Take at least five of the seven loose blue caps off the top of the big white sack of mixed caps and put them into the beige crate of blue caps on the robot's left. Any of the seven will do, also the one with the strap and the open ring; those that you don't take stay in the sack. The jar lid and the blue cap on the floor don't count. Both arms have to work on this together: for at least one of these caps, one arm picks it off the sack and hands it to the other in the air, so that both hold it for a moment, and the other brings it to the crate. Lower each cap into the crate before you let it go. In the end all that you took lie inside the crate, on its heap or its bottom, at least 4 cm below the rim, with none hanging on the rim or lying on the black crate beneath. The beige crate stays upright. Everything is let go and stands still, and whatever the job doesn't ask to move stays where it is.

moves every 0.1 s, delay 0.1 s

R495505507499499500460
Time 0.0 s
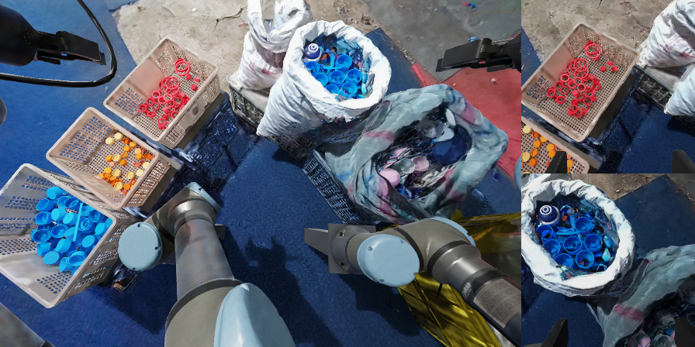C577 R589586321502588548600499498088 L406584328500588548600501498087

R491509514499499500460
R483517526497497499460
R479521532495496499460
R472529542492493498468
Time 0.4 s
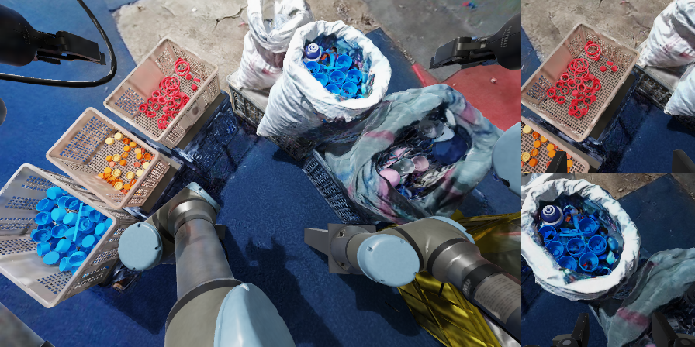C577 R585589327501589546600499500051 L406584328500588548600501498087

R468531547491491498478
R464535553490489498493
R463536556490489498500
R462538558489489498500
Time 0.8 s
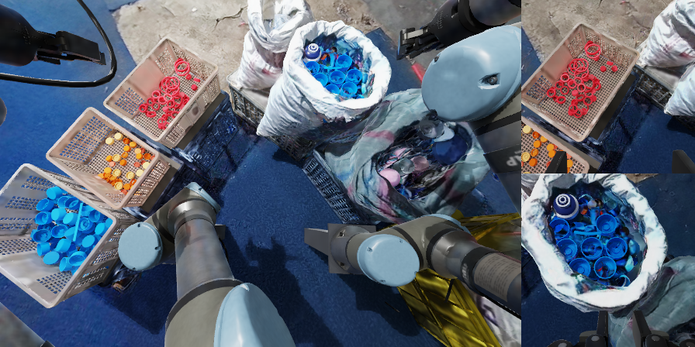C577 R574601344499593535599497511024 L406584328500588548600501498087

R461538558489489498500
R462540556489489498500
R463542555489489498500
R465546553489489497500
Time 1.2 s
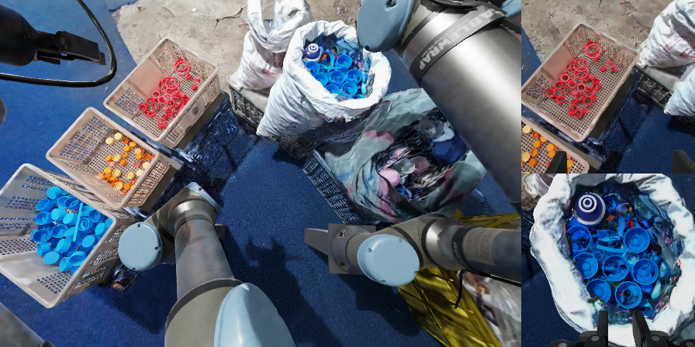C577 R560615365497597522597497525024 L406584328500588548600501498087

R465549552489489497500
R469552546490489497500
R472553541490490498500
R480550530492492499500
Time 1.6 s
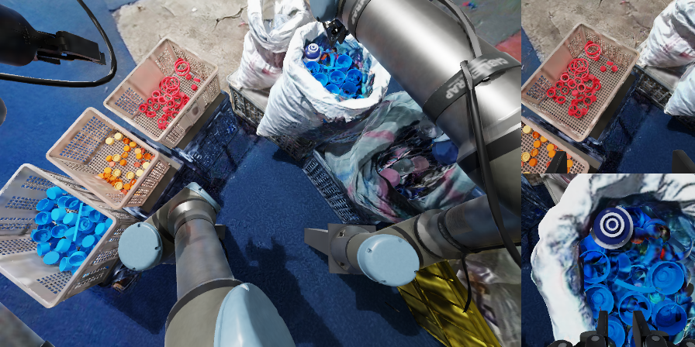C577 R548633383499600509592498538024 L406584328500588548600501498087

R484546522493493499500
R492538511495495499500
R494532507497497499500
R498518502
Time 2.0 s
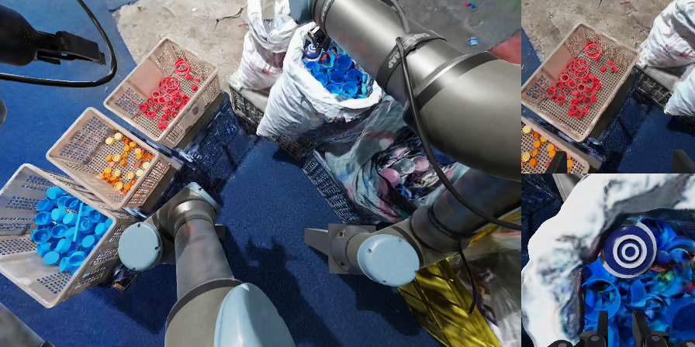C577 R543648390500600500589500546024 L406584328500588548600501498087

R499508500
hold
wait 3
R502511497
R504521495
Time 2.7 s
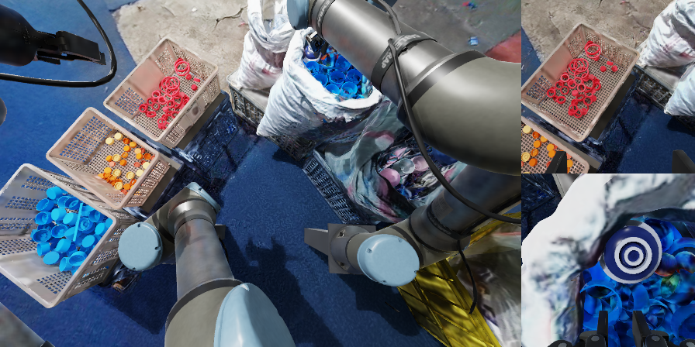C577 R543652390500600500589500546024 L406584328500588548600501498087

R504532495
R503536497
R502531498
R502524499
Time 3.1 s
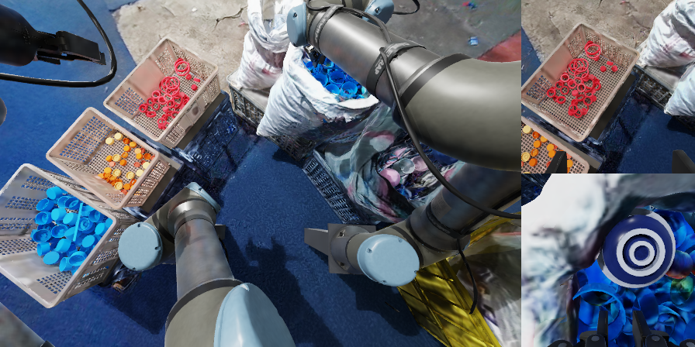C577 R544662389500600500589500546024 L406584328500588548600501498087

R501512500
R501506501
hold
hold
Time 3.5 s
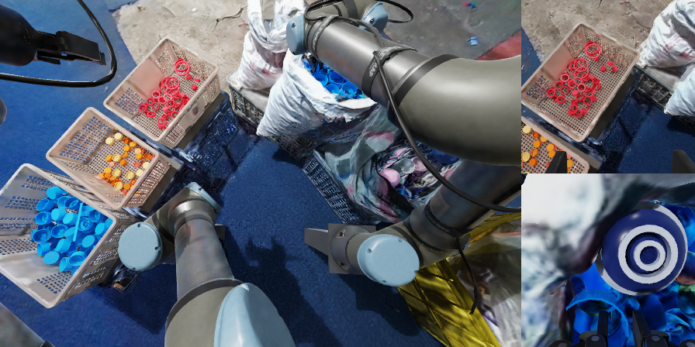C577 R544666388500600500589500546024 L406584328500588548600501498087

hold
R501501501500500500476
R501500501500500500476
R501500500500500500477
R500499500500500500493
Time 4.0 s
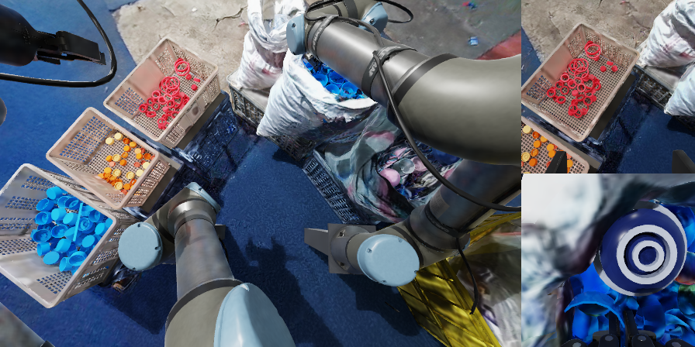C577 R544667388500600500589500546006 L406584328500588548600501498087

R500499500500500500495
R500498500500500500495
R500491500500500500495
R500483500
R500470500
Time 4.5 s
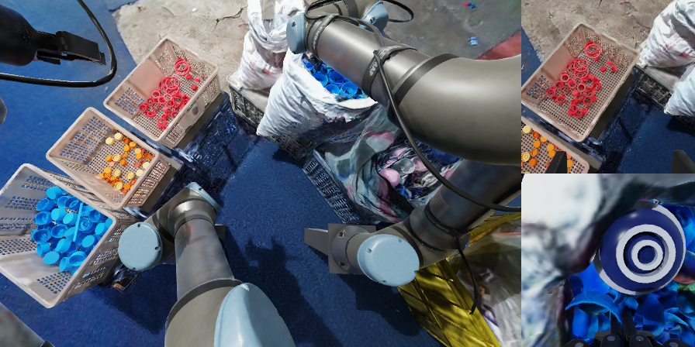C577 R544665388500600499589500546005 L406584328500588548600501498087

R499462500
R496452499
R492448498
R487452497
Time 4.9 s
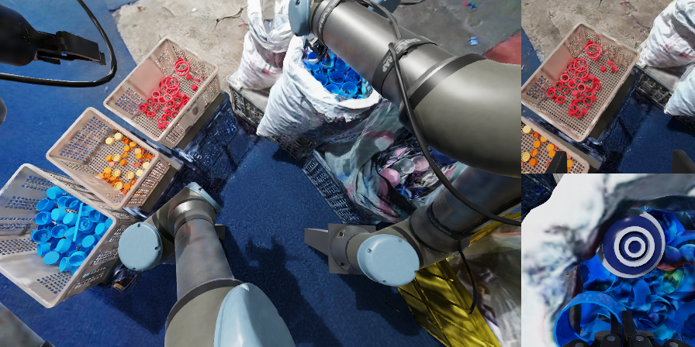C577 R544652388500600499589500546005 L406584328500588548600501498087

R484460496
R488477497
R494489499
R499498500
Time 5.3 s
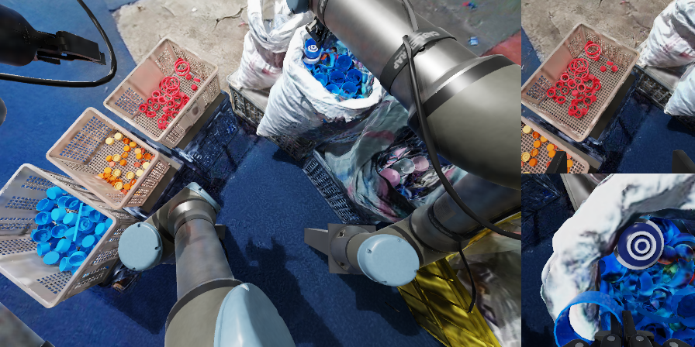C577 R540640387500600500589500546005 L406584328500588548600501498087

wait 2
R486496496500500502495 L492509505495497495500
R474492492499501504495 L485517510489494491500
R457489487499503509495 L480522513482489484500
R450488484498505513495 L482520512478487482500
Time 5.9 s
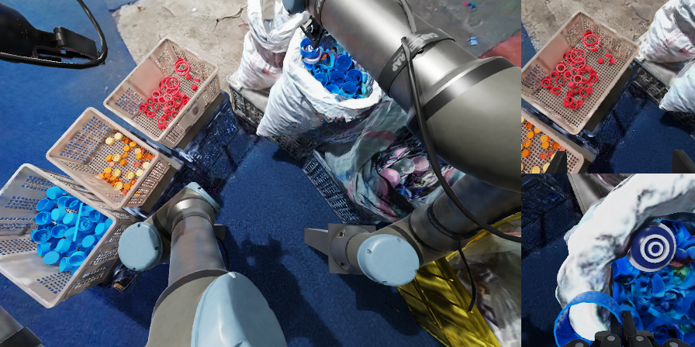C577 R534638385497600499589503545005 L403588330505591541600493503087

R438488481497507518496 L485518510476486480500
R431489478496508520496 L486518510476487480500
R425491477496509521496 L487517510477487479500
R425492476496509521496 L486517510477486479500
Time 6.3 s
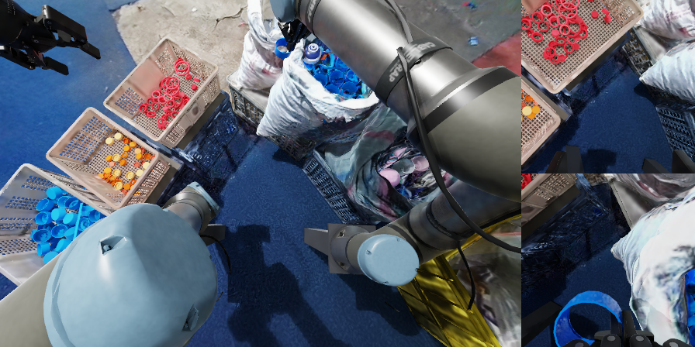C577 R512634379475597497590525537005 L397595333524596515593473525087

R425493476496509521496 L486517510476486480500
R425494476496508522496 L487518510476486480500
R424495476496508522496 L487518511476486480500
R425496477496508522496 L488518511477486480500
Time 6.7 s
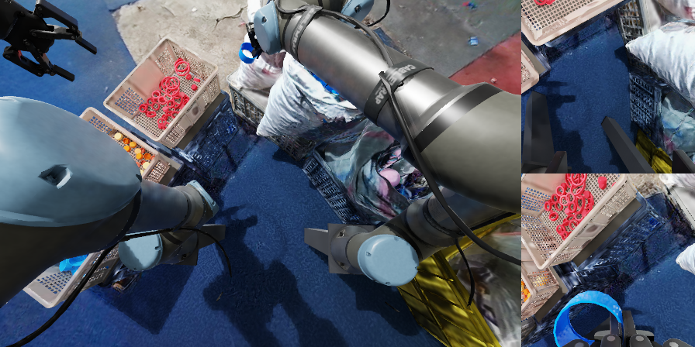C577 R484631370449586497583550526005 L393601337547588494578462550087

R425498476496509521495 L488518511476486480500
R425499476496509521495 L489518511476486479500
R425500476496509521495 L490518511476486479500
R425501476495508522495 L491519512477486480500
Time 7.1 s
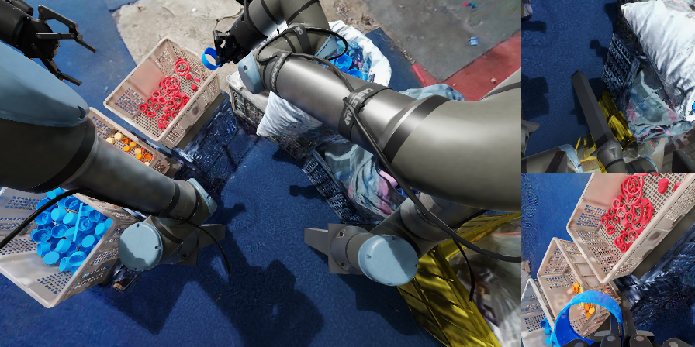C577 R457629362428569500568572514005 L389607341570568480557463573087

R425501476495508522495 L493520512477486480500
R425501476495508522495 L494520512476486480500
R429502477496508520495 L499520511476486479500
R432502479496508519495 L503521511476486480500
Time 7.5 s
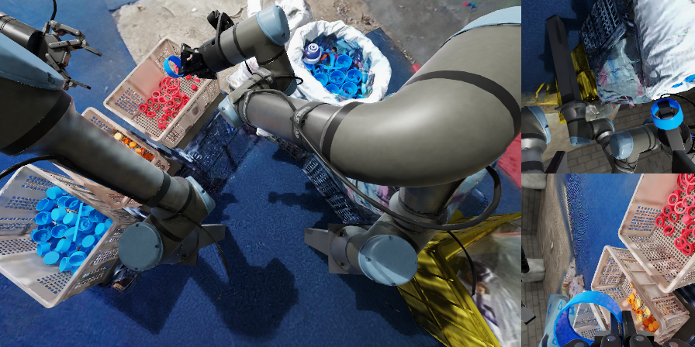C577 R430629354412546505547588504005 L387614345588541477535476591087

R442501482497507516495 L516520508477487480500
R449500484497505513495 L527518505477487480500
R462501488498503508495 L536512500485491486500
R469501490499502505495 L537508498492495493500
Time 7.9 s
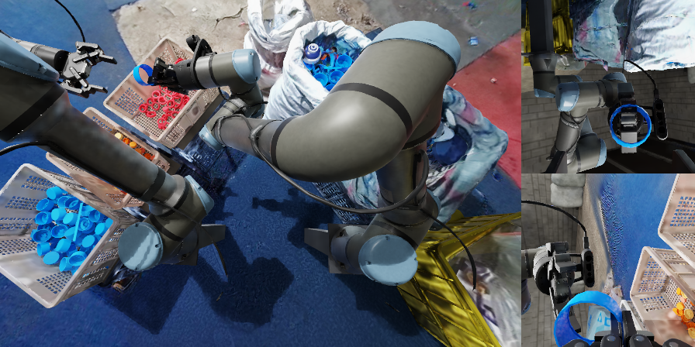C577 R409628348405529511529596497005 L393621347598513485515497599087

R484502495 L530504497
R492501497 L523502497
L511501498
L506500499
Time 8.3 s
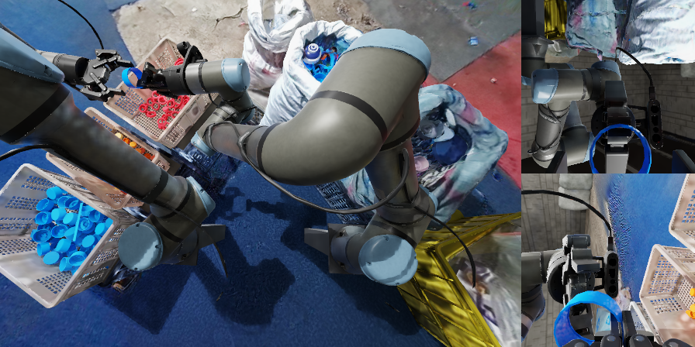C577 R403628346404526513526597497005 L403623346599508487513500599087

hold
hold
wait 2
L502499501500500500460
L504498501500500500460
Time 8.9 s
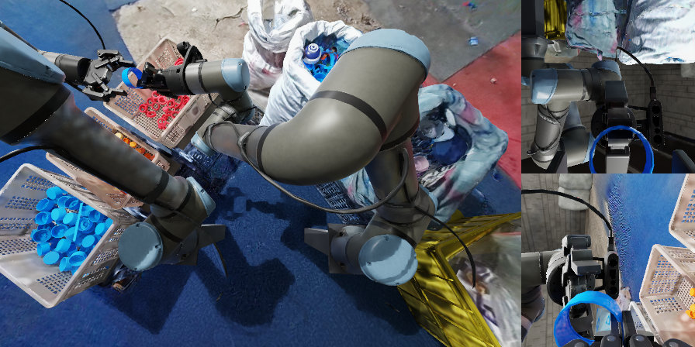C577 R403629346404526513526597497005 L404623346599509487513500599087

L504498501500500500460
L503498500500500500460
L501499500500500500460
L501499500500500500460
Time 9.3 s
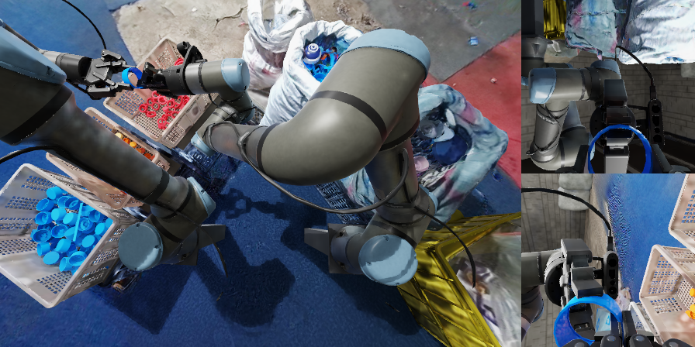C577 R403629346404526513526597497005 L405622347599509487513500599053

L501499500500500500460
L501499500500500500460
R500501499500500500519
R501501499500500500519
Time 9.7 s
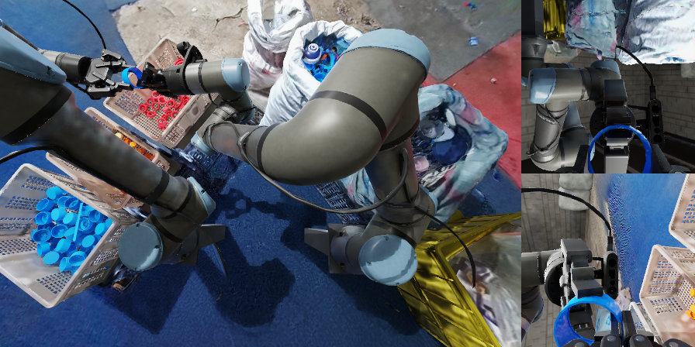C577 R403629346404526513526597497005 L405622347599509487513500599053

R501500499500500500520 L500500500
R502500500500500500508
R509497499 L490500502
R516495498 L481500503
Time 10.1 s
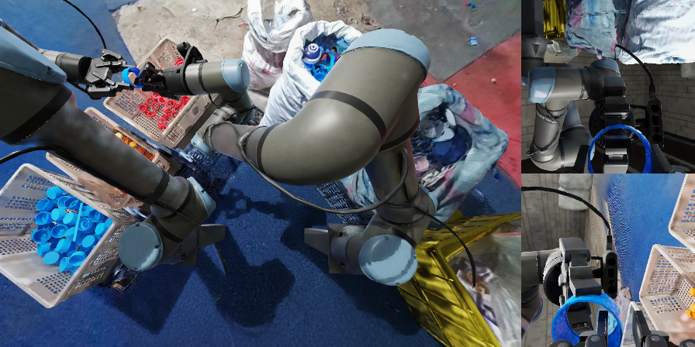C577 R404629345404526513526597497024 L405622347599509487513500599053

R526492498499501499500 L466502499501501503490
R530491499498502498500 L459505494502501506490
R540492501496505494500 L448509482504502512490
R545493503494507492500 L443512474505502516490
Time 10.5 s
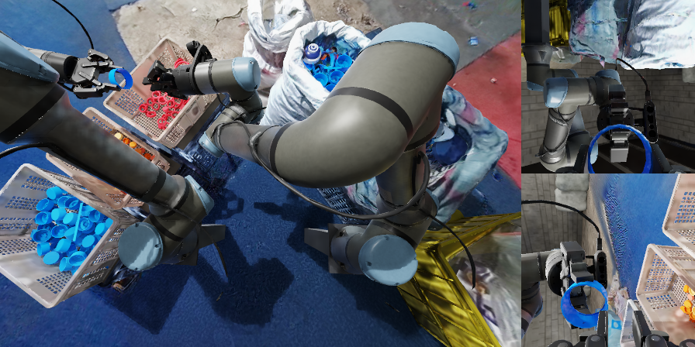C577 R412627345405528514528596494024 L394623346598514486514499599053

R554494507491510488500 L439516460506503520490
R558496510490511487500 L440517454507503522490
R563497513489512486500 L441519447507503522490
R563499514489512486500 L443519446507503522490
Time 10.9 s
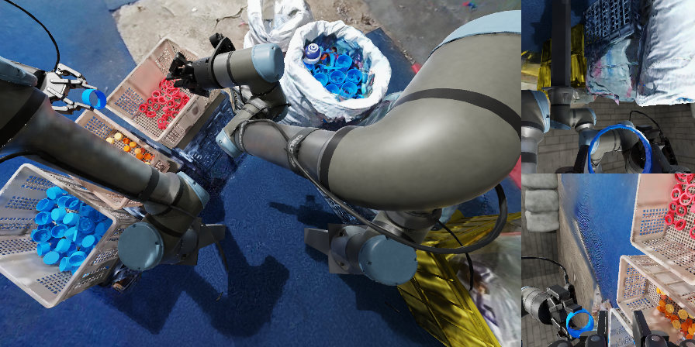C577 R431626347412544520540589480024 L372629331591538485518495598053

R563500516489513485500 L445519444507504522490
R563501517489513485500 L446519443507504522490
R563501518489512485500 L446519443507504522490
R563502518489512486500 L445520443507503522490
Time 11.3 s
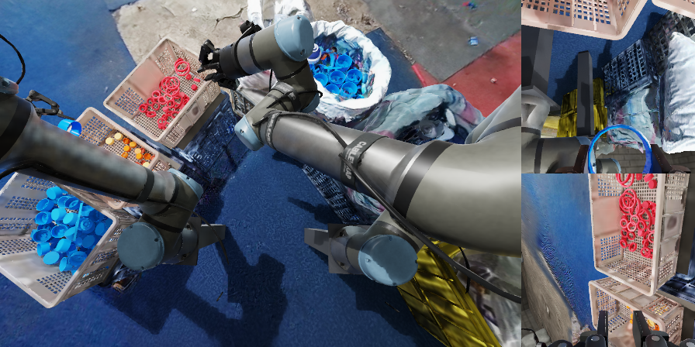C577 R454627353426563525551576461024 L353635311576563485525493597053

R563502518489512486500 L445519443508504522490
R563502519489513486500 L445519443508504522490
R563502519489513485500 L446520444507504522490
R563502519489513485500 L446522443507503522490
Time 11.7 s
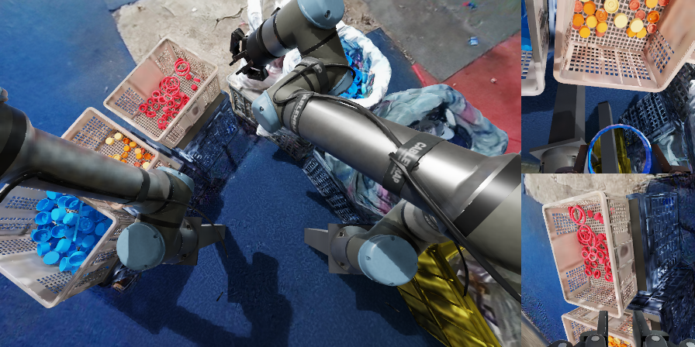C577 R476628359443579525557559442024 L333643291555583489532491595053

R562502518489512485500 L446526444507503522490
R562503518489512486500 L447528445507503522490
R562505518490512486500 L449535448507503522490
R563507518490512486500 L451538449507504522490
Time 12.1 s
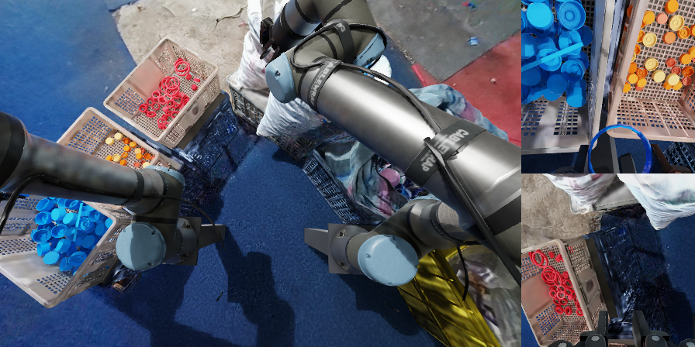C577 R499630366463591520556539427024 L313652271529596496537493592053

R562510518489512485500 L455547453507504522490
R562512518488513485500 L457551456507504522490
R559516517489513485500 L464561463507503521490
R557519517489512486500 L468565467507503521490
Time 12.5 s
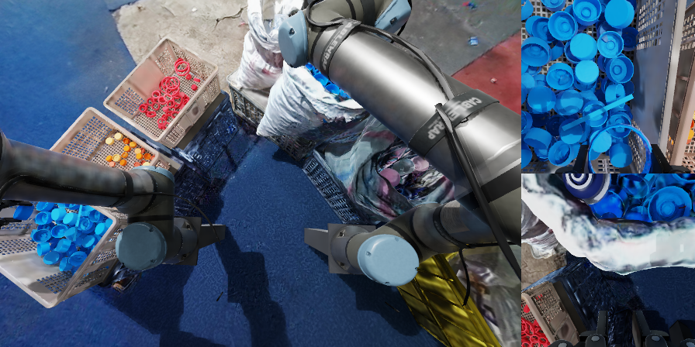C577 R521634372483598511549518415024 L297669255501600503543496590053

R549523514491510488500 L477570476506503519490
R543525513493508490500 L482569481506503517490
R531528509496505494500 L491563490504502509490
R524528508498502497500 L495555493502501504490
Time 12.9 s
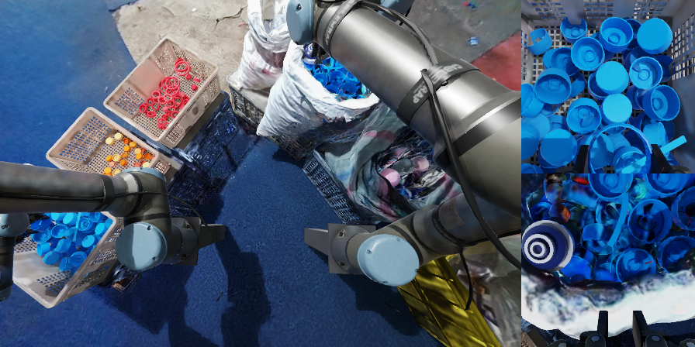C577 R538642377499600501540501408024 L289693246479597511547500588053

R513526504 L499542498
R508523501 L500535498
R503513500 L500519499
R502506500 L500509499
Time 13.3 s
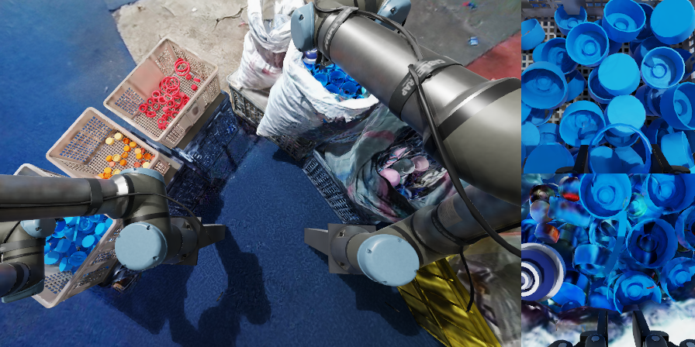C577 R542651378500600500539500408024 L288708245477596512548500588053

hold
hold
R501510502 L502508498
R501520503 L505516497
R500529503 L507525496
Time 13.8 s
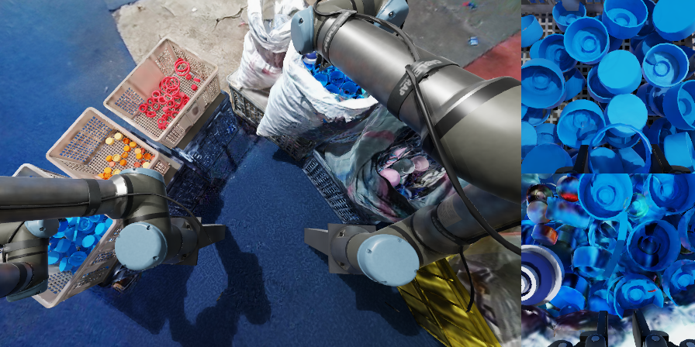C577 R543653379500600500539500408024 L288710245477596512548500588053

R500532501 L507527497
R500527500 L505524498
R500521500 L503519499
R500510500 L501510499
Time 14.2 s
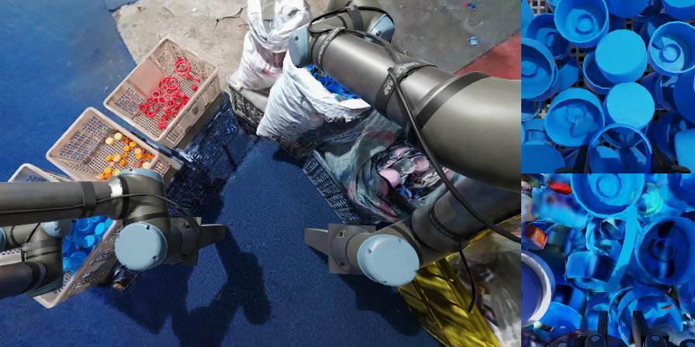C577 R543664379500600500539500408024 L290719244477596512548500588053

R500505500 L501505499
hold
hold
hold
R500500500500500500476 L500500500500499500535
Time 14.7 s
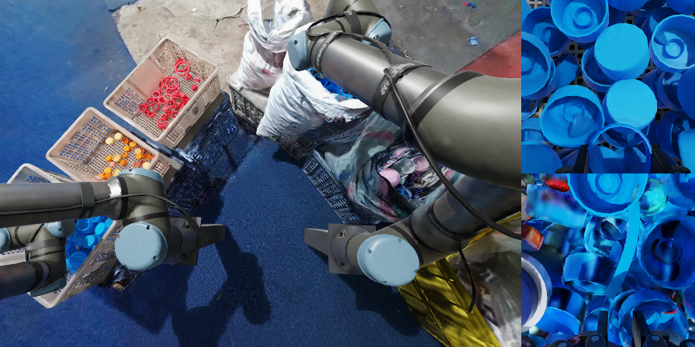C577 R543665379500600500539500408024 L290720244477596512548500588053

R500500500500500500476 L500500500500499499535
R500499500500500500477 L500499500500500499535
R500499500500500500493 L500497500500501500528
R500498500 L498485500500500501516
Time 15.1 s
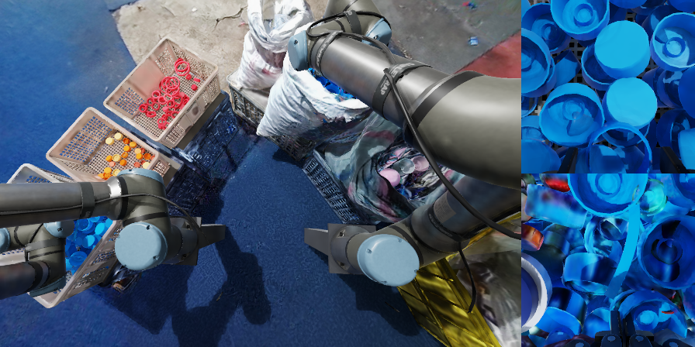C577 R543665379500600500539500408004 L291721244478597513547499588077

R500498500 L499475500
R500490500 L500460500
R500482501 L501453501
R500469501 L504441504
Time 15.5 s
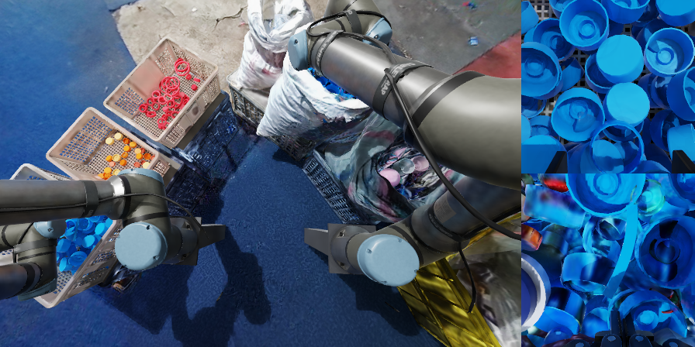C577 R543664379500600499539499408004 L291711244477597513547500588087

R500462501 L506435507
R496452500 L511435511
R492447499 L513440513
R486451498 L514453514
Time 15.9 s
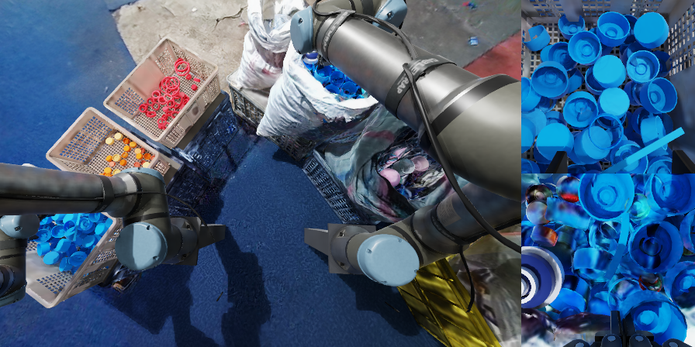C577 R542651379500600499539499408004 L293689246477597513547500588087

R484459497 L515462514
R488477498 L510480509
R495489499 L505491504
R499498500
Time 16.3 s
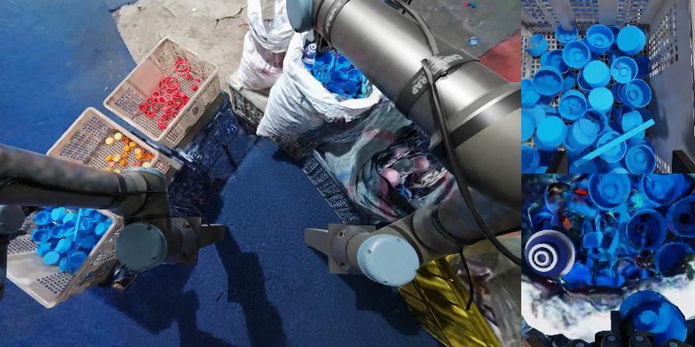C577 R538638378500600500539499408004 L298677250477596513547500588087

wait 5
R489493498501499502496 L508492508499500498500
R479487496502498503496 L515483515498500496500
R465480493505495507496 L524473526496499490500
R458478491507493509496 L527469530495498486500
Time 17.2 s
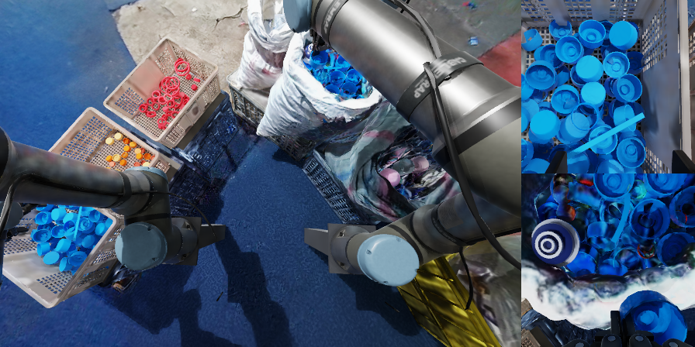C577 R533635377498600502540502408004 L302674254481598511547499588087

R447477488510490513496 L534466540494497480500
R440478486511488514496 L539464546493496478500
R434481485512486516496 L541464552492496476500
R432483484512486516496 L542464553491496476500
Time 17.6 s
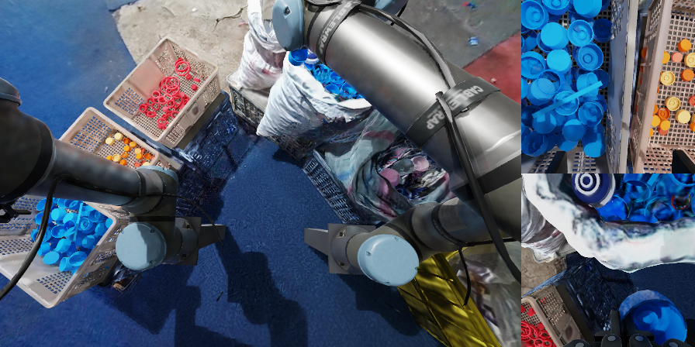C577 R514627373481597513550521416004 L314662269506600503543495590087

R431486484513486516496 L541467555492496476500
R430487484513487516496 L541468556492496476500
R429490484513486517496 L541470558492496475500
R429491483512486517496 L541470558492496475500
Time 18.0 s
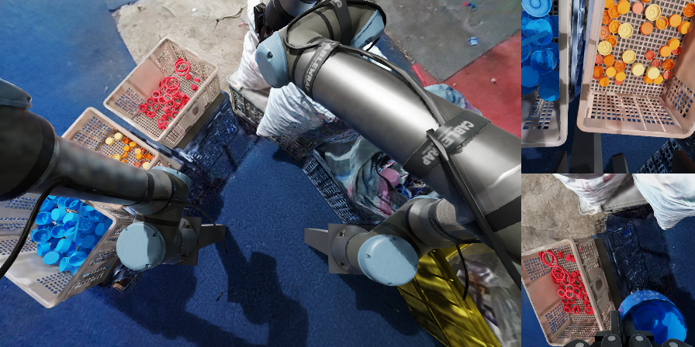C577 R489621368459588523556545430004 L330650288536593494536492593087

R429494483512486516496 L541471559492496475500
R429496483512486516496 L541472559492496475500
R429498483512486516496 L542472558492496475500
R430499483512486516496 L543472557492496475500
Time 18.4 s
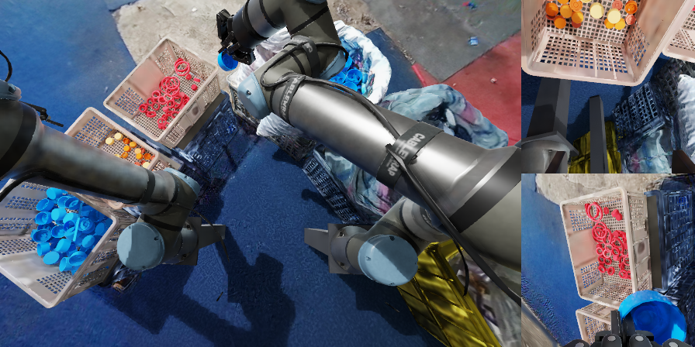C577 R463617362437573527555566449004 L345640310564576487529492595087

R429501483512487516496 L545473556492496475500
R429502483513487516496 L547474556492496475500
R429502482513486516496 L551475552492496475500
R429500483513486516496 L554476550492496475500
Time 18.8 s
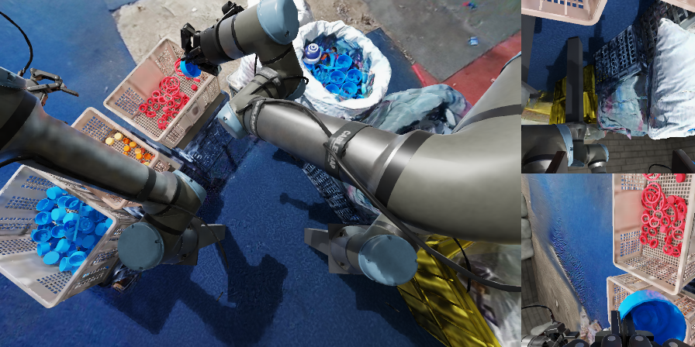C577 R437617355419553525546584470004 L362630330585551485521494597087

R433501484511487515496 L559479543491496476500
R437501485511488514496 L562482539492496476500
R447502487509490511496 L561488526493497480500
R454502489507492509496 L559493517495497483500
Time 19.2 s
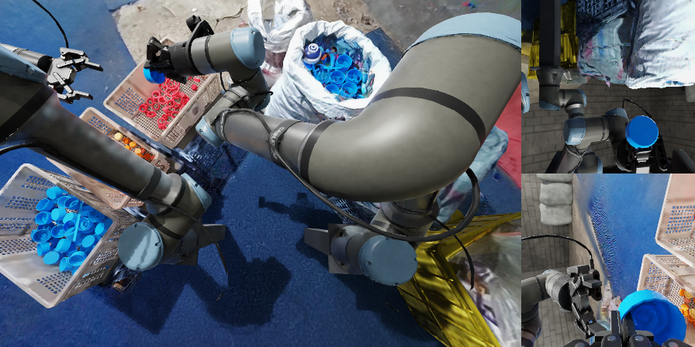C577 R413616350407534517532594489004 L383623345597521485515498599087

R465502492504495505496 L550498504497498491500
R472502493503497504496 L544500499499499495500
R485502496 L530501496
R494503498 L524501498
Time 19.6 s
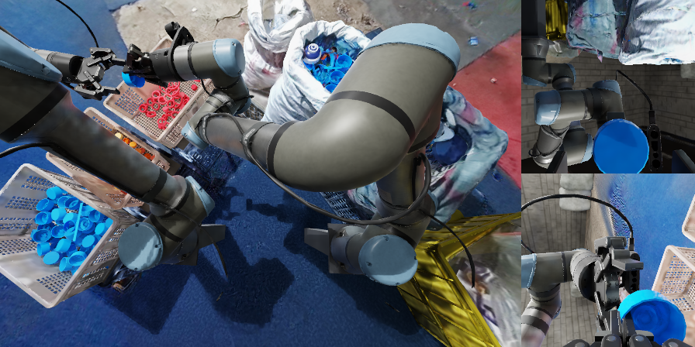C577 R401616347404526513525597497004 L401622347599509487513500599087

R500502501 L511499499
R500502501 L506499500
R500502501
R500502501
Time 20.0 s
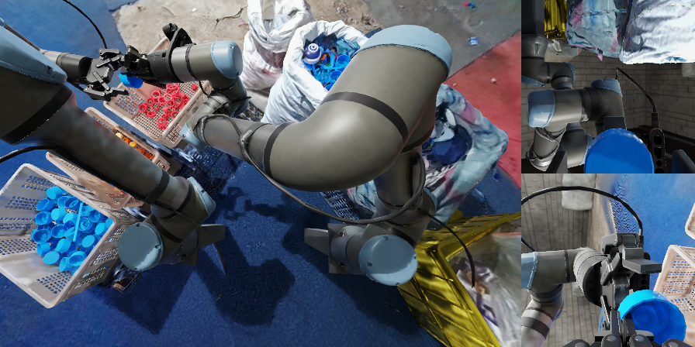C577 R400616346404525513525597497004 L405622347599508487513500599087

R500502500
hold
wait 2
L500499499500500500460
L499499499500500500460
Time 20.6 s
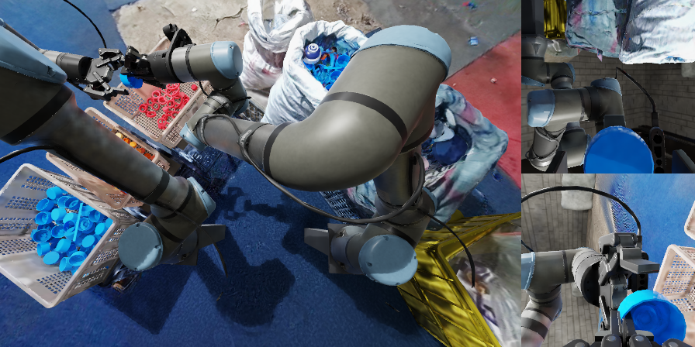C577 R400616346404525513525597497004 L405622347599509487513500599087

L500499499500500500460
L500500499500500500460
L500500500500500500460
L500500500500500500460
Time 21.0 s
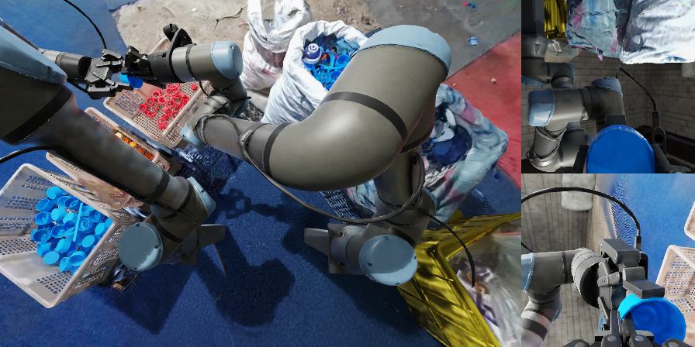C577 R400616346404525513525597497004 L405622347599509487513500599054

L499500500500500500460
L499500500500500500460
R500500500500500499520
R500500500500500499520
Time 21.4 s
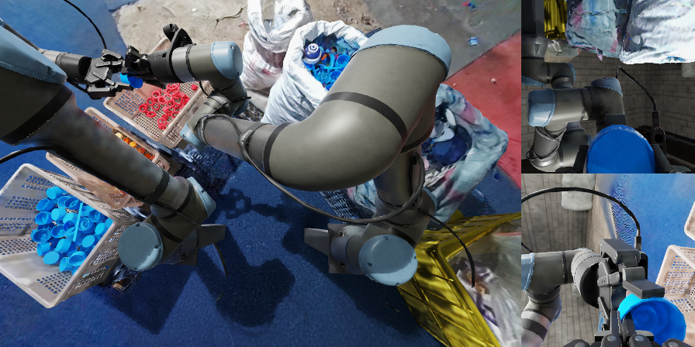C577 R400616346404525513525597497004 L405622347599509487513500599054

R501500500500500499520
R502498499500500501508
R509496498 L490500501
R515495498 L481500502
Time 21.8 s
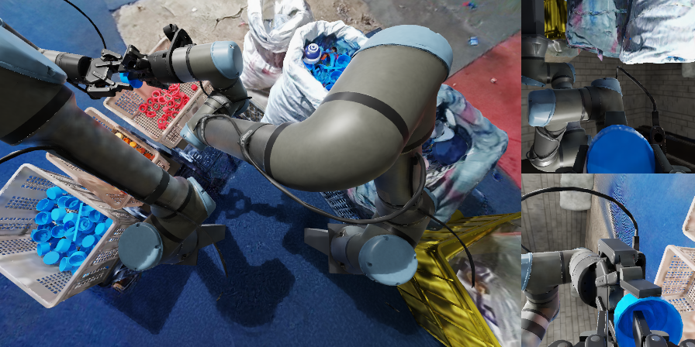C577 R401617346404526513526597497024 L405622347599509487513500599054

R526493498500500498500 L467502499501500503490
R531492498500500497500 L460504495501501505490
R541493500499500493500 L449508483503502511490
R546495502499499490500 L444511474504502515490
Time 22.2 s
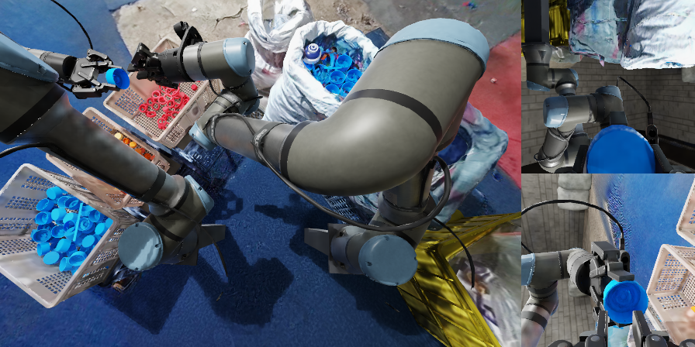C577 R410615345405528513528596497024 L393622345598513486514499599054

R555498505499499487500 L440514461506502519490
R559500507499499485500 L439514455507503520490
R563502510499499484500 L441516448507504520490
R564503511499499484500 L443517446507503520490
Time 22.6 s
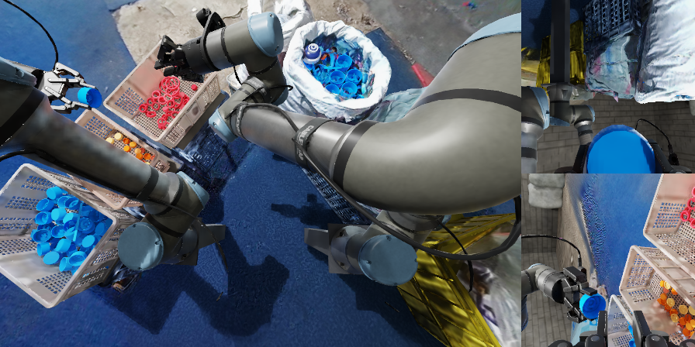C577 R429615347411544511543590495024 L372627332592536485518496598054

R564506513499499484500 L445517445506503520490
R564507513498499484500 L445517444506503520490
R564507514498499483500 L445517444506503520490
R564507515499499484500 L445517444507503520490
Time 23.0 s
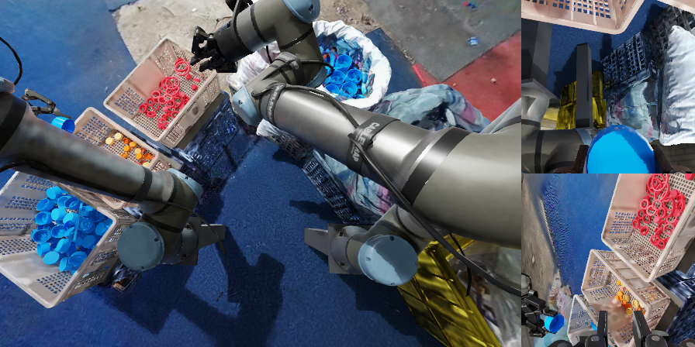C577 R452617352421561509561579494024 L351634312579559485524493597054

R564506516499499484500 L445517445507503520490
R563507516499499484500 L446517445507504520490
R564507515499499484500 L446517444507503520490
R563507515499499484500 L445517444507503520490
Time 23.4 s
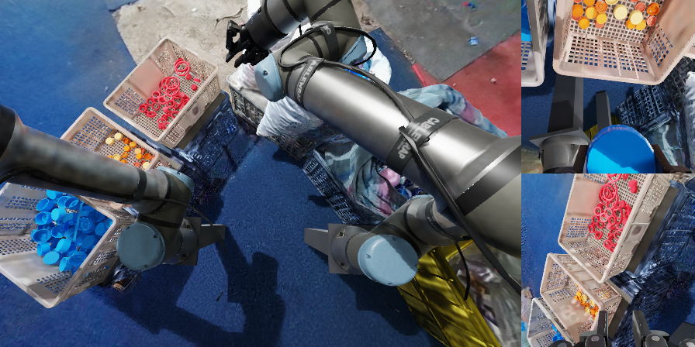C577 R475620357436576506576565494024 L331640292561579488530492595054

R564507516499499484500 L445518444506503520490
R563507516499499483500 L446520445506503520490
R565508515499499483500 L447523445506503521490
R564508515499499484500 L447526446507503521490
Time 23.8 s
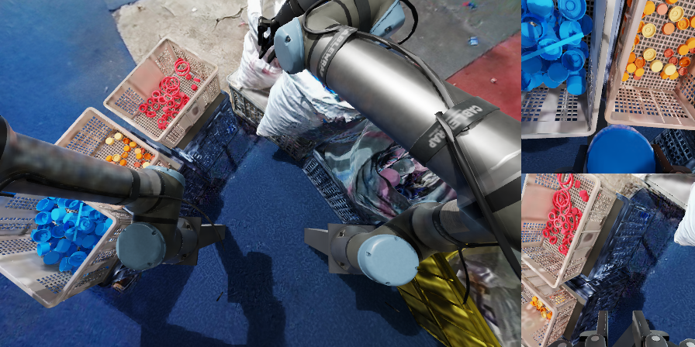C577 R498624363453588504588547494024 L311647272538592493535492593054

R564510515499499484500 L449532449507504520490
R563512516499499484500 L450537450507504520490
R563515515498499483500 L454546455507503520490
R562517515498500483500 L457552457507503520490
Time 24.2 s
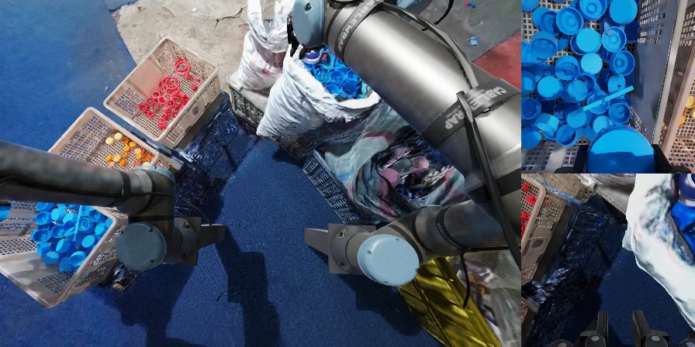C577 R521628368472596503596529495024 L292658253513599500541495591054

R560521514498499483500 L464561464507503519490
R559524513499499484500 L468566468506503520490
R551527512499499487500 L478570478506503517490
R544528510499500489500 L483569483505503515490
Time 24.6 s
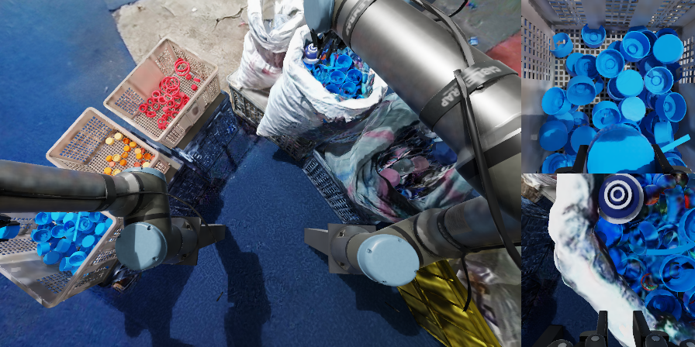C577 R542635373492600501600508495024 L278680240487599508545498589054

R532531507499500493500 L492563491503502508490
R524531505499500496500 L496556495501500504490
R513528502 L500542499
R508524501 L501535500
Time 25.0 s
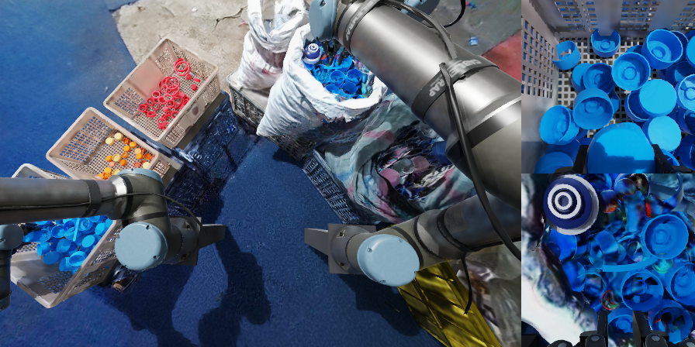C577 R553646376500600500600500495024 L274701236477597512547500588054

R503513500 L501519500
R502506500 L501510500
L501501500
hold
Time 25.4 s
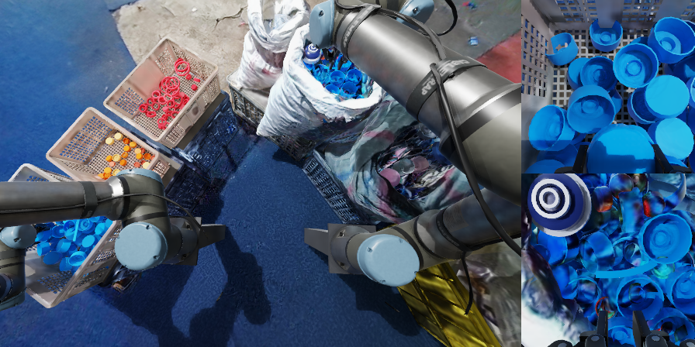C577 R554650376500600500600500495024 L274708236477597512547500588054

R501511499 L501510500
R501522499 L501519500
R501533499 L501528500
R500535499 L501529500
R500530499 L501524500
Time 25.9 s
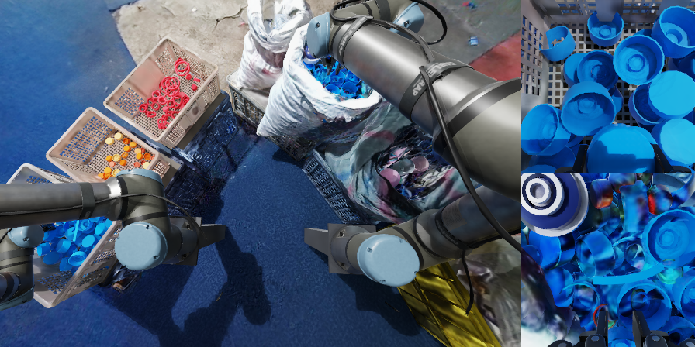C577 R555658376500600500600500495024 L275715236477597512547500588054

R500524499 L500518500
R500512500 L499509500
R500506500 L499505500
hold
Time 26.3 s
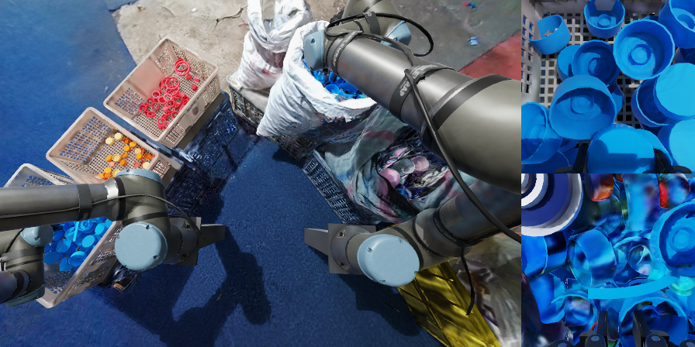C577 R555666376500600500600500495024 L275721236477597512547500588054

hold
hold
R500499500500500500476 L500499500501500500534
R500499500500500500476 L500499500501500500534
R500499500500500500477 L500498500500500500534
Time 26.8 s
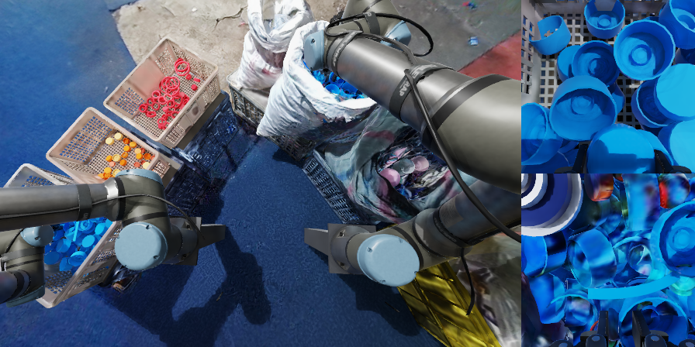C577 R555666376500600500600500495015 L275721236477597512547500588057

R500499500500500500493 L499497500500501500527
R500498500 L499485500500501500515
R500498500 L500475500
R500491500 L500459500
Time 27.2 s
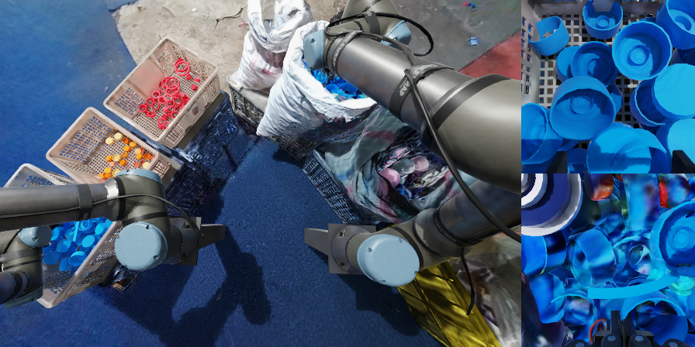C577 R555665376500600499600500495004 L275718236478597513548499588087

R500484500 L502454501
R500470500 L504441504
R500463500 L508435506
R496453500 L512435511
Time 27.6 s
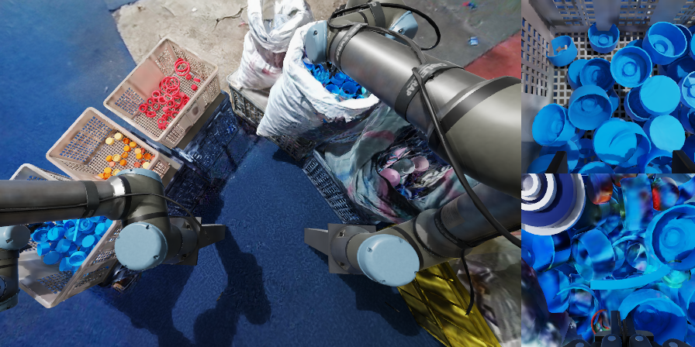C577 R555659375500600499600500495004 L275701237478597513548499588087

R492449499 L515440513
R487453498 L516453515
R484461497 L516462514
R489479498 L511481509
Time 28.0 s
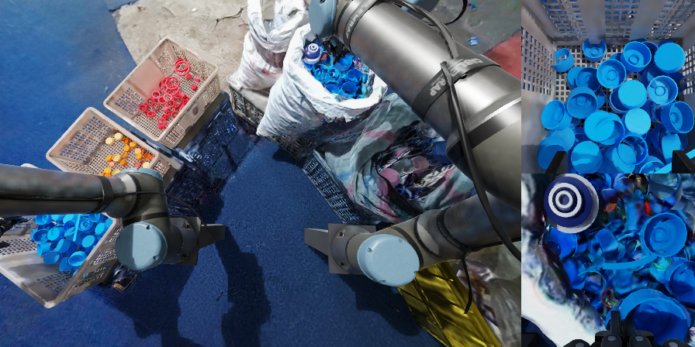C577 R552642375500600500600500495004 L280680241477597513548500588087

R494490499 L505491504
L501500501
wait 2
R490494498500500502496 L508492508499499498500
R479488496501500503496 L516484515498499497500
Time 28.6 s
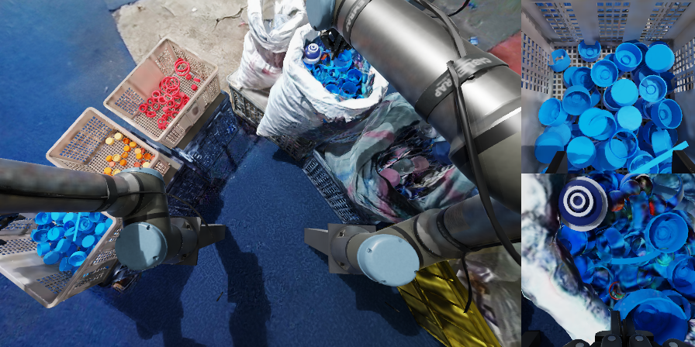C577 R550638375500600500600500495004 L282677243478597513547499588087

R465481493501500507496 L527474525497498491500
R458479492501500510496 L532471530496498487500
R447477491501501514496 L538467540494497482500
R440477490502501516496 L542466545493497480500
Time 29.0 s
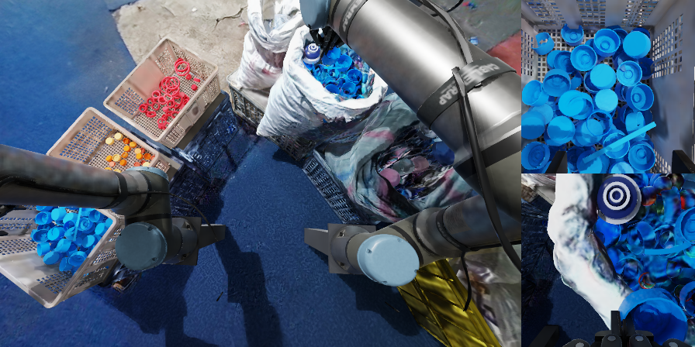C577 R537632372491600500599509495004 L292668252490599508545497589087

R434479488502501518496 L545466551493497478500
R433482486502501518496 L546467552493497478500
R431486486501501518496 L546469554492497478500
R430487486501501518496 L546472555492496477500
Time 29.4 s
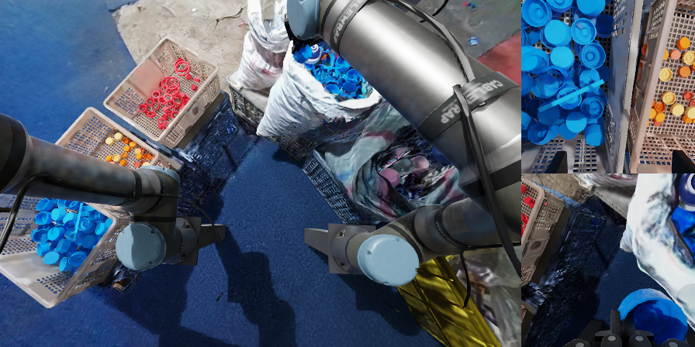C577 R514624368469595503595531494004 L308656270517599499540494591087

R429490486501501518496 L546474556492496477500
R429491486502501518496 L546474557493496477500
R429493486502501518496 L546475557493497477500
R430495486501501518496 L546475558493496477500
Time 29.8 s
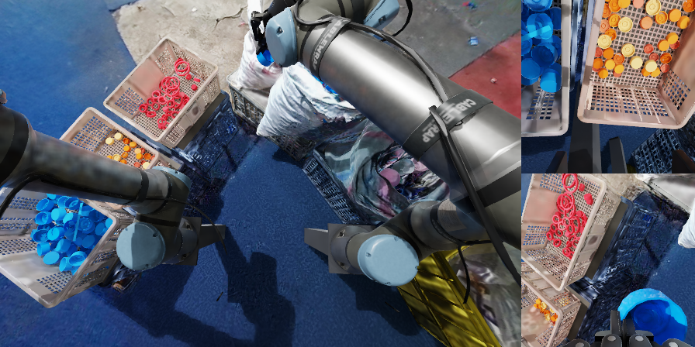C577 R488620363448585506585552494004 L325646290544589492534492594087

R429497486501501518496 L547476557492496477500
R430498486501501518496 L547475557492496477500
R429499486501501518496 L548476557493497477500
R429500486501501518496 L548476556493496477500
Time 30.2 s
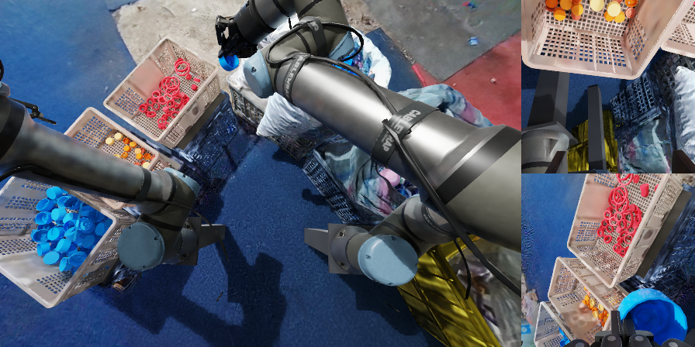C577 R462617359430571508571571494004 L342637311569571487527492596087

R429501486501501518496 L551477554493496477500
R430502485501501518496 L552477552492496477500
R430503486501500518496 L556479550492497477500
R430501486502500518496 L557479548492497478500
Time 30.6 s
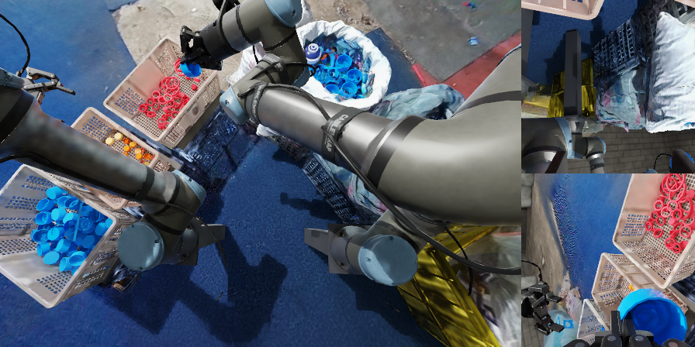C577 R437617353416552510552585495004 L360629330587547485520494598087

R434501488502501517496 L561482542493496478500
R439501488501501515496 L564484538493496478500
R448502491500501512496 L563490525494497481500
R454501492501500510496 L561494517494498484500
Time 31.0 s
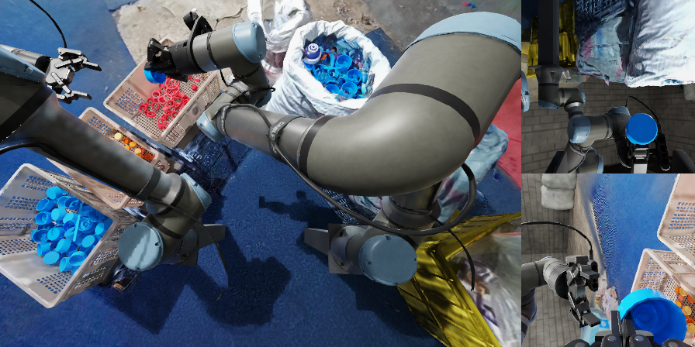C577 R413616349407534512533594496004 L382622345597521486515498599087

R465502493501501506496 L551499504497499491500
R472502494500500504496 L545500500499499495500
R485502497 L532501496
R493502499 L525501497
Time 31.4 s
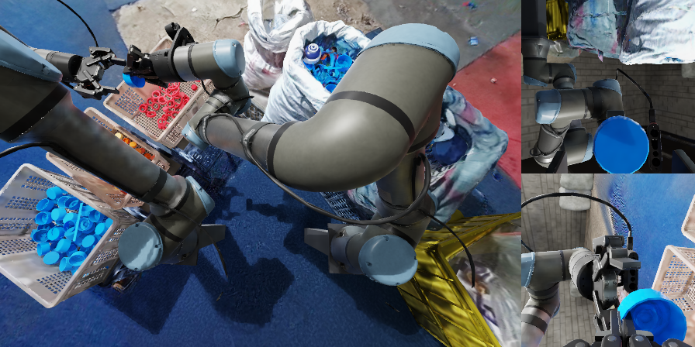C577 R401616347404526513526597497004 L401622347599509487513500599087

R500502500 L512501498
L506500499
hold
hold
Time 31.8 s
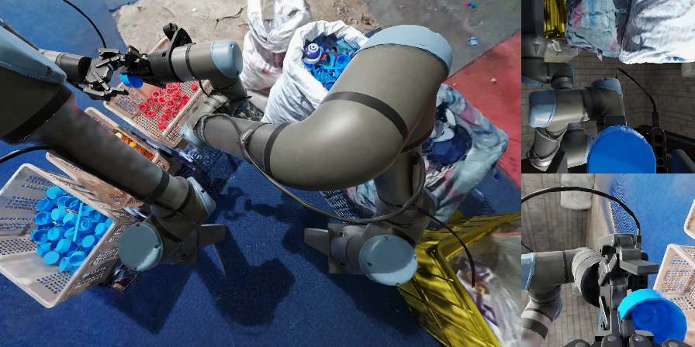C577 R400616346404526512525597497004 L405622347599508487513500599087

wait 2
L500500501500500500460
L500500501500500500460
L501500501500500500460
L501500501500500500460
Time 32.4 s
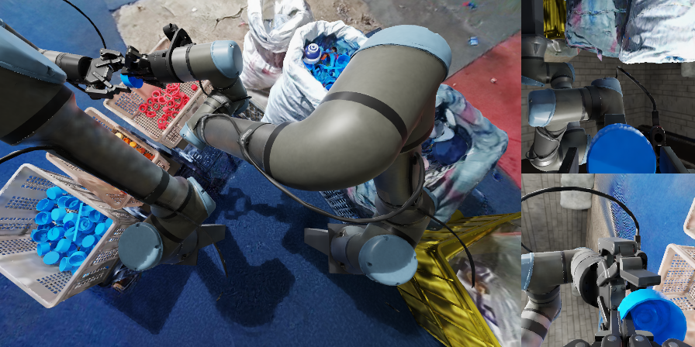C577 R400617346404526512525597496004 L405622347599508487513500599064

L500500501500500500460
L500500501500500500460
L500500501500500500460
L500500500500500500460
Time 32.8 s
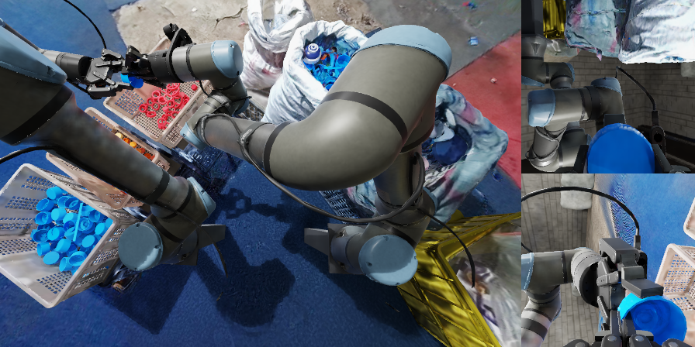C577 R400617346404526512525597497004 L405622347599509487513500599053

R500500500500500500520
R500500500500500500520
R501500499500500500520 L500500500
R501500499500500500509 L499500500
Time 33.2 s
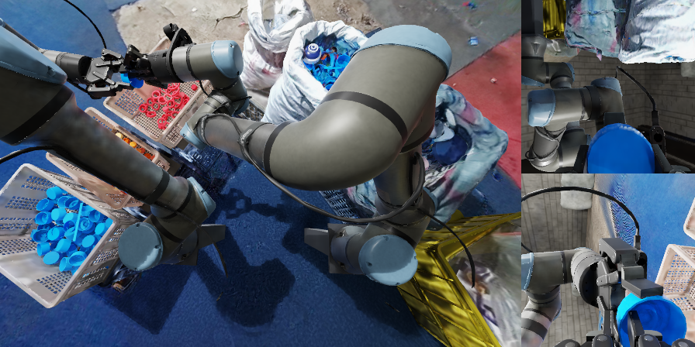C577 R400617346404526512525597496020 L405622347599508487513500599053

R509497498 L491501502
R516493498 L482501503
R529491497500500498500 L468502500501501503490
R535491498500500496500 L461503496501501505490
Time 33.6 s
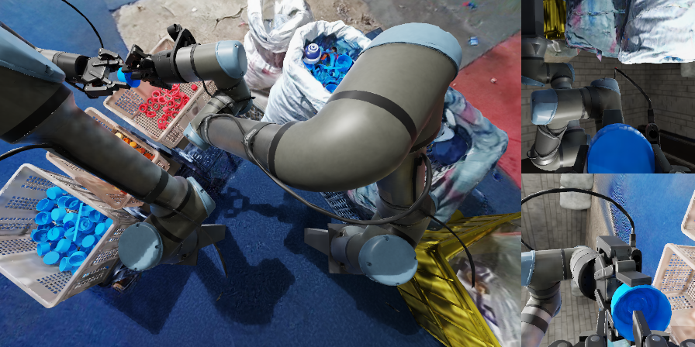C577 R404616346404526512526597496024 L402622348599509487513500599053

R546493500500500492500 L451507486503502511490
R552495502500500490500 L446510479504502514490
R562497505499499487500 L439513468506503519490
R566499507499499486500 L437514463507503520490
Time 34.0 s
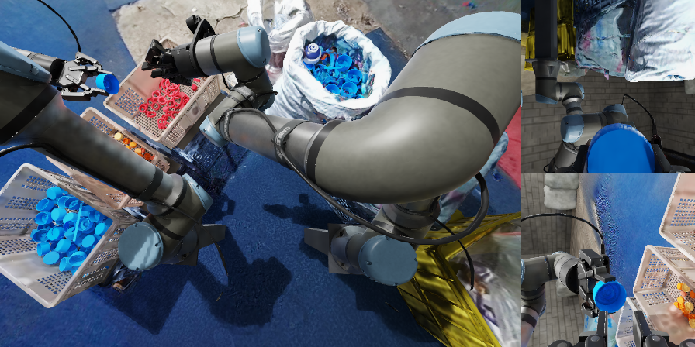C577 R420615346407536512536593496024 L384625342596523485516498599053

R569502510499499484500 L437516457507503521490
R569503511499499484500 L440516454507503520490
R569505513499499484500 L442517452507503520490
R569506514498499485500 L442517451507503521490
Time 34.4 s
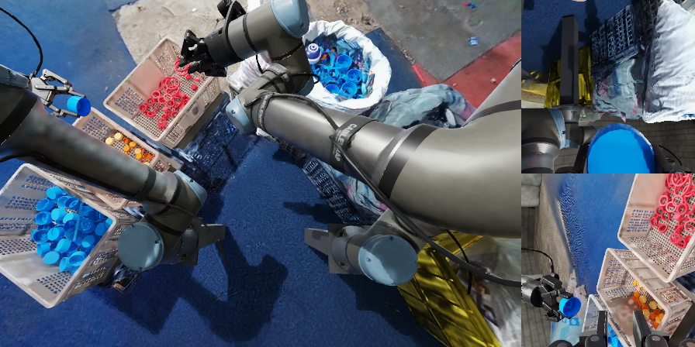C577 R445616350416554510554584495024 L362631327587548485521494598053

R568507515499499485500 L442518451507503521490
R569507515499499485500 L442517450506503521490
R568506515499499484500 L442517451506503520490
R568506515499500484500 L442517451506503520490
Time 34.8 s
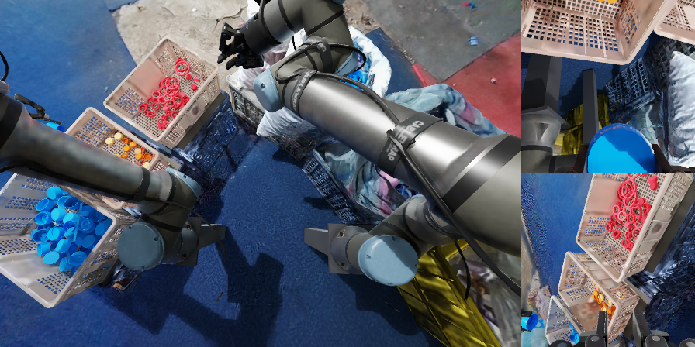C577 R470619355428569508569572494024 L341637310571570486526492596053

R568505515499499484500 L442517451507503521490
R569506515499499485500 L442517451507504521490
R569505516499499485500 L443518451507504521490
R568506516499499484500 L443521452507504520490
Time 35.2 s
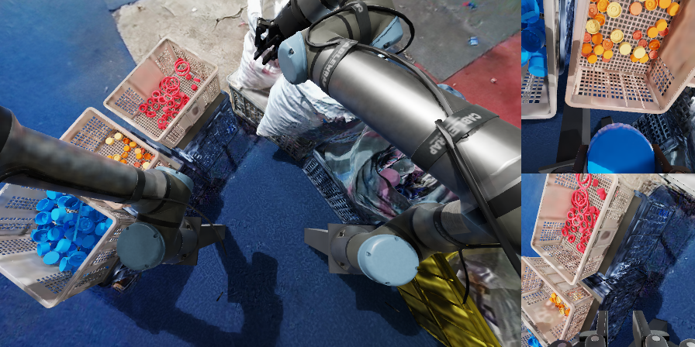C577 R495622360444583505582556494024 L319644292549586491533492594053

R568506516499499484500 L445525452507503520490
R568507515499499484500 L445528453507503520490
R569510515499499484500 L447534455506503521490
R568511515499499484500 L449539457506503521490
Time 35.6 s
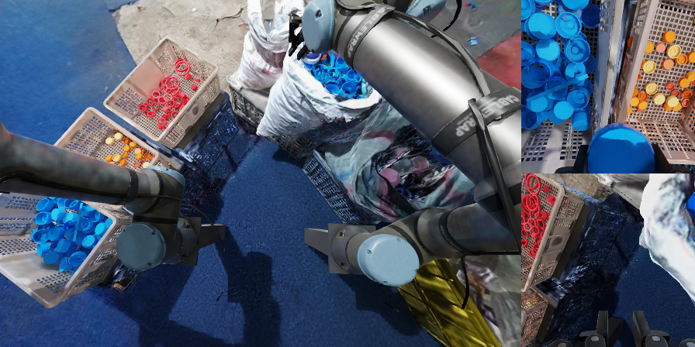C577 R520625366461592503592539494024 L299653275526597497539493592053

R568514515499499484500 L454546461506503521490
R567516515499499484500 L457552463507503520490
R566519515499499484500 L464560470507503520490
R564522515499499485500 L468565474507503520490
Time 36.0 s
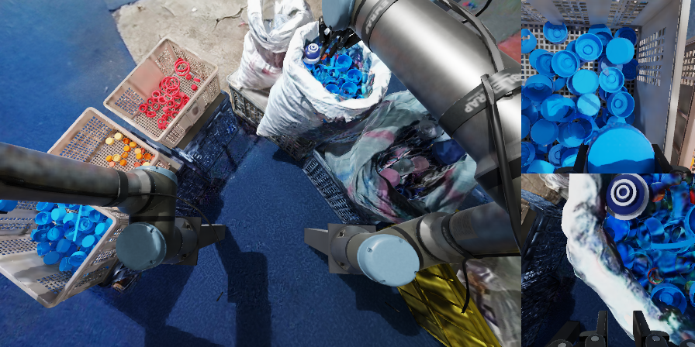C577 R544630371481598502598519495024 L282670262499600504544496590053

R558526513499500486500 L478567481506503517490
R551529512499500488500 L484565485505502514490
R537531509499500492500 L492558492503501508490
R528533506499500496500 L496552495501500503490
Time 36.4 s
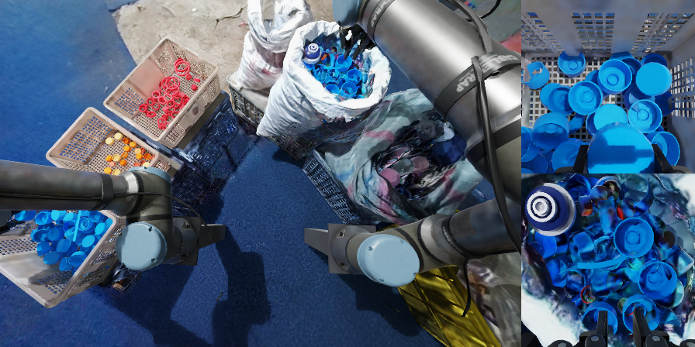C577 R564640376498600500600502495024 L274693255479597512547499588053

R515529503 L499540498
R510526501 L501533498
R503515500 L500516499
R502507500 L500507499
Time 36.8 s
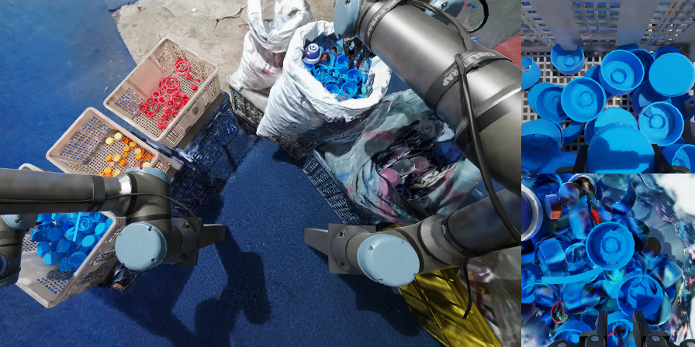C577 R570650377500600500600500495024 L273707254478597513547499588053

hold
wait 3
R500510500 L500509499
R500521500 L500518499
R500532500 L500527500
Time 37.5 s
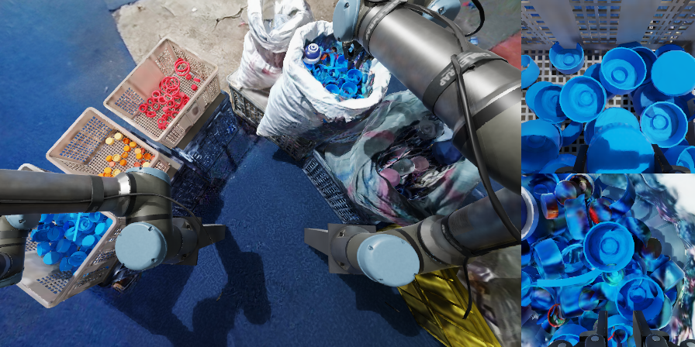C577 R570652377500600500600500495024 L273710254478597512547500588053

R500535500 L500529500
R500530500 L499525500
R500524499 L499519500
R500512499 L499510500
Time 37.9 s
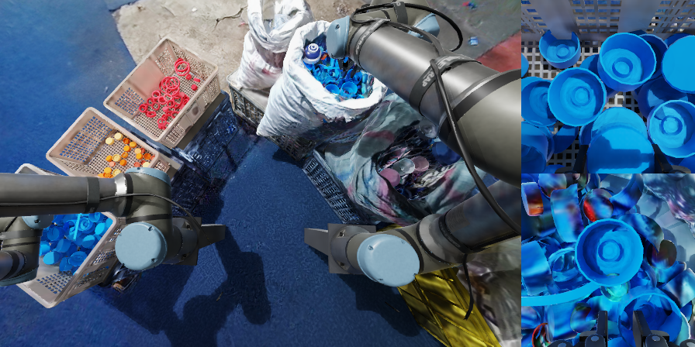C577 R570663378500600500600500495024 L273719254478597512547500588053

R500506499 L500504500
hold
hold
hold
R500500499500499500476 L500500500500500501534
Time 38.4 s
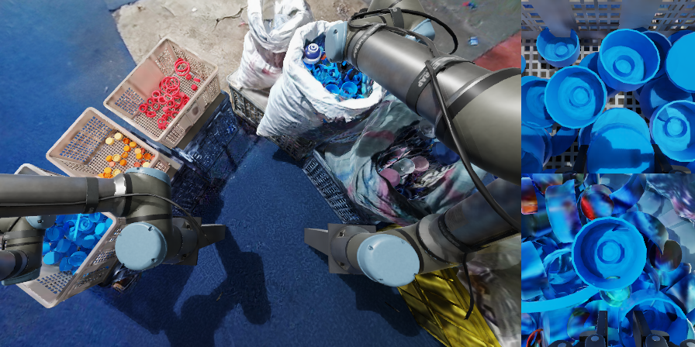C577 R570666377500600500600500495024 L273721254478597512547500588053

R500500500500499500476 L500499500500500501534
R500500500500500500477 L500499500500500500534
R500499500500500500492 L501498500500500499528
R500498500 L499486500500500500515
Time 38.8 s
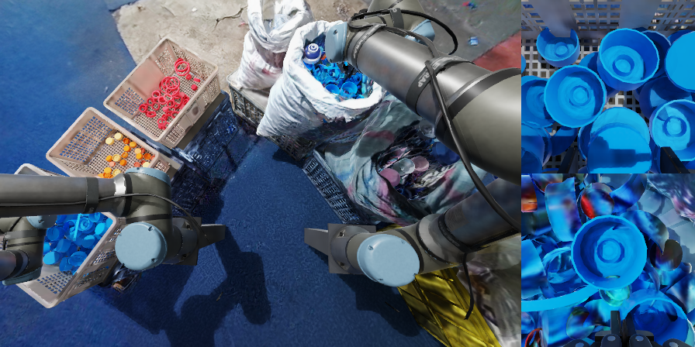C577 R570666377500600500600500496004 L273721254478597512547500588078

R500498500 L499475500
R500490501 L500460501
R500483501 L502453501
R499470500 L504441503
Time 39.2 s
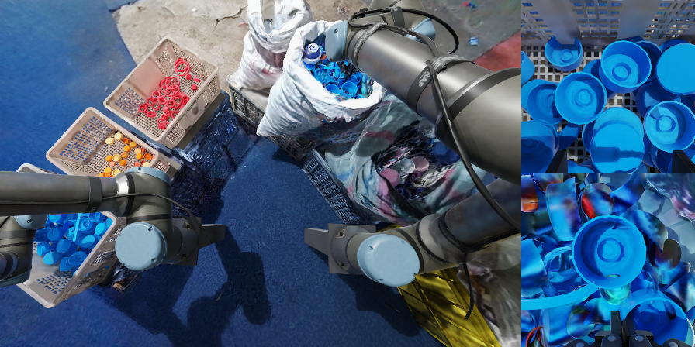C577 R570664377500600499600500496004 L273711254478597512547500588087

R500463500 L508435506
R496453499 L512436510
R492449499 L515441512
R486453498 L517454513
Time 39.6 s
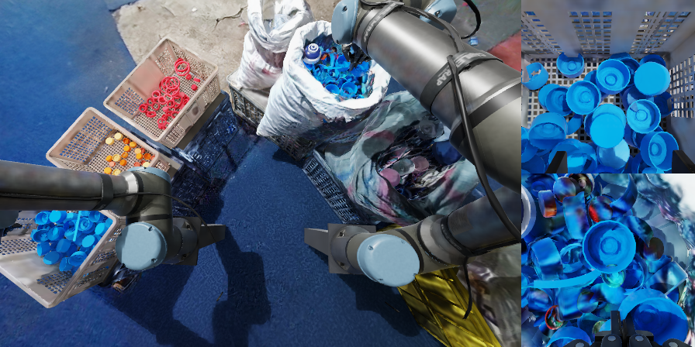C577 R570651377500600499600500496004 L276689256477597512547500588087

R484460498 L517461513
R489478498 L511480508
R495490499 L505491504
hold
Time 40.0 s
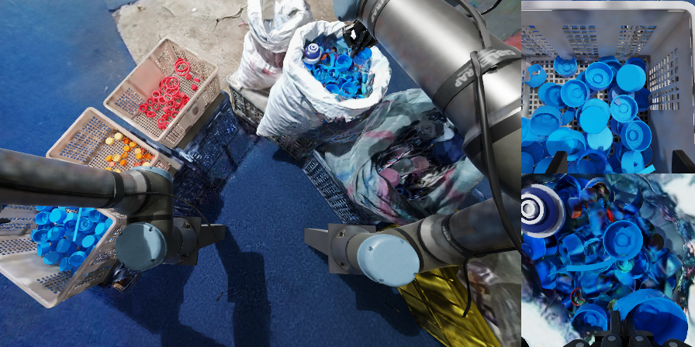C577 R565638376500600500600500496004 L281677260477597512547500588087

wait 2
R488493498501500502496 L508493506499500498500
R476487496501501503496 L516485512499500496500
R460480492501501507496 L527475521497499491500
R453479491500501510496 L530471525496498488500
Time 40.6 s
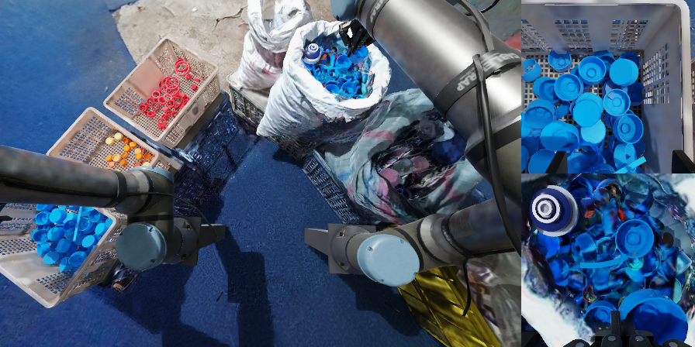C577 R560635375497600501600503495004 L285674263481598511547499588087

R440476489501500514496 L537467533494497483500
R433477489502501516496 L541466537493497480500
R426479487502501518496 L546465543493497478500
R426482487502501518496 L547467545492497478500
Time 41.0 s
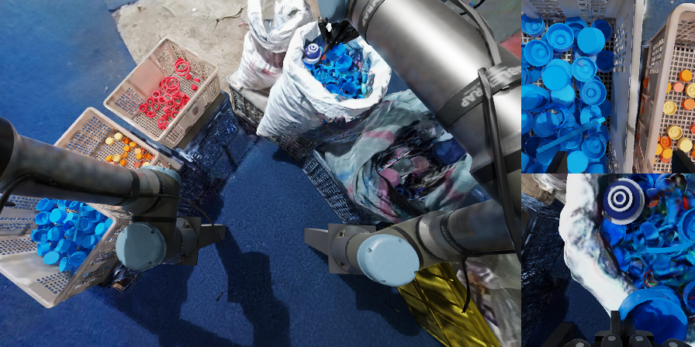C577 R538627372480598502598520495004 L299663275503600504543495590087

R424484486501501518496 L548468547492496478500
R425486486501501518496 L547469547492496477500
R424489486501501518496 L547471548493496477500
R424491486502501518496 L547472549493496477500
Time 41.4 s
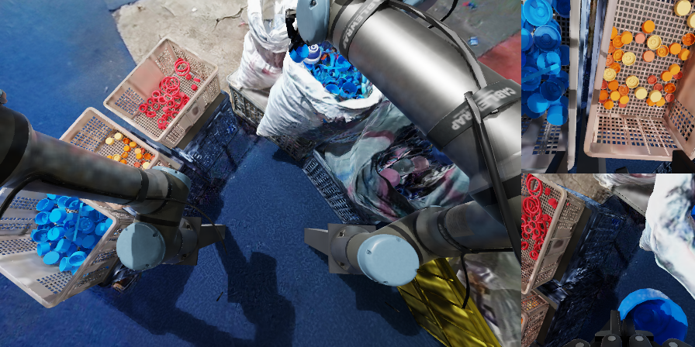C577 R511621367458591504590542494004 L316651291531595495537493593087

R423493485502501518496 L548474550493496477500
R424494485501501518496 L548474550492496477500
R423497486501501517496 L548474550492497477500
R423498486501501517496 L548474550492497477500
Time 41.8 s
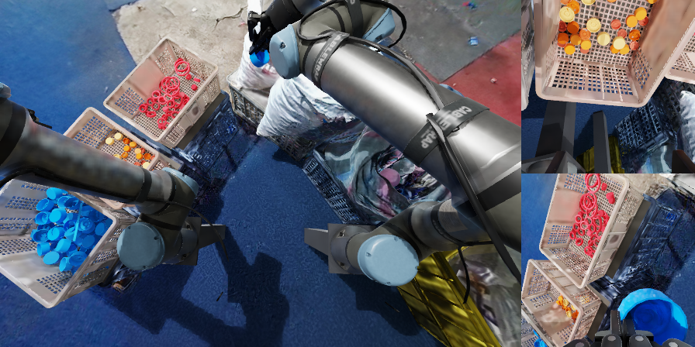C577 R483618362438578507578562494004 L334642309558581489530492595087

R423500486501501517496 L549475549493496477500
R423501486501501518496 L551475548493496477500
R424501486501501518496 L553476546493496477500
R424502485501501518496 L554477545492496477500
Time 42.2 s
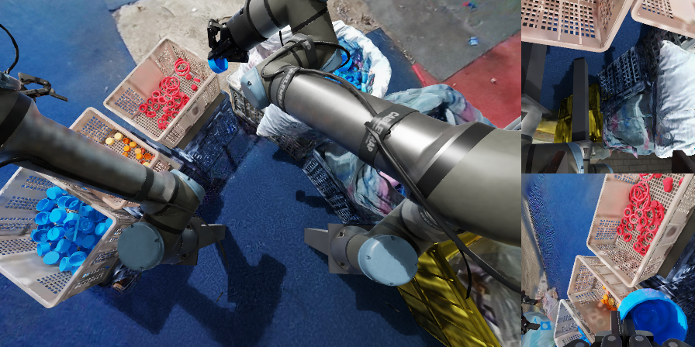C577 R455617357423563509562578495004 L352632327579559485523493597087

R424502486501501517496 L557479542492496477500
R423501487502501517496 L558480539492496477500
R426500488502501517496 L562483533493497477500
R431500488501501516496 L563485529493497478500
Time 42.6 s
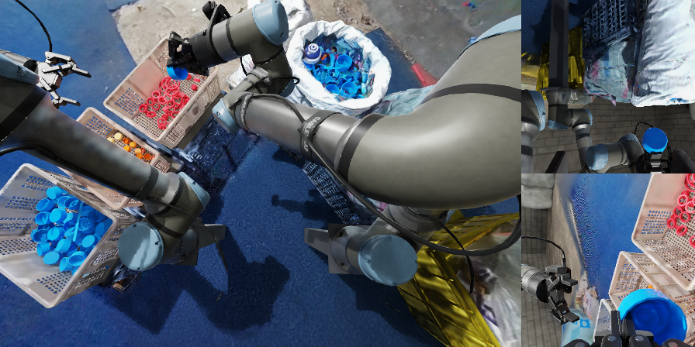C577 R427617351411543512543590496004 L373625341593532485517497598087

R441501489500500513496 L561491518495497482500
R448501491501500511496 L556495511495497486500
R461502493501500507496 L546499501498498492500
R468502495500501504496 L540500498499500497500
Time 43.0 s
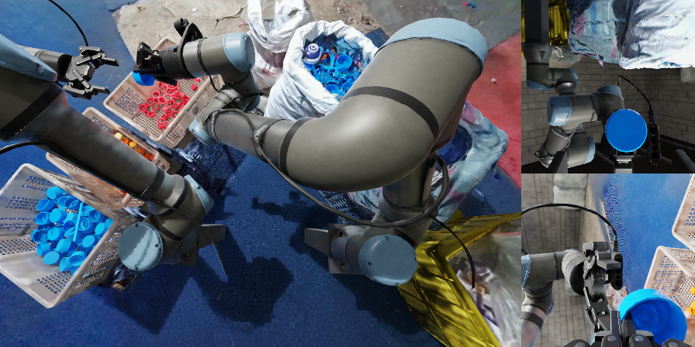C577 R406616347405528512528596497004 L394622348599510487513500599087

R483502498 L529501496
R492502499 L523501498
R500502501 L511500499
L505500500
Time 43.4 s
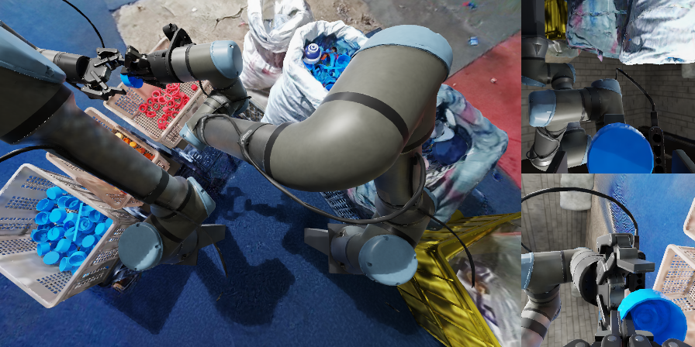C577 R400616346404526513526597497004 L405622347599509487513500599087

hold
hold
hold
hold
hold
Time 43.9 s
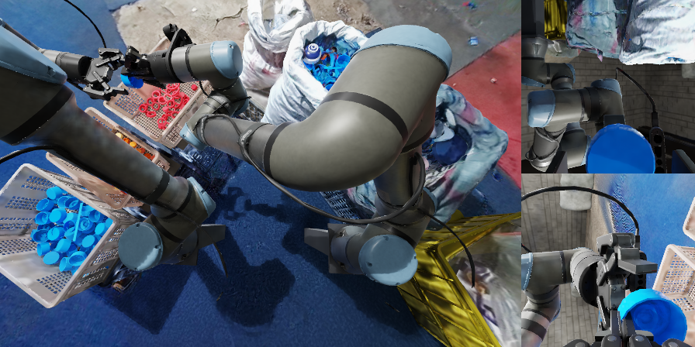C577 R400617346404526513526597496004 L405622347599509487513500599087

L500500500500500500460
L501500500500500500460
L501500500500500500460
L501500500500500500460
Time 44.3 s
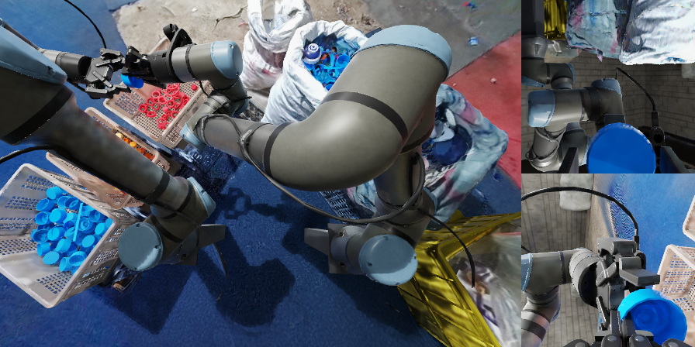C577 R400617347404526513526597496004 L405622347599509487513500599064

L501501500500500499460
L501501500500500499460
L500500500500500500460
L500500500500500500460
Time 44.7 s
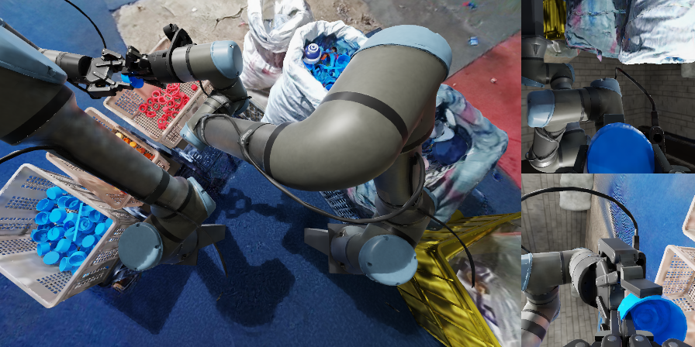C577 R400617347404526513526597496004 L405622347599509487513500599053

L500501500
L500501500
hold
R500500499500500500520
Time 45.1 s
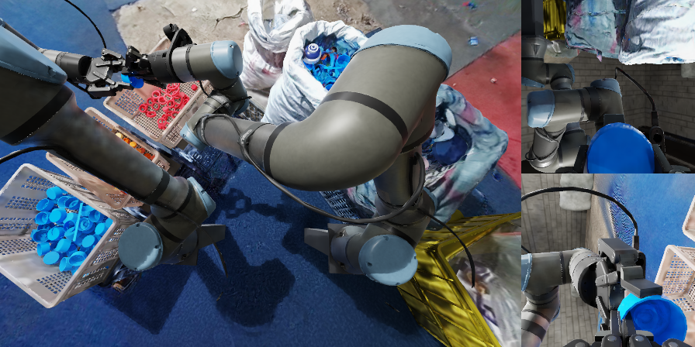C577 R400617347404526513526597496004 L405622347599509487513500599053

R500500499500500500520
R501499499500500500520
R501499499500500500509
R508497498 L491500501
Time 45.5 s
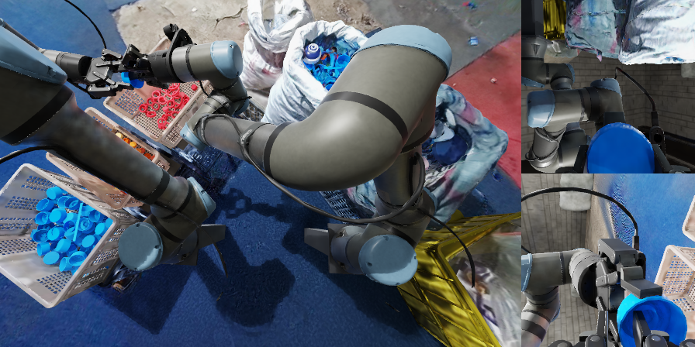C577 R400617347404526513526597496024 L405622347599509487513500599053

R515495497 L482500502
R526493497500500499500 L467501500500500502490
R531492497500501498500 L460503497501501505490
R540493499498502495500 L449506487503501510490
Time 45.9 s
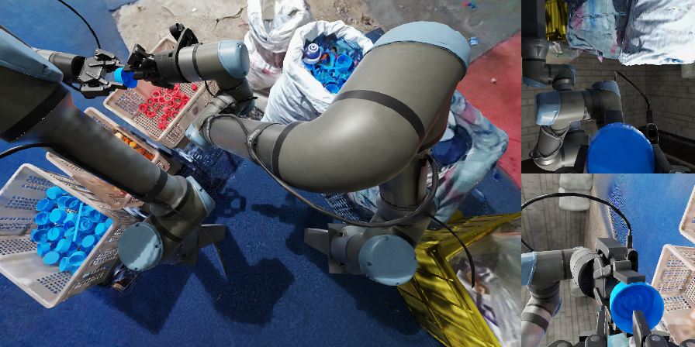C577 R406616346405527513527596496024 L398623347599510487513500599053

R545494499496504492500 L444508480505502514490
R554497503495505489500 L438511469506502517490
R559499503494506487500 L436511464506503519490
R564502506494506487500 L435514457506503519490
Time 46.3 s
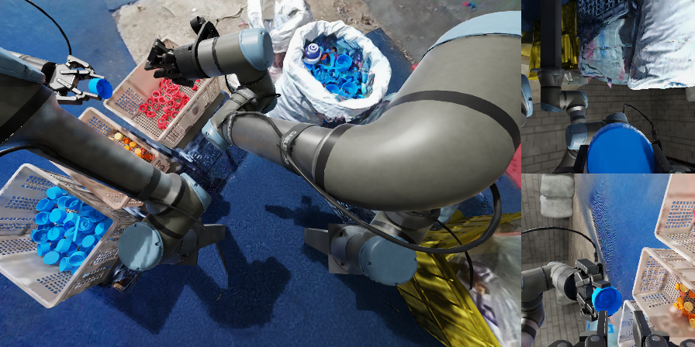C577 R423614346409538516536593490024 L378626339595527485516497599053

R564502507493506486500 L437514455506503519490
R565504509494506486500 L439515453506503519490
R565505509494506486500 L440514452506503519490
R565507509494506486500 L440515452506503519490
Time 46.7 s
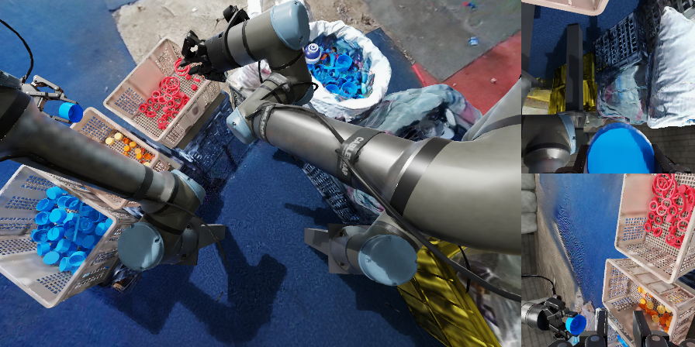C577 R446616349418555519551583479024 L355632323585550484521494597053

R564507510493506486500 L440514452507503519490
R564507510493506486500 L439515452507503520490
R564508510494506487500 L439514452507503520490
R564508510494506486500 L439515452506502519490
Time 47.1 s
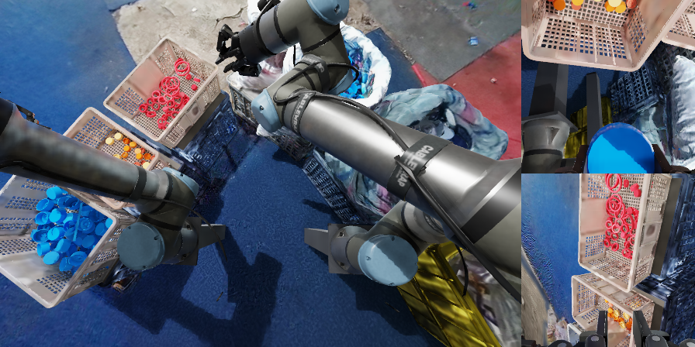C577 R469619353431570519563571468024 L334638306570570486527492596053

R565508510494506486500 L440514452506502519490
R564506510493506486500 L440515452506503519490
R564506510494506487500 L440514452506503520490
R563506510494506486500 L440516452506503519490
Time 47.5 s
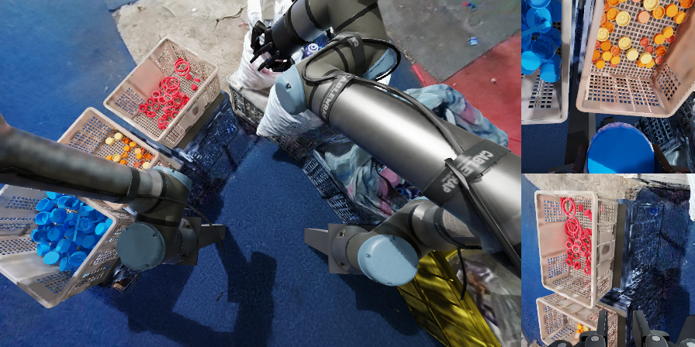C577 R492622356446582517571556458024 L312644289550586490532492594053

R564507510494506486500 L440517452506503519490
R564507510494507486500 L441522453506503519490
R564508510494507486500 L442525454506503519490
R563510510494506486500 L445531456506503519490
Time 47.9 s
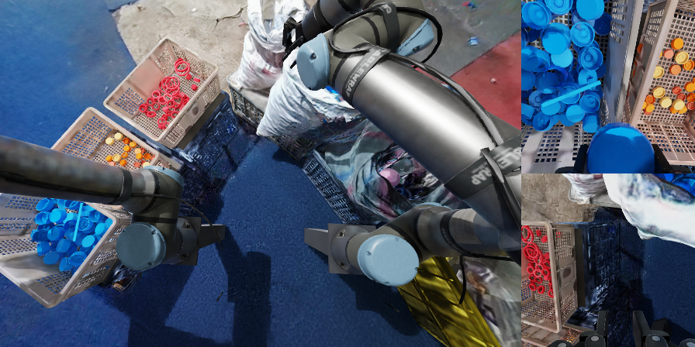C577 R515625360462592514576539448024 L290651272528596496538493592053

R563511510493506486500 L446536457506503519490
R563515510493506486500 L451545461507503519490
R562516510494506486500 L453550463507502519490
R560521510494506486500 L461558469507503519490
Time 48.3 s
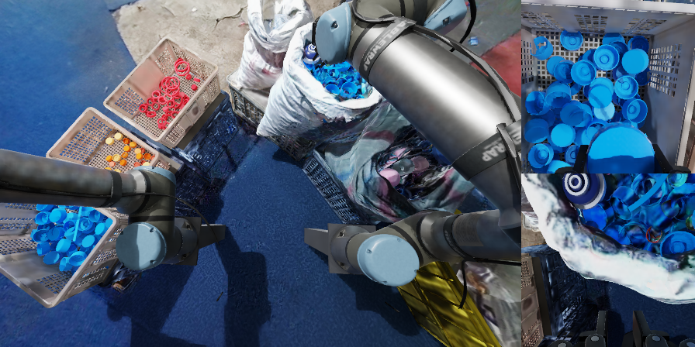C577 R538630363480598508577521440024 L271665257504600503543495590053

R558523509494506487500 L465564473506503519490
R550527508494505489500 L476567481505503516490
R544528506495504491500 L481566485504502513490
R531529505497502494500 L491558492503501507490
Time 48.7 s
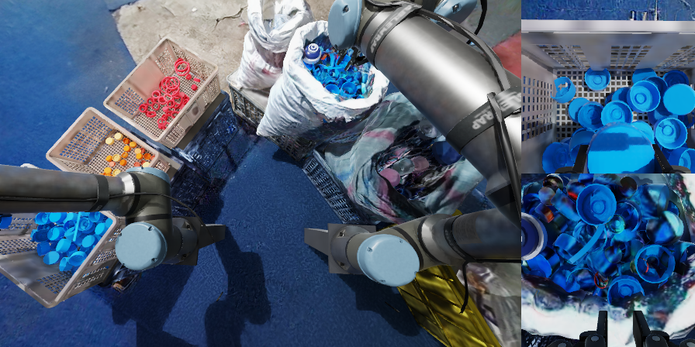C577 R558638367496600502575504434024 L259688248482598511547499588053

R523529504499501497500 L494552495501500504490
R512527502 L498539498
R508524500 L499532498
R503514499 L500516499
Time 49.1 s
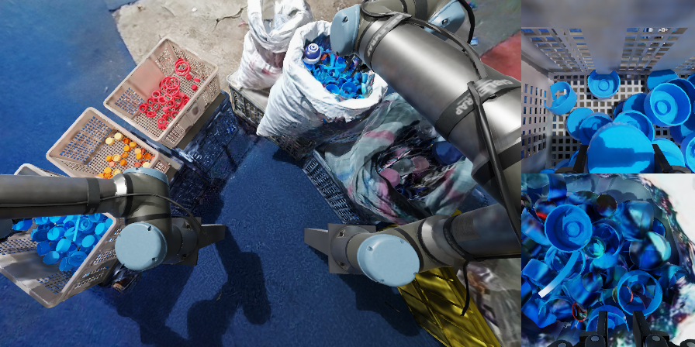C577 R565648368500600500574500433024 L257705246477596512547500588053

R502506499 L500508499
hold
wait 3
R500511499 L500509499
R500522499 L500518500
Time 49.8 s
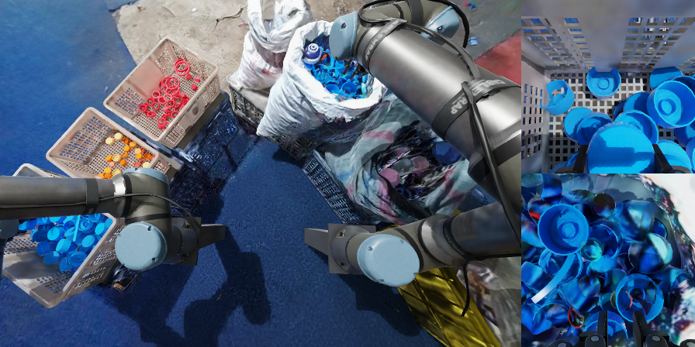C577 R566651368500600500574500433024 L257708246477597512547500588053

R500533500 L500526500
R499535500 L500528500
R500530500 L500524500
R500523499 L499519500
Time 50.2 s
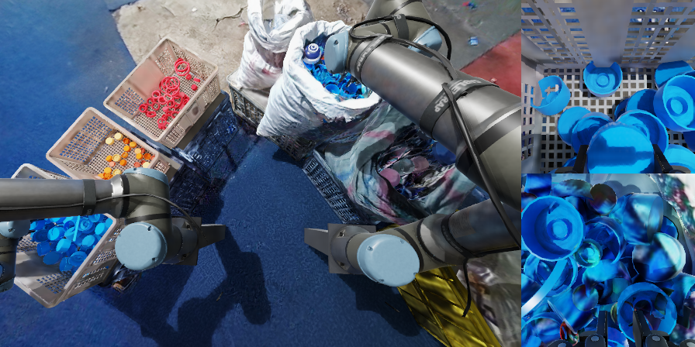C577 R566661368500600500574500433024 L257717246477597512547500588053

R500511500 L499508500
R500505500 L499503500
R499501500
hold
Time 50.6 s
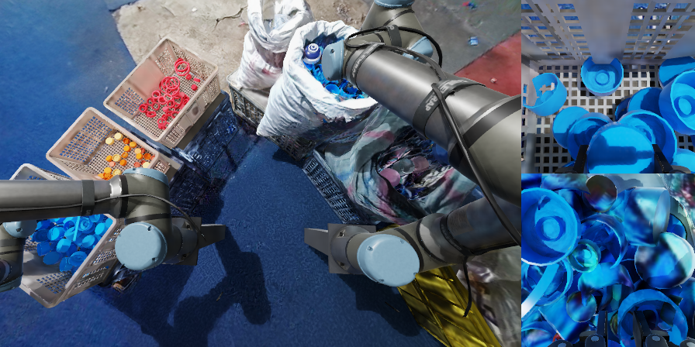C577 R566665368500600500574500433024 L257721246477597512547500588053

R499500500500500500476 L499499500500500500534
R500500500500500500476 L499498500500500500534
R500500500500500500477 L499497500500500500534
R500499500500500500492 L499496500500500500528
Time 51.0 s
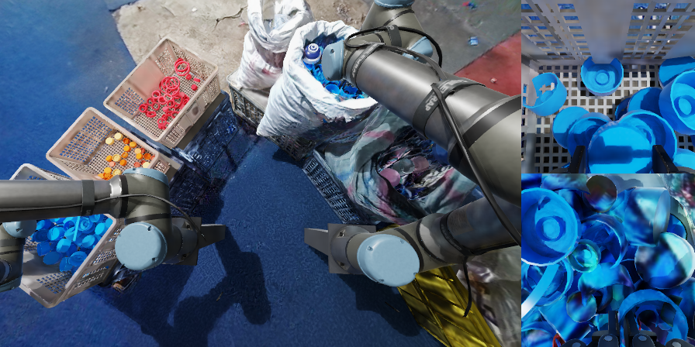C577 R566665368500600500574500433006 L257721246477597512547500588065

L499486500500500500516
R500498500 L500476500
R500491500 L500460500
R499483500 L502453501
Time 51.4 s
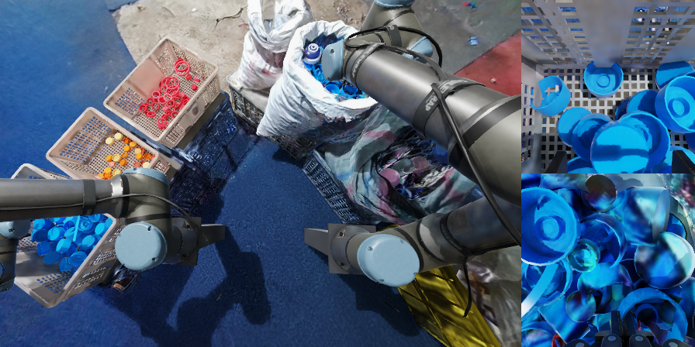C577 R566665368500600500574500433004 L257715246477597512547500588087

R499469501 L505441503
R499462501 L508435506
R496452501 L513436509
R492448500 L515441511
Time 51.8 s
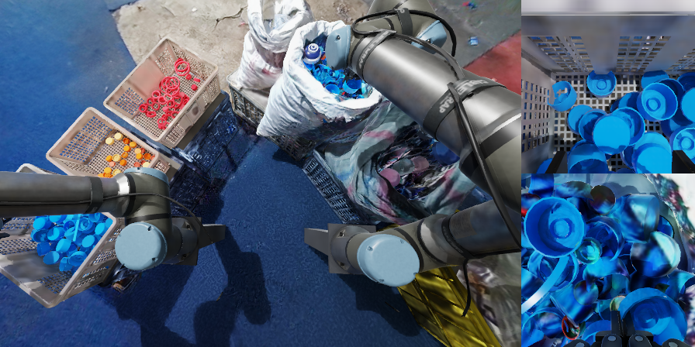C577 R565655368500600500574500433004 L259694247477597512547500588087

R487452499 L518454512
R485460498 L517462513
R489477499 L511481509
R495488500 L505492504
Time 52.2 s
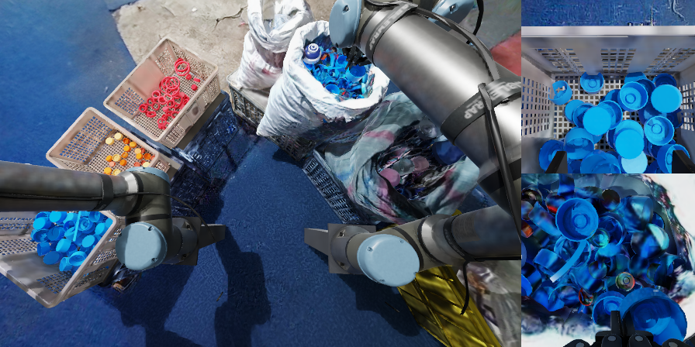C577 R561640367500600500574500433004 L265678251477597512547500588087

hold
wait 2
R489493499501500501497 L509492507500500498500
R478487497502499503497 L518484513499500496500
R461480495503497507497 L531473524497499490500
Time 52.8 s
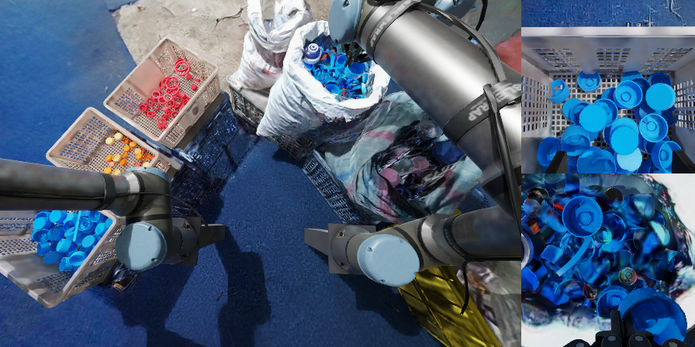C577 R559637367499600501574501433004 L267675253478597512547500588087

R454478495504496510497 L537471528495498487500
R442477493506494513497 L545466537494497482500
R436478492507494515497 L549465541493496480500
R429480490508493516497 L552465547493496478500
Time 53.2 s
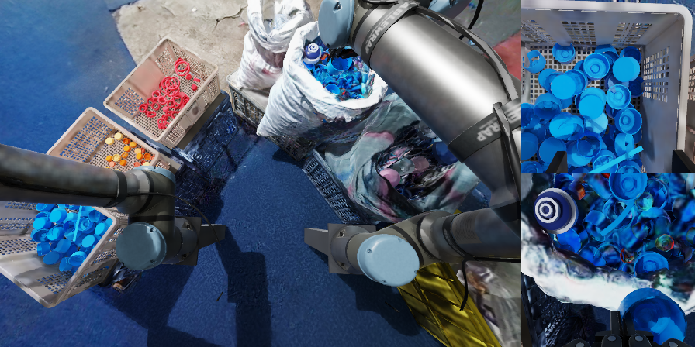C577 R541629365486599506577514437004 L281665264496600506544496590087

R427482491508493516497 L553466548493496478500
R426484490508492516497 L554469550493497478500
R426486490508493517497 L554470550492497478500
R426489490507493517497 L554473552492497478500
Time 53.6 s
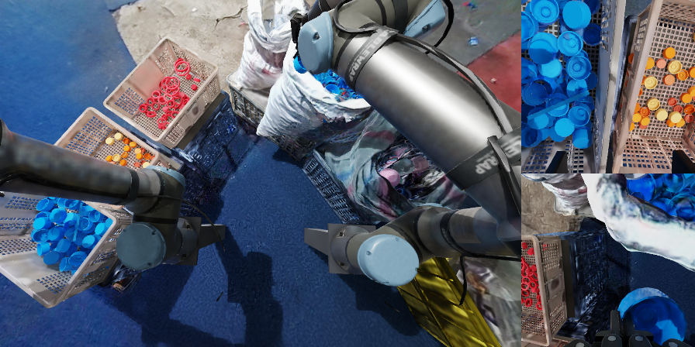C577 R515623362466593514577536447004 L301653281524597497539493592087

R425491490507493517497 L555474552492496478500
R425493490507492516497 L555475553493496477500
R424495489508493516497 L555475553493496477500
R424497490508493516497 L554475553493496477500
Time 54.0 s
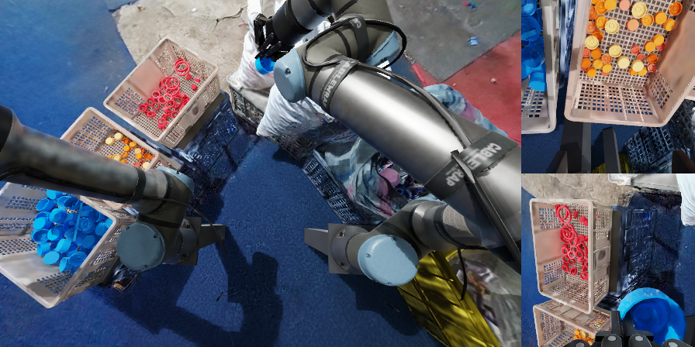C577 R488619358445582518571557458004 L321644300551586490532492594087

R425498490508493517497 L555475553493496478500
R425500490507492516497 L556476552492497478500
R425500489507492516497 L557476551493497478500
R424501489507492516497 L558477550492497477500
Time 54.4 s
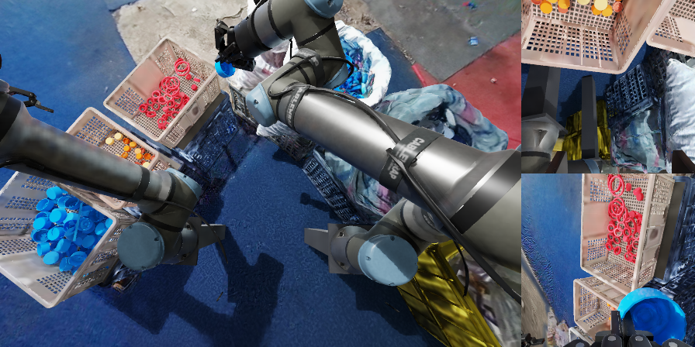C577 R460617355428566520560574471004 L341635319573567486525492596087

R425499490508493517497 L559477548493496477500
R425500490508493517497 L562479546492496477500
R424500490508493516497 L565480543493496478500
R428501490507493515497 L568483538492496477500
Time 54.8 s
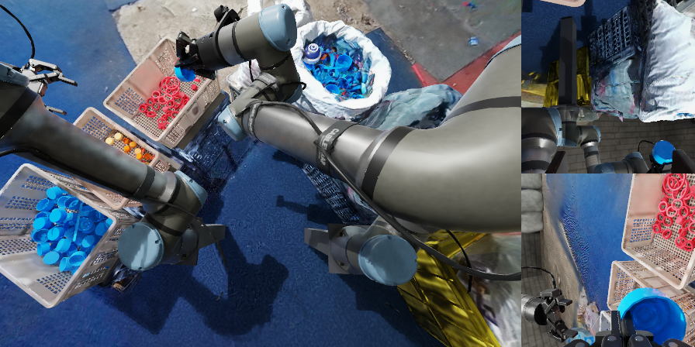C577 R433617351414548518545588484004 L363627336590541485519495598087

R432500491506493515497 L569484534493497477500
R443501492505494512497 L567489523494497480500
R450501493504495510497 L564493515495498484500
R463501495503498506497 L554499504497498491500
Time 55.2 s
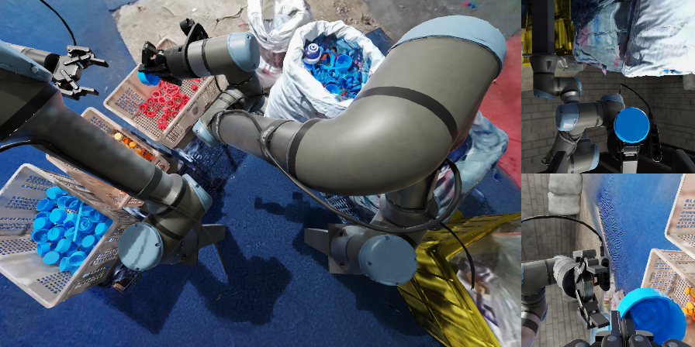C577 R410617348406530514530595494004 L387622347598515486514499599087

R470501496502499504497 L547500500498499496500
R484501498 L533502497
R492501499 L526501497
L513500498
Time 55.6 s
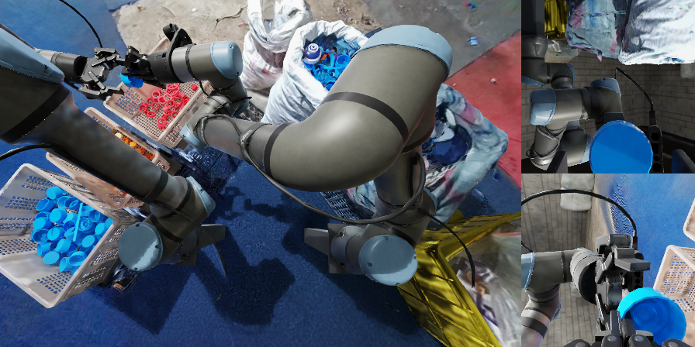C577 R400616346404526513526597497004 L403622347599509487513501599087

L506499499
hold
hold
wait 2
L500500501500500500460
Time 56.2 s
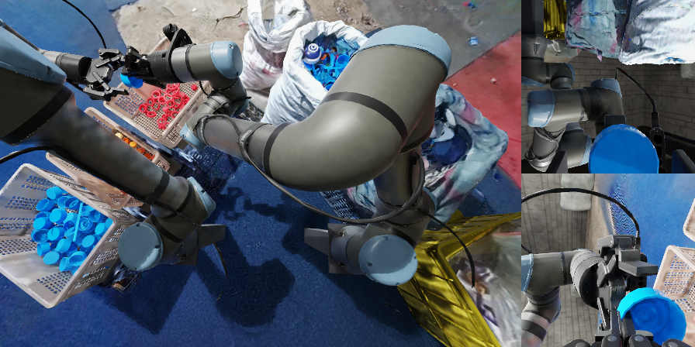C577 R400617347404526513526597497004 L405622347599509487513501599087

L500500502500500500460
L500500503500500500460
L500501502500500500460
L500501501500500500460
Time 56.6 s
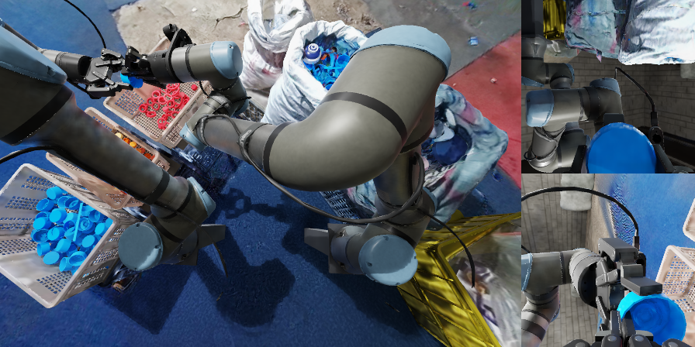C577 R400617347404526513526597497004 L405622347599509487513500599055

L500501500500500500460
L500501500500500500460
L500501500500500500460
R501500500500500500540
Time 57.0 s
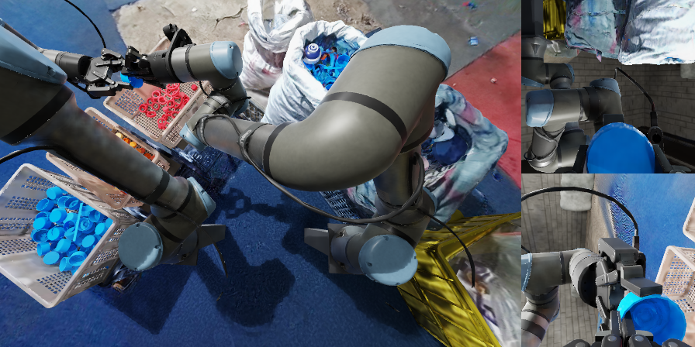C577 R400617347404526513526597497004 L405622347599509487513500599054

R501500500500500500540
R502500499500500500540
R502499500500500500540
R511497499500500500540 L491501501
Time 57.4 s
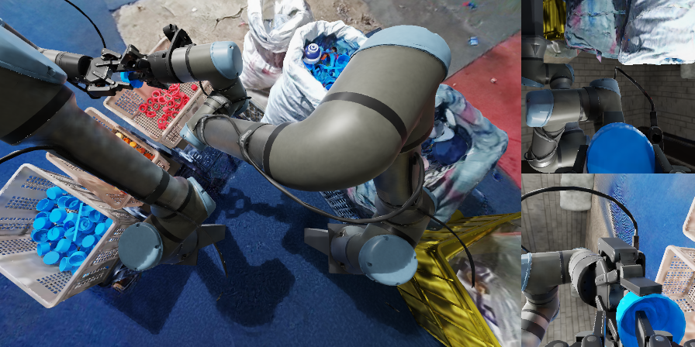C577 R400617347404526513526597497034 L405622347599509487513500599054

R519493498500500500540 L482501502
R533489496500500500535 L467502499501501502490
R540487495500500500523 L460503494502501505490
R551484494500500501511 L451507480504502511490
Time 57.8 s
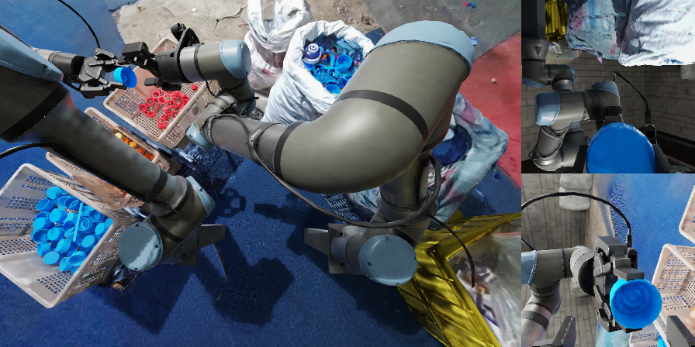C577 R407615345404526513526596497082 L398623347599511487513500599054

R556483494 L448510470505502515490
R554484494 L445513456506503518490
R549485494 L446514449506503519490
R538489495 L448515441506503520490
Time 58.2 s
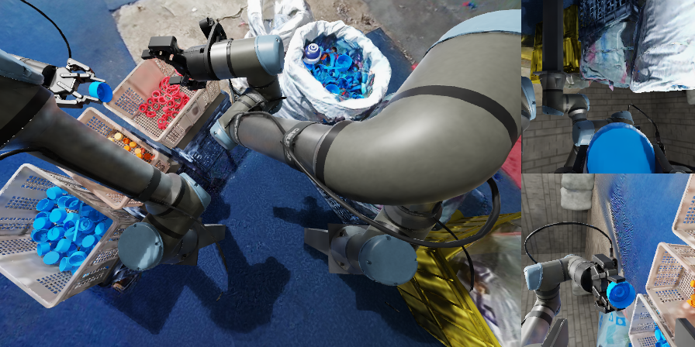C577 R426610343404526512525597496088 L379627336594529485517497599054

R532490496 L450516440507503521490
R517495498 L452516438507503521490
R508496500 L453517438507503521490
L453516438506503520490
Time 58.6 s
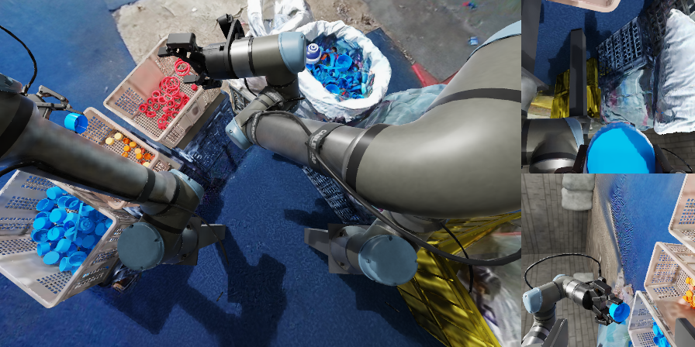C577 R436607342404526513525597496088 L361633314583554485522493597054

L453516438507503520490
L453516438507504520490
L454516438507504521490
L453516438506503521490
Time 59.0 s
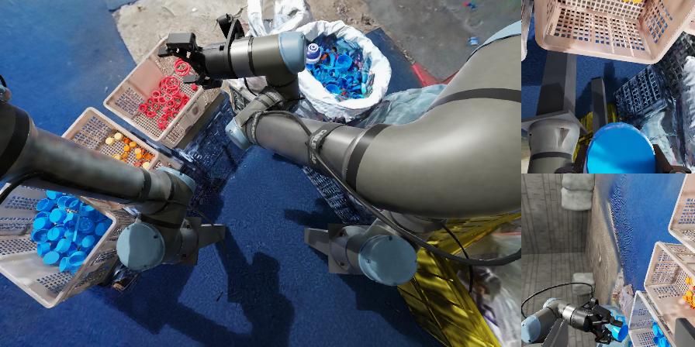C577 R436607342404526513525597496088 L344639292566574487528491596054

L453516438506503521490
L453518438507503520490
L454519439507504520490
L454523439507503520490
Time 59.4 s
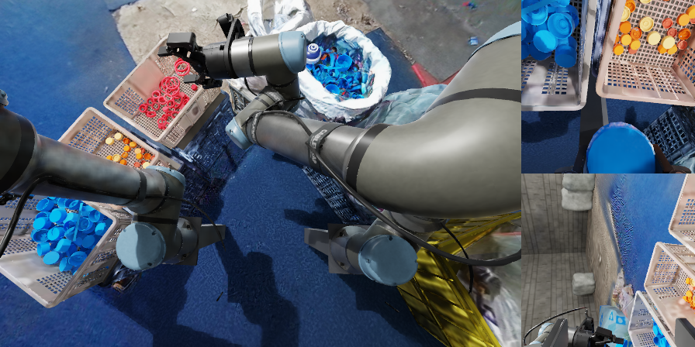C577 R436607342404526513525597497088 L327646270544590492534492594054

L455526440506503520490
L456533442506503520490
L458537445506503521490
L461544450507503521490
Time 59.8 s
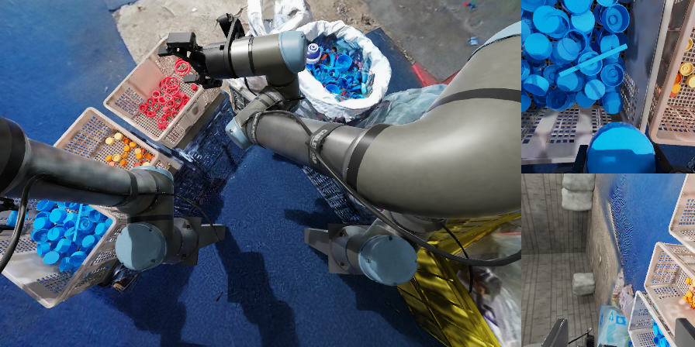C577 R436607342404525513525597497088 L310656249519598498540494592054

L464550453507503520490
L469559460507504520490
L473564465506504520490
L481567475506503517490
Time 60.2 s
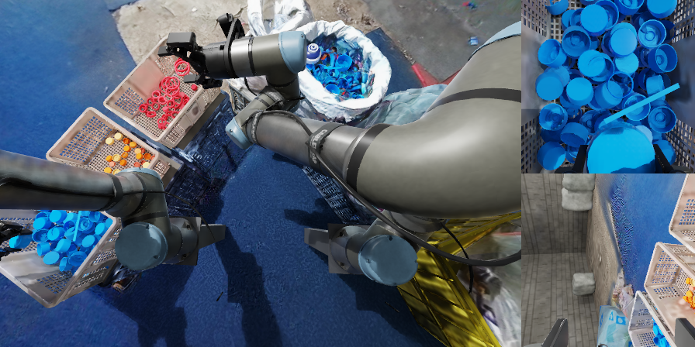C577 R436607342404525513525597497088 L297675232493600507545497589054

L486567481505502515490
L493561489503501508490
L497554493501501504490
L499540497
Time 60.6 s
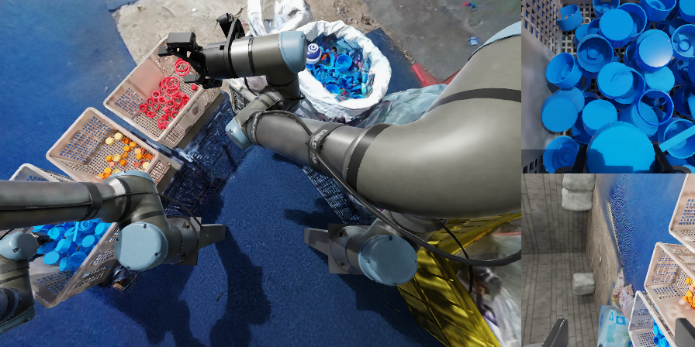C577 R436607342404525513525597497088 L292698226477597512547500588054

L500533498
L500518500
L501508500
hold
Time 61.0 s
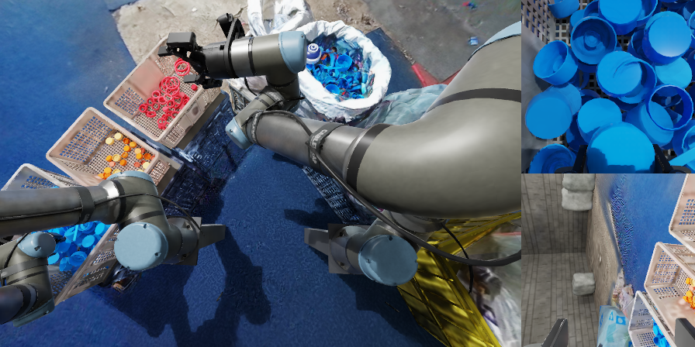C577 R436607342404525513525597497088 L292708226477597512548500588054

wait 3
L500509499
L500518499
L500527499
L500529499
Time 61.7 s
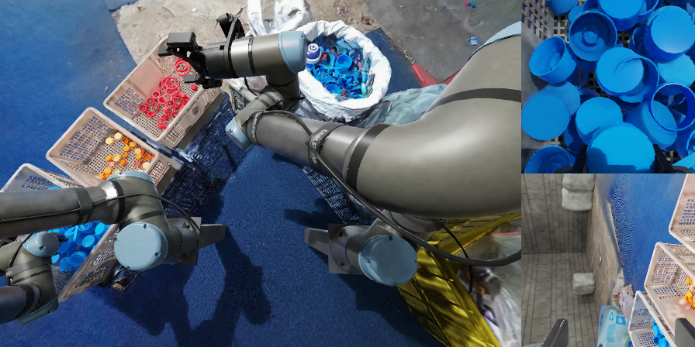C577 R436607342404525513525597497088 L292712226477597512548500588054

L499525499
L499519499
L499509499
L499505499
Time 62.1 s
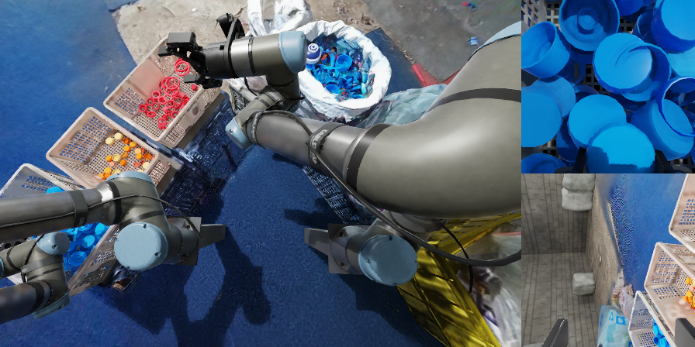C577 R436607342404525513525597497088 L292720225477597512548500588054

hold
hold
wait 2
L500500500500500500534
L500499500500500500534
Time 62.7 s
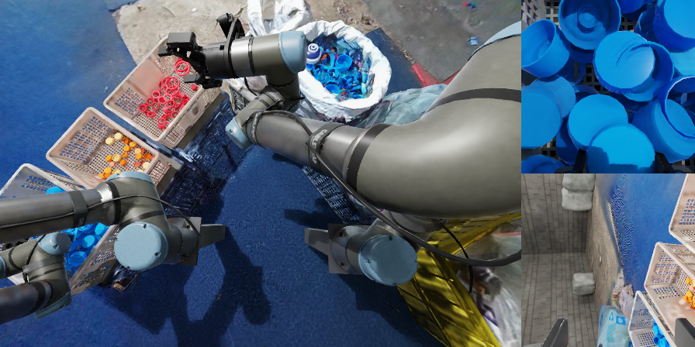C577 R436607342404525513525597497088 L292721225477597512548500588054

L500498500500500500534
L500497500500500500527
L500487500500500500515
L500479500
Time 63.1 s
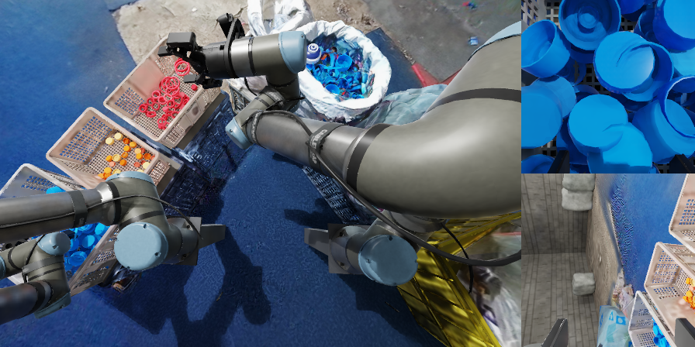C577 R436607342404525513525597497088 L292720225477597512548500588085

L500466500
L501461500
L501450500
L501444500
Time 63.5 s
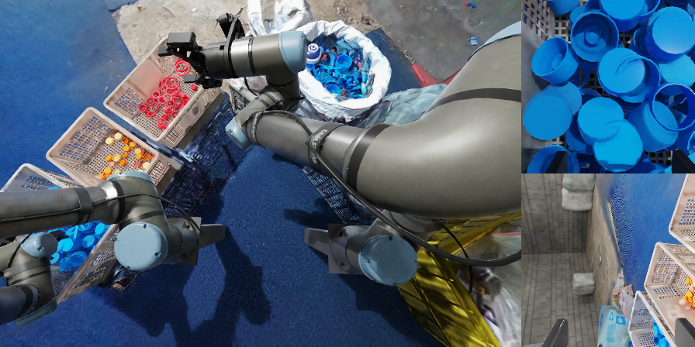C577 R436607342404525513525597497088 L292708225477597512548500588087

L501436502
L501432502
L504432506
L507433508
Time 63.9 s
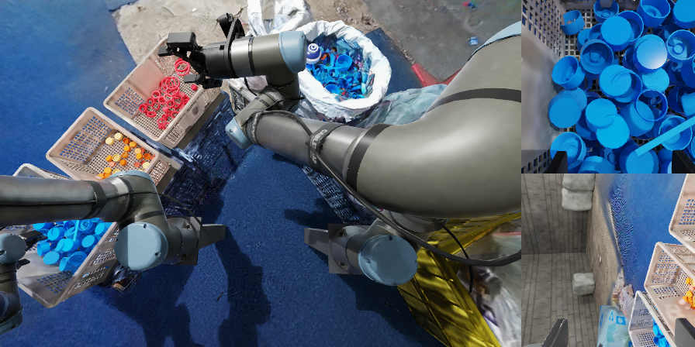C577 R436607342404525513525597497088 L293686226477597513547500588087

L510442512
L512448513
L512460515
L512467514
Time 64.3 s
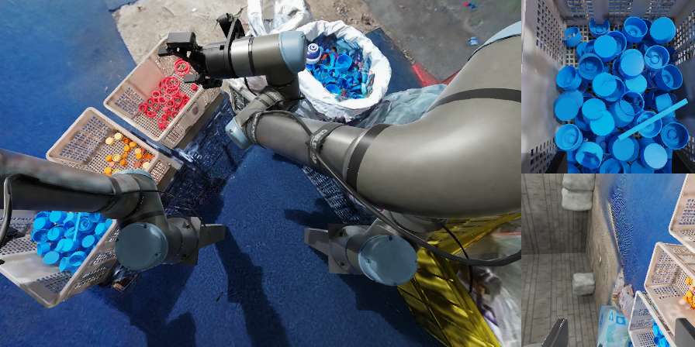C577 R436607342404525513525597497088 L297666230477597513547500588087

L507483509
L503492504
hold
hold
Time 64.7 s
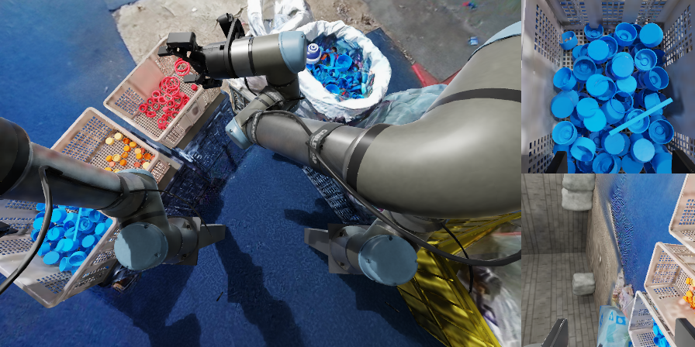C577 R436607342404525513525597497088 L299659232477597512547500588087

hold
hold
hold
hold
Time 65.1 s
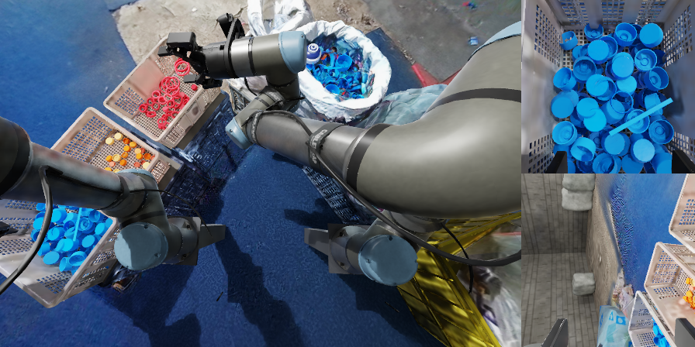C577 R436607342404525513525597497088 L299659233477597512548500588087

hold
hold
hold
hold
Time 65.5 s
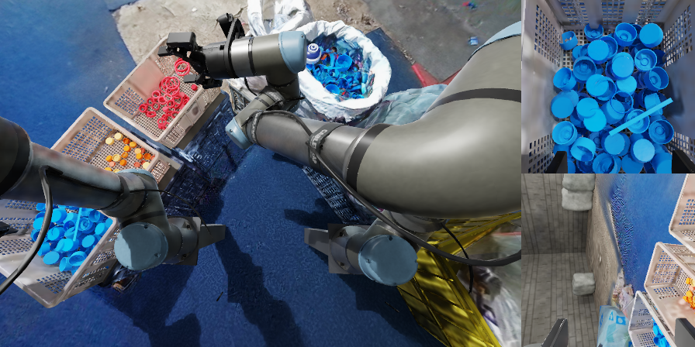C577 R436607342404525513525597497088 L299659233477597512548500588087

hold
hold
hold
hold
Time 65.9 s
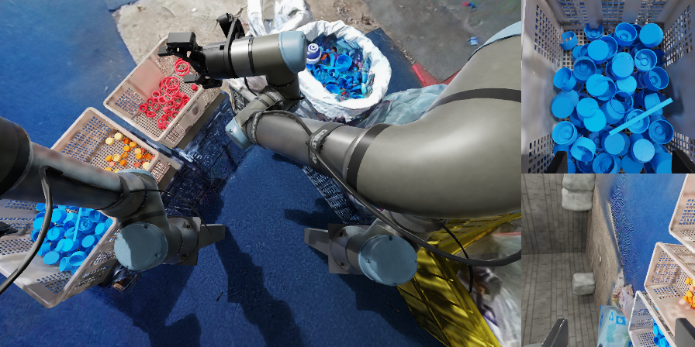C577 R436607342404525513525597497088 L299659233477597512548500588087

done
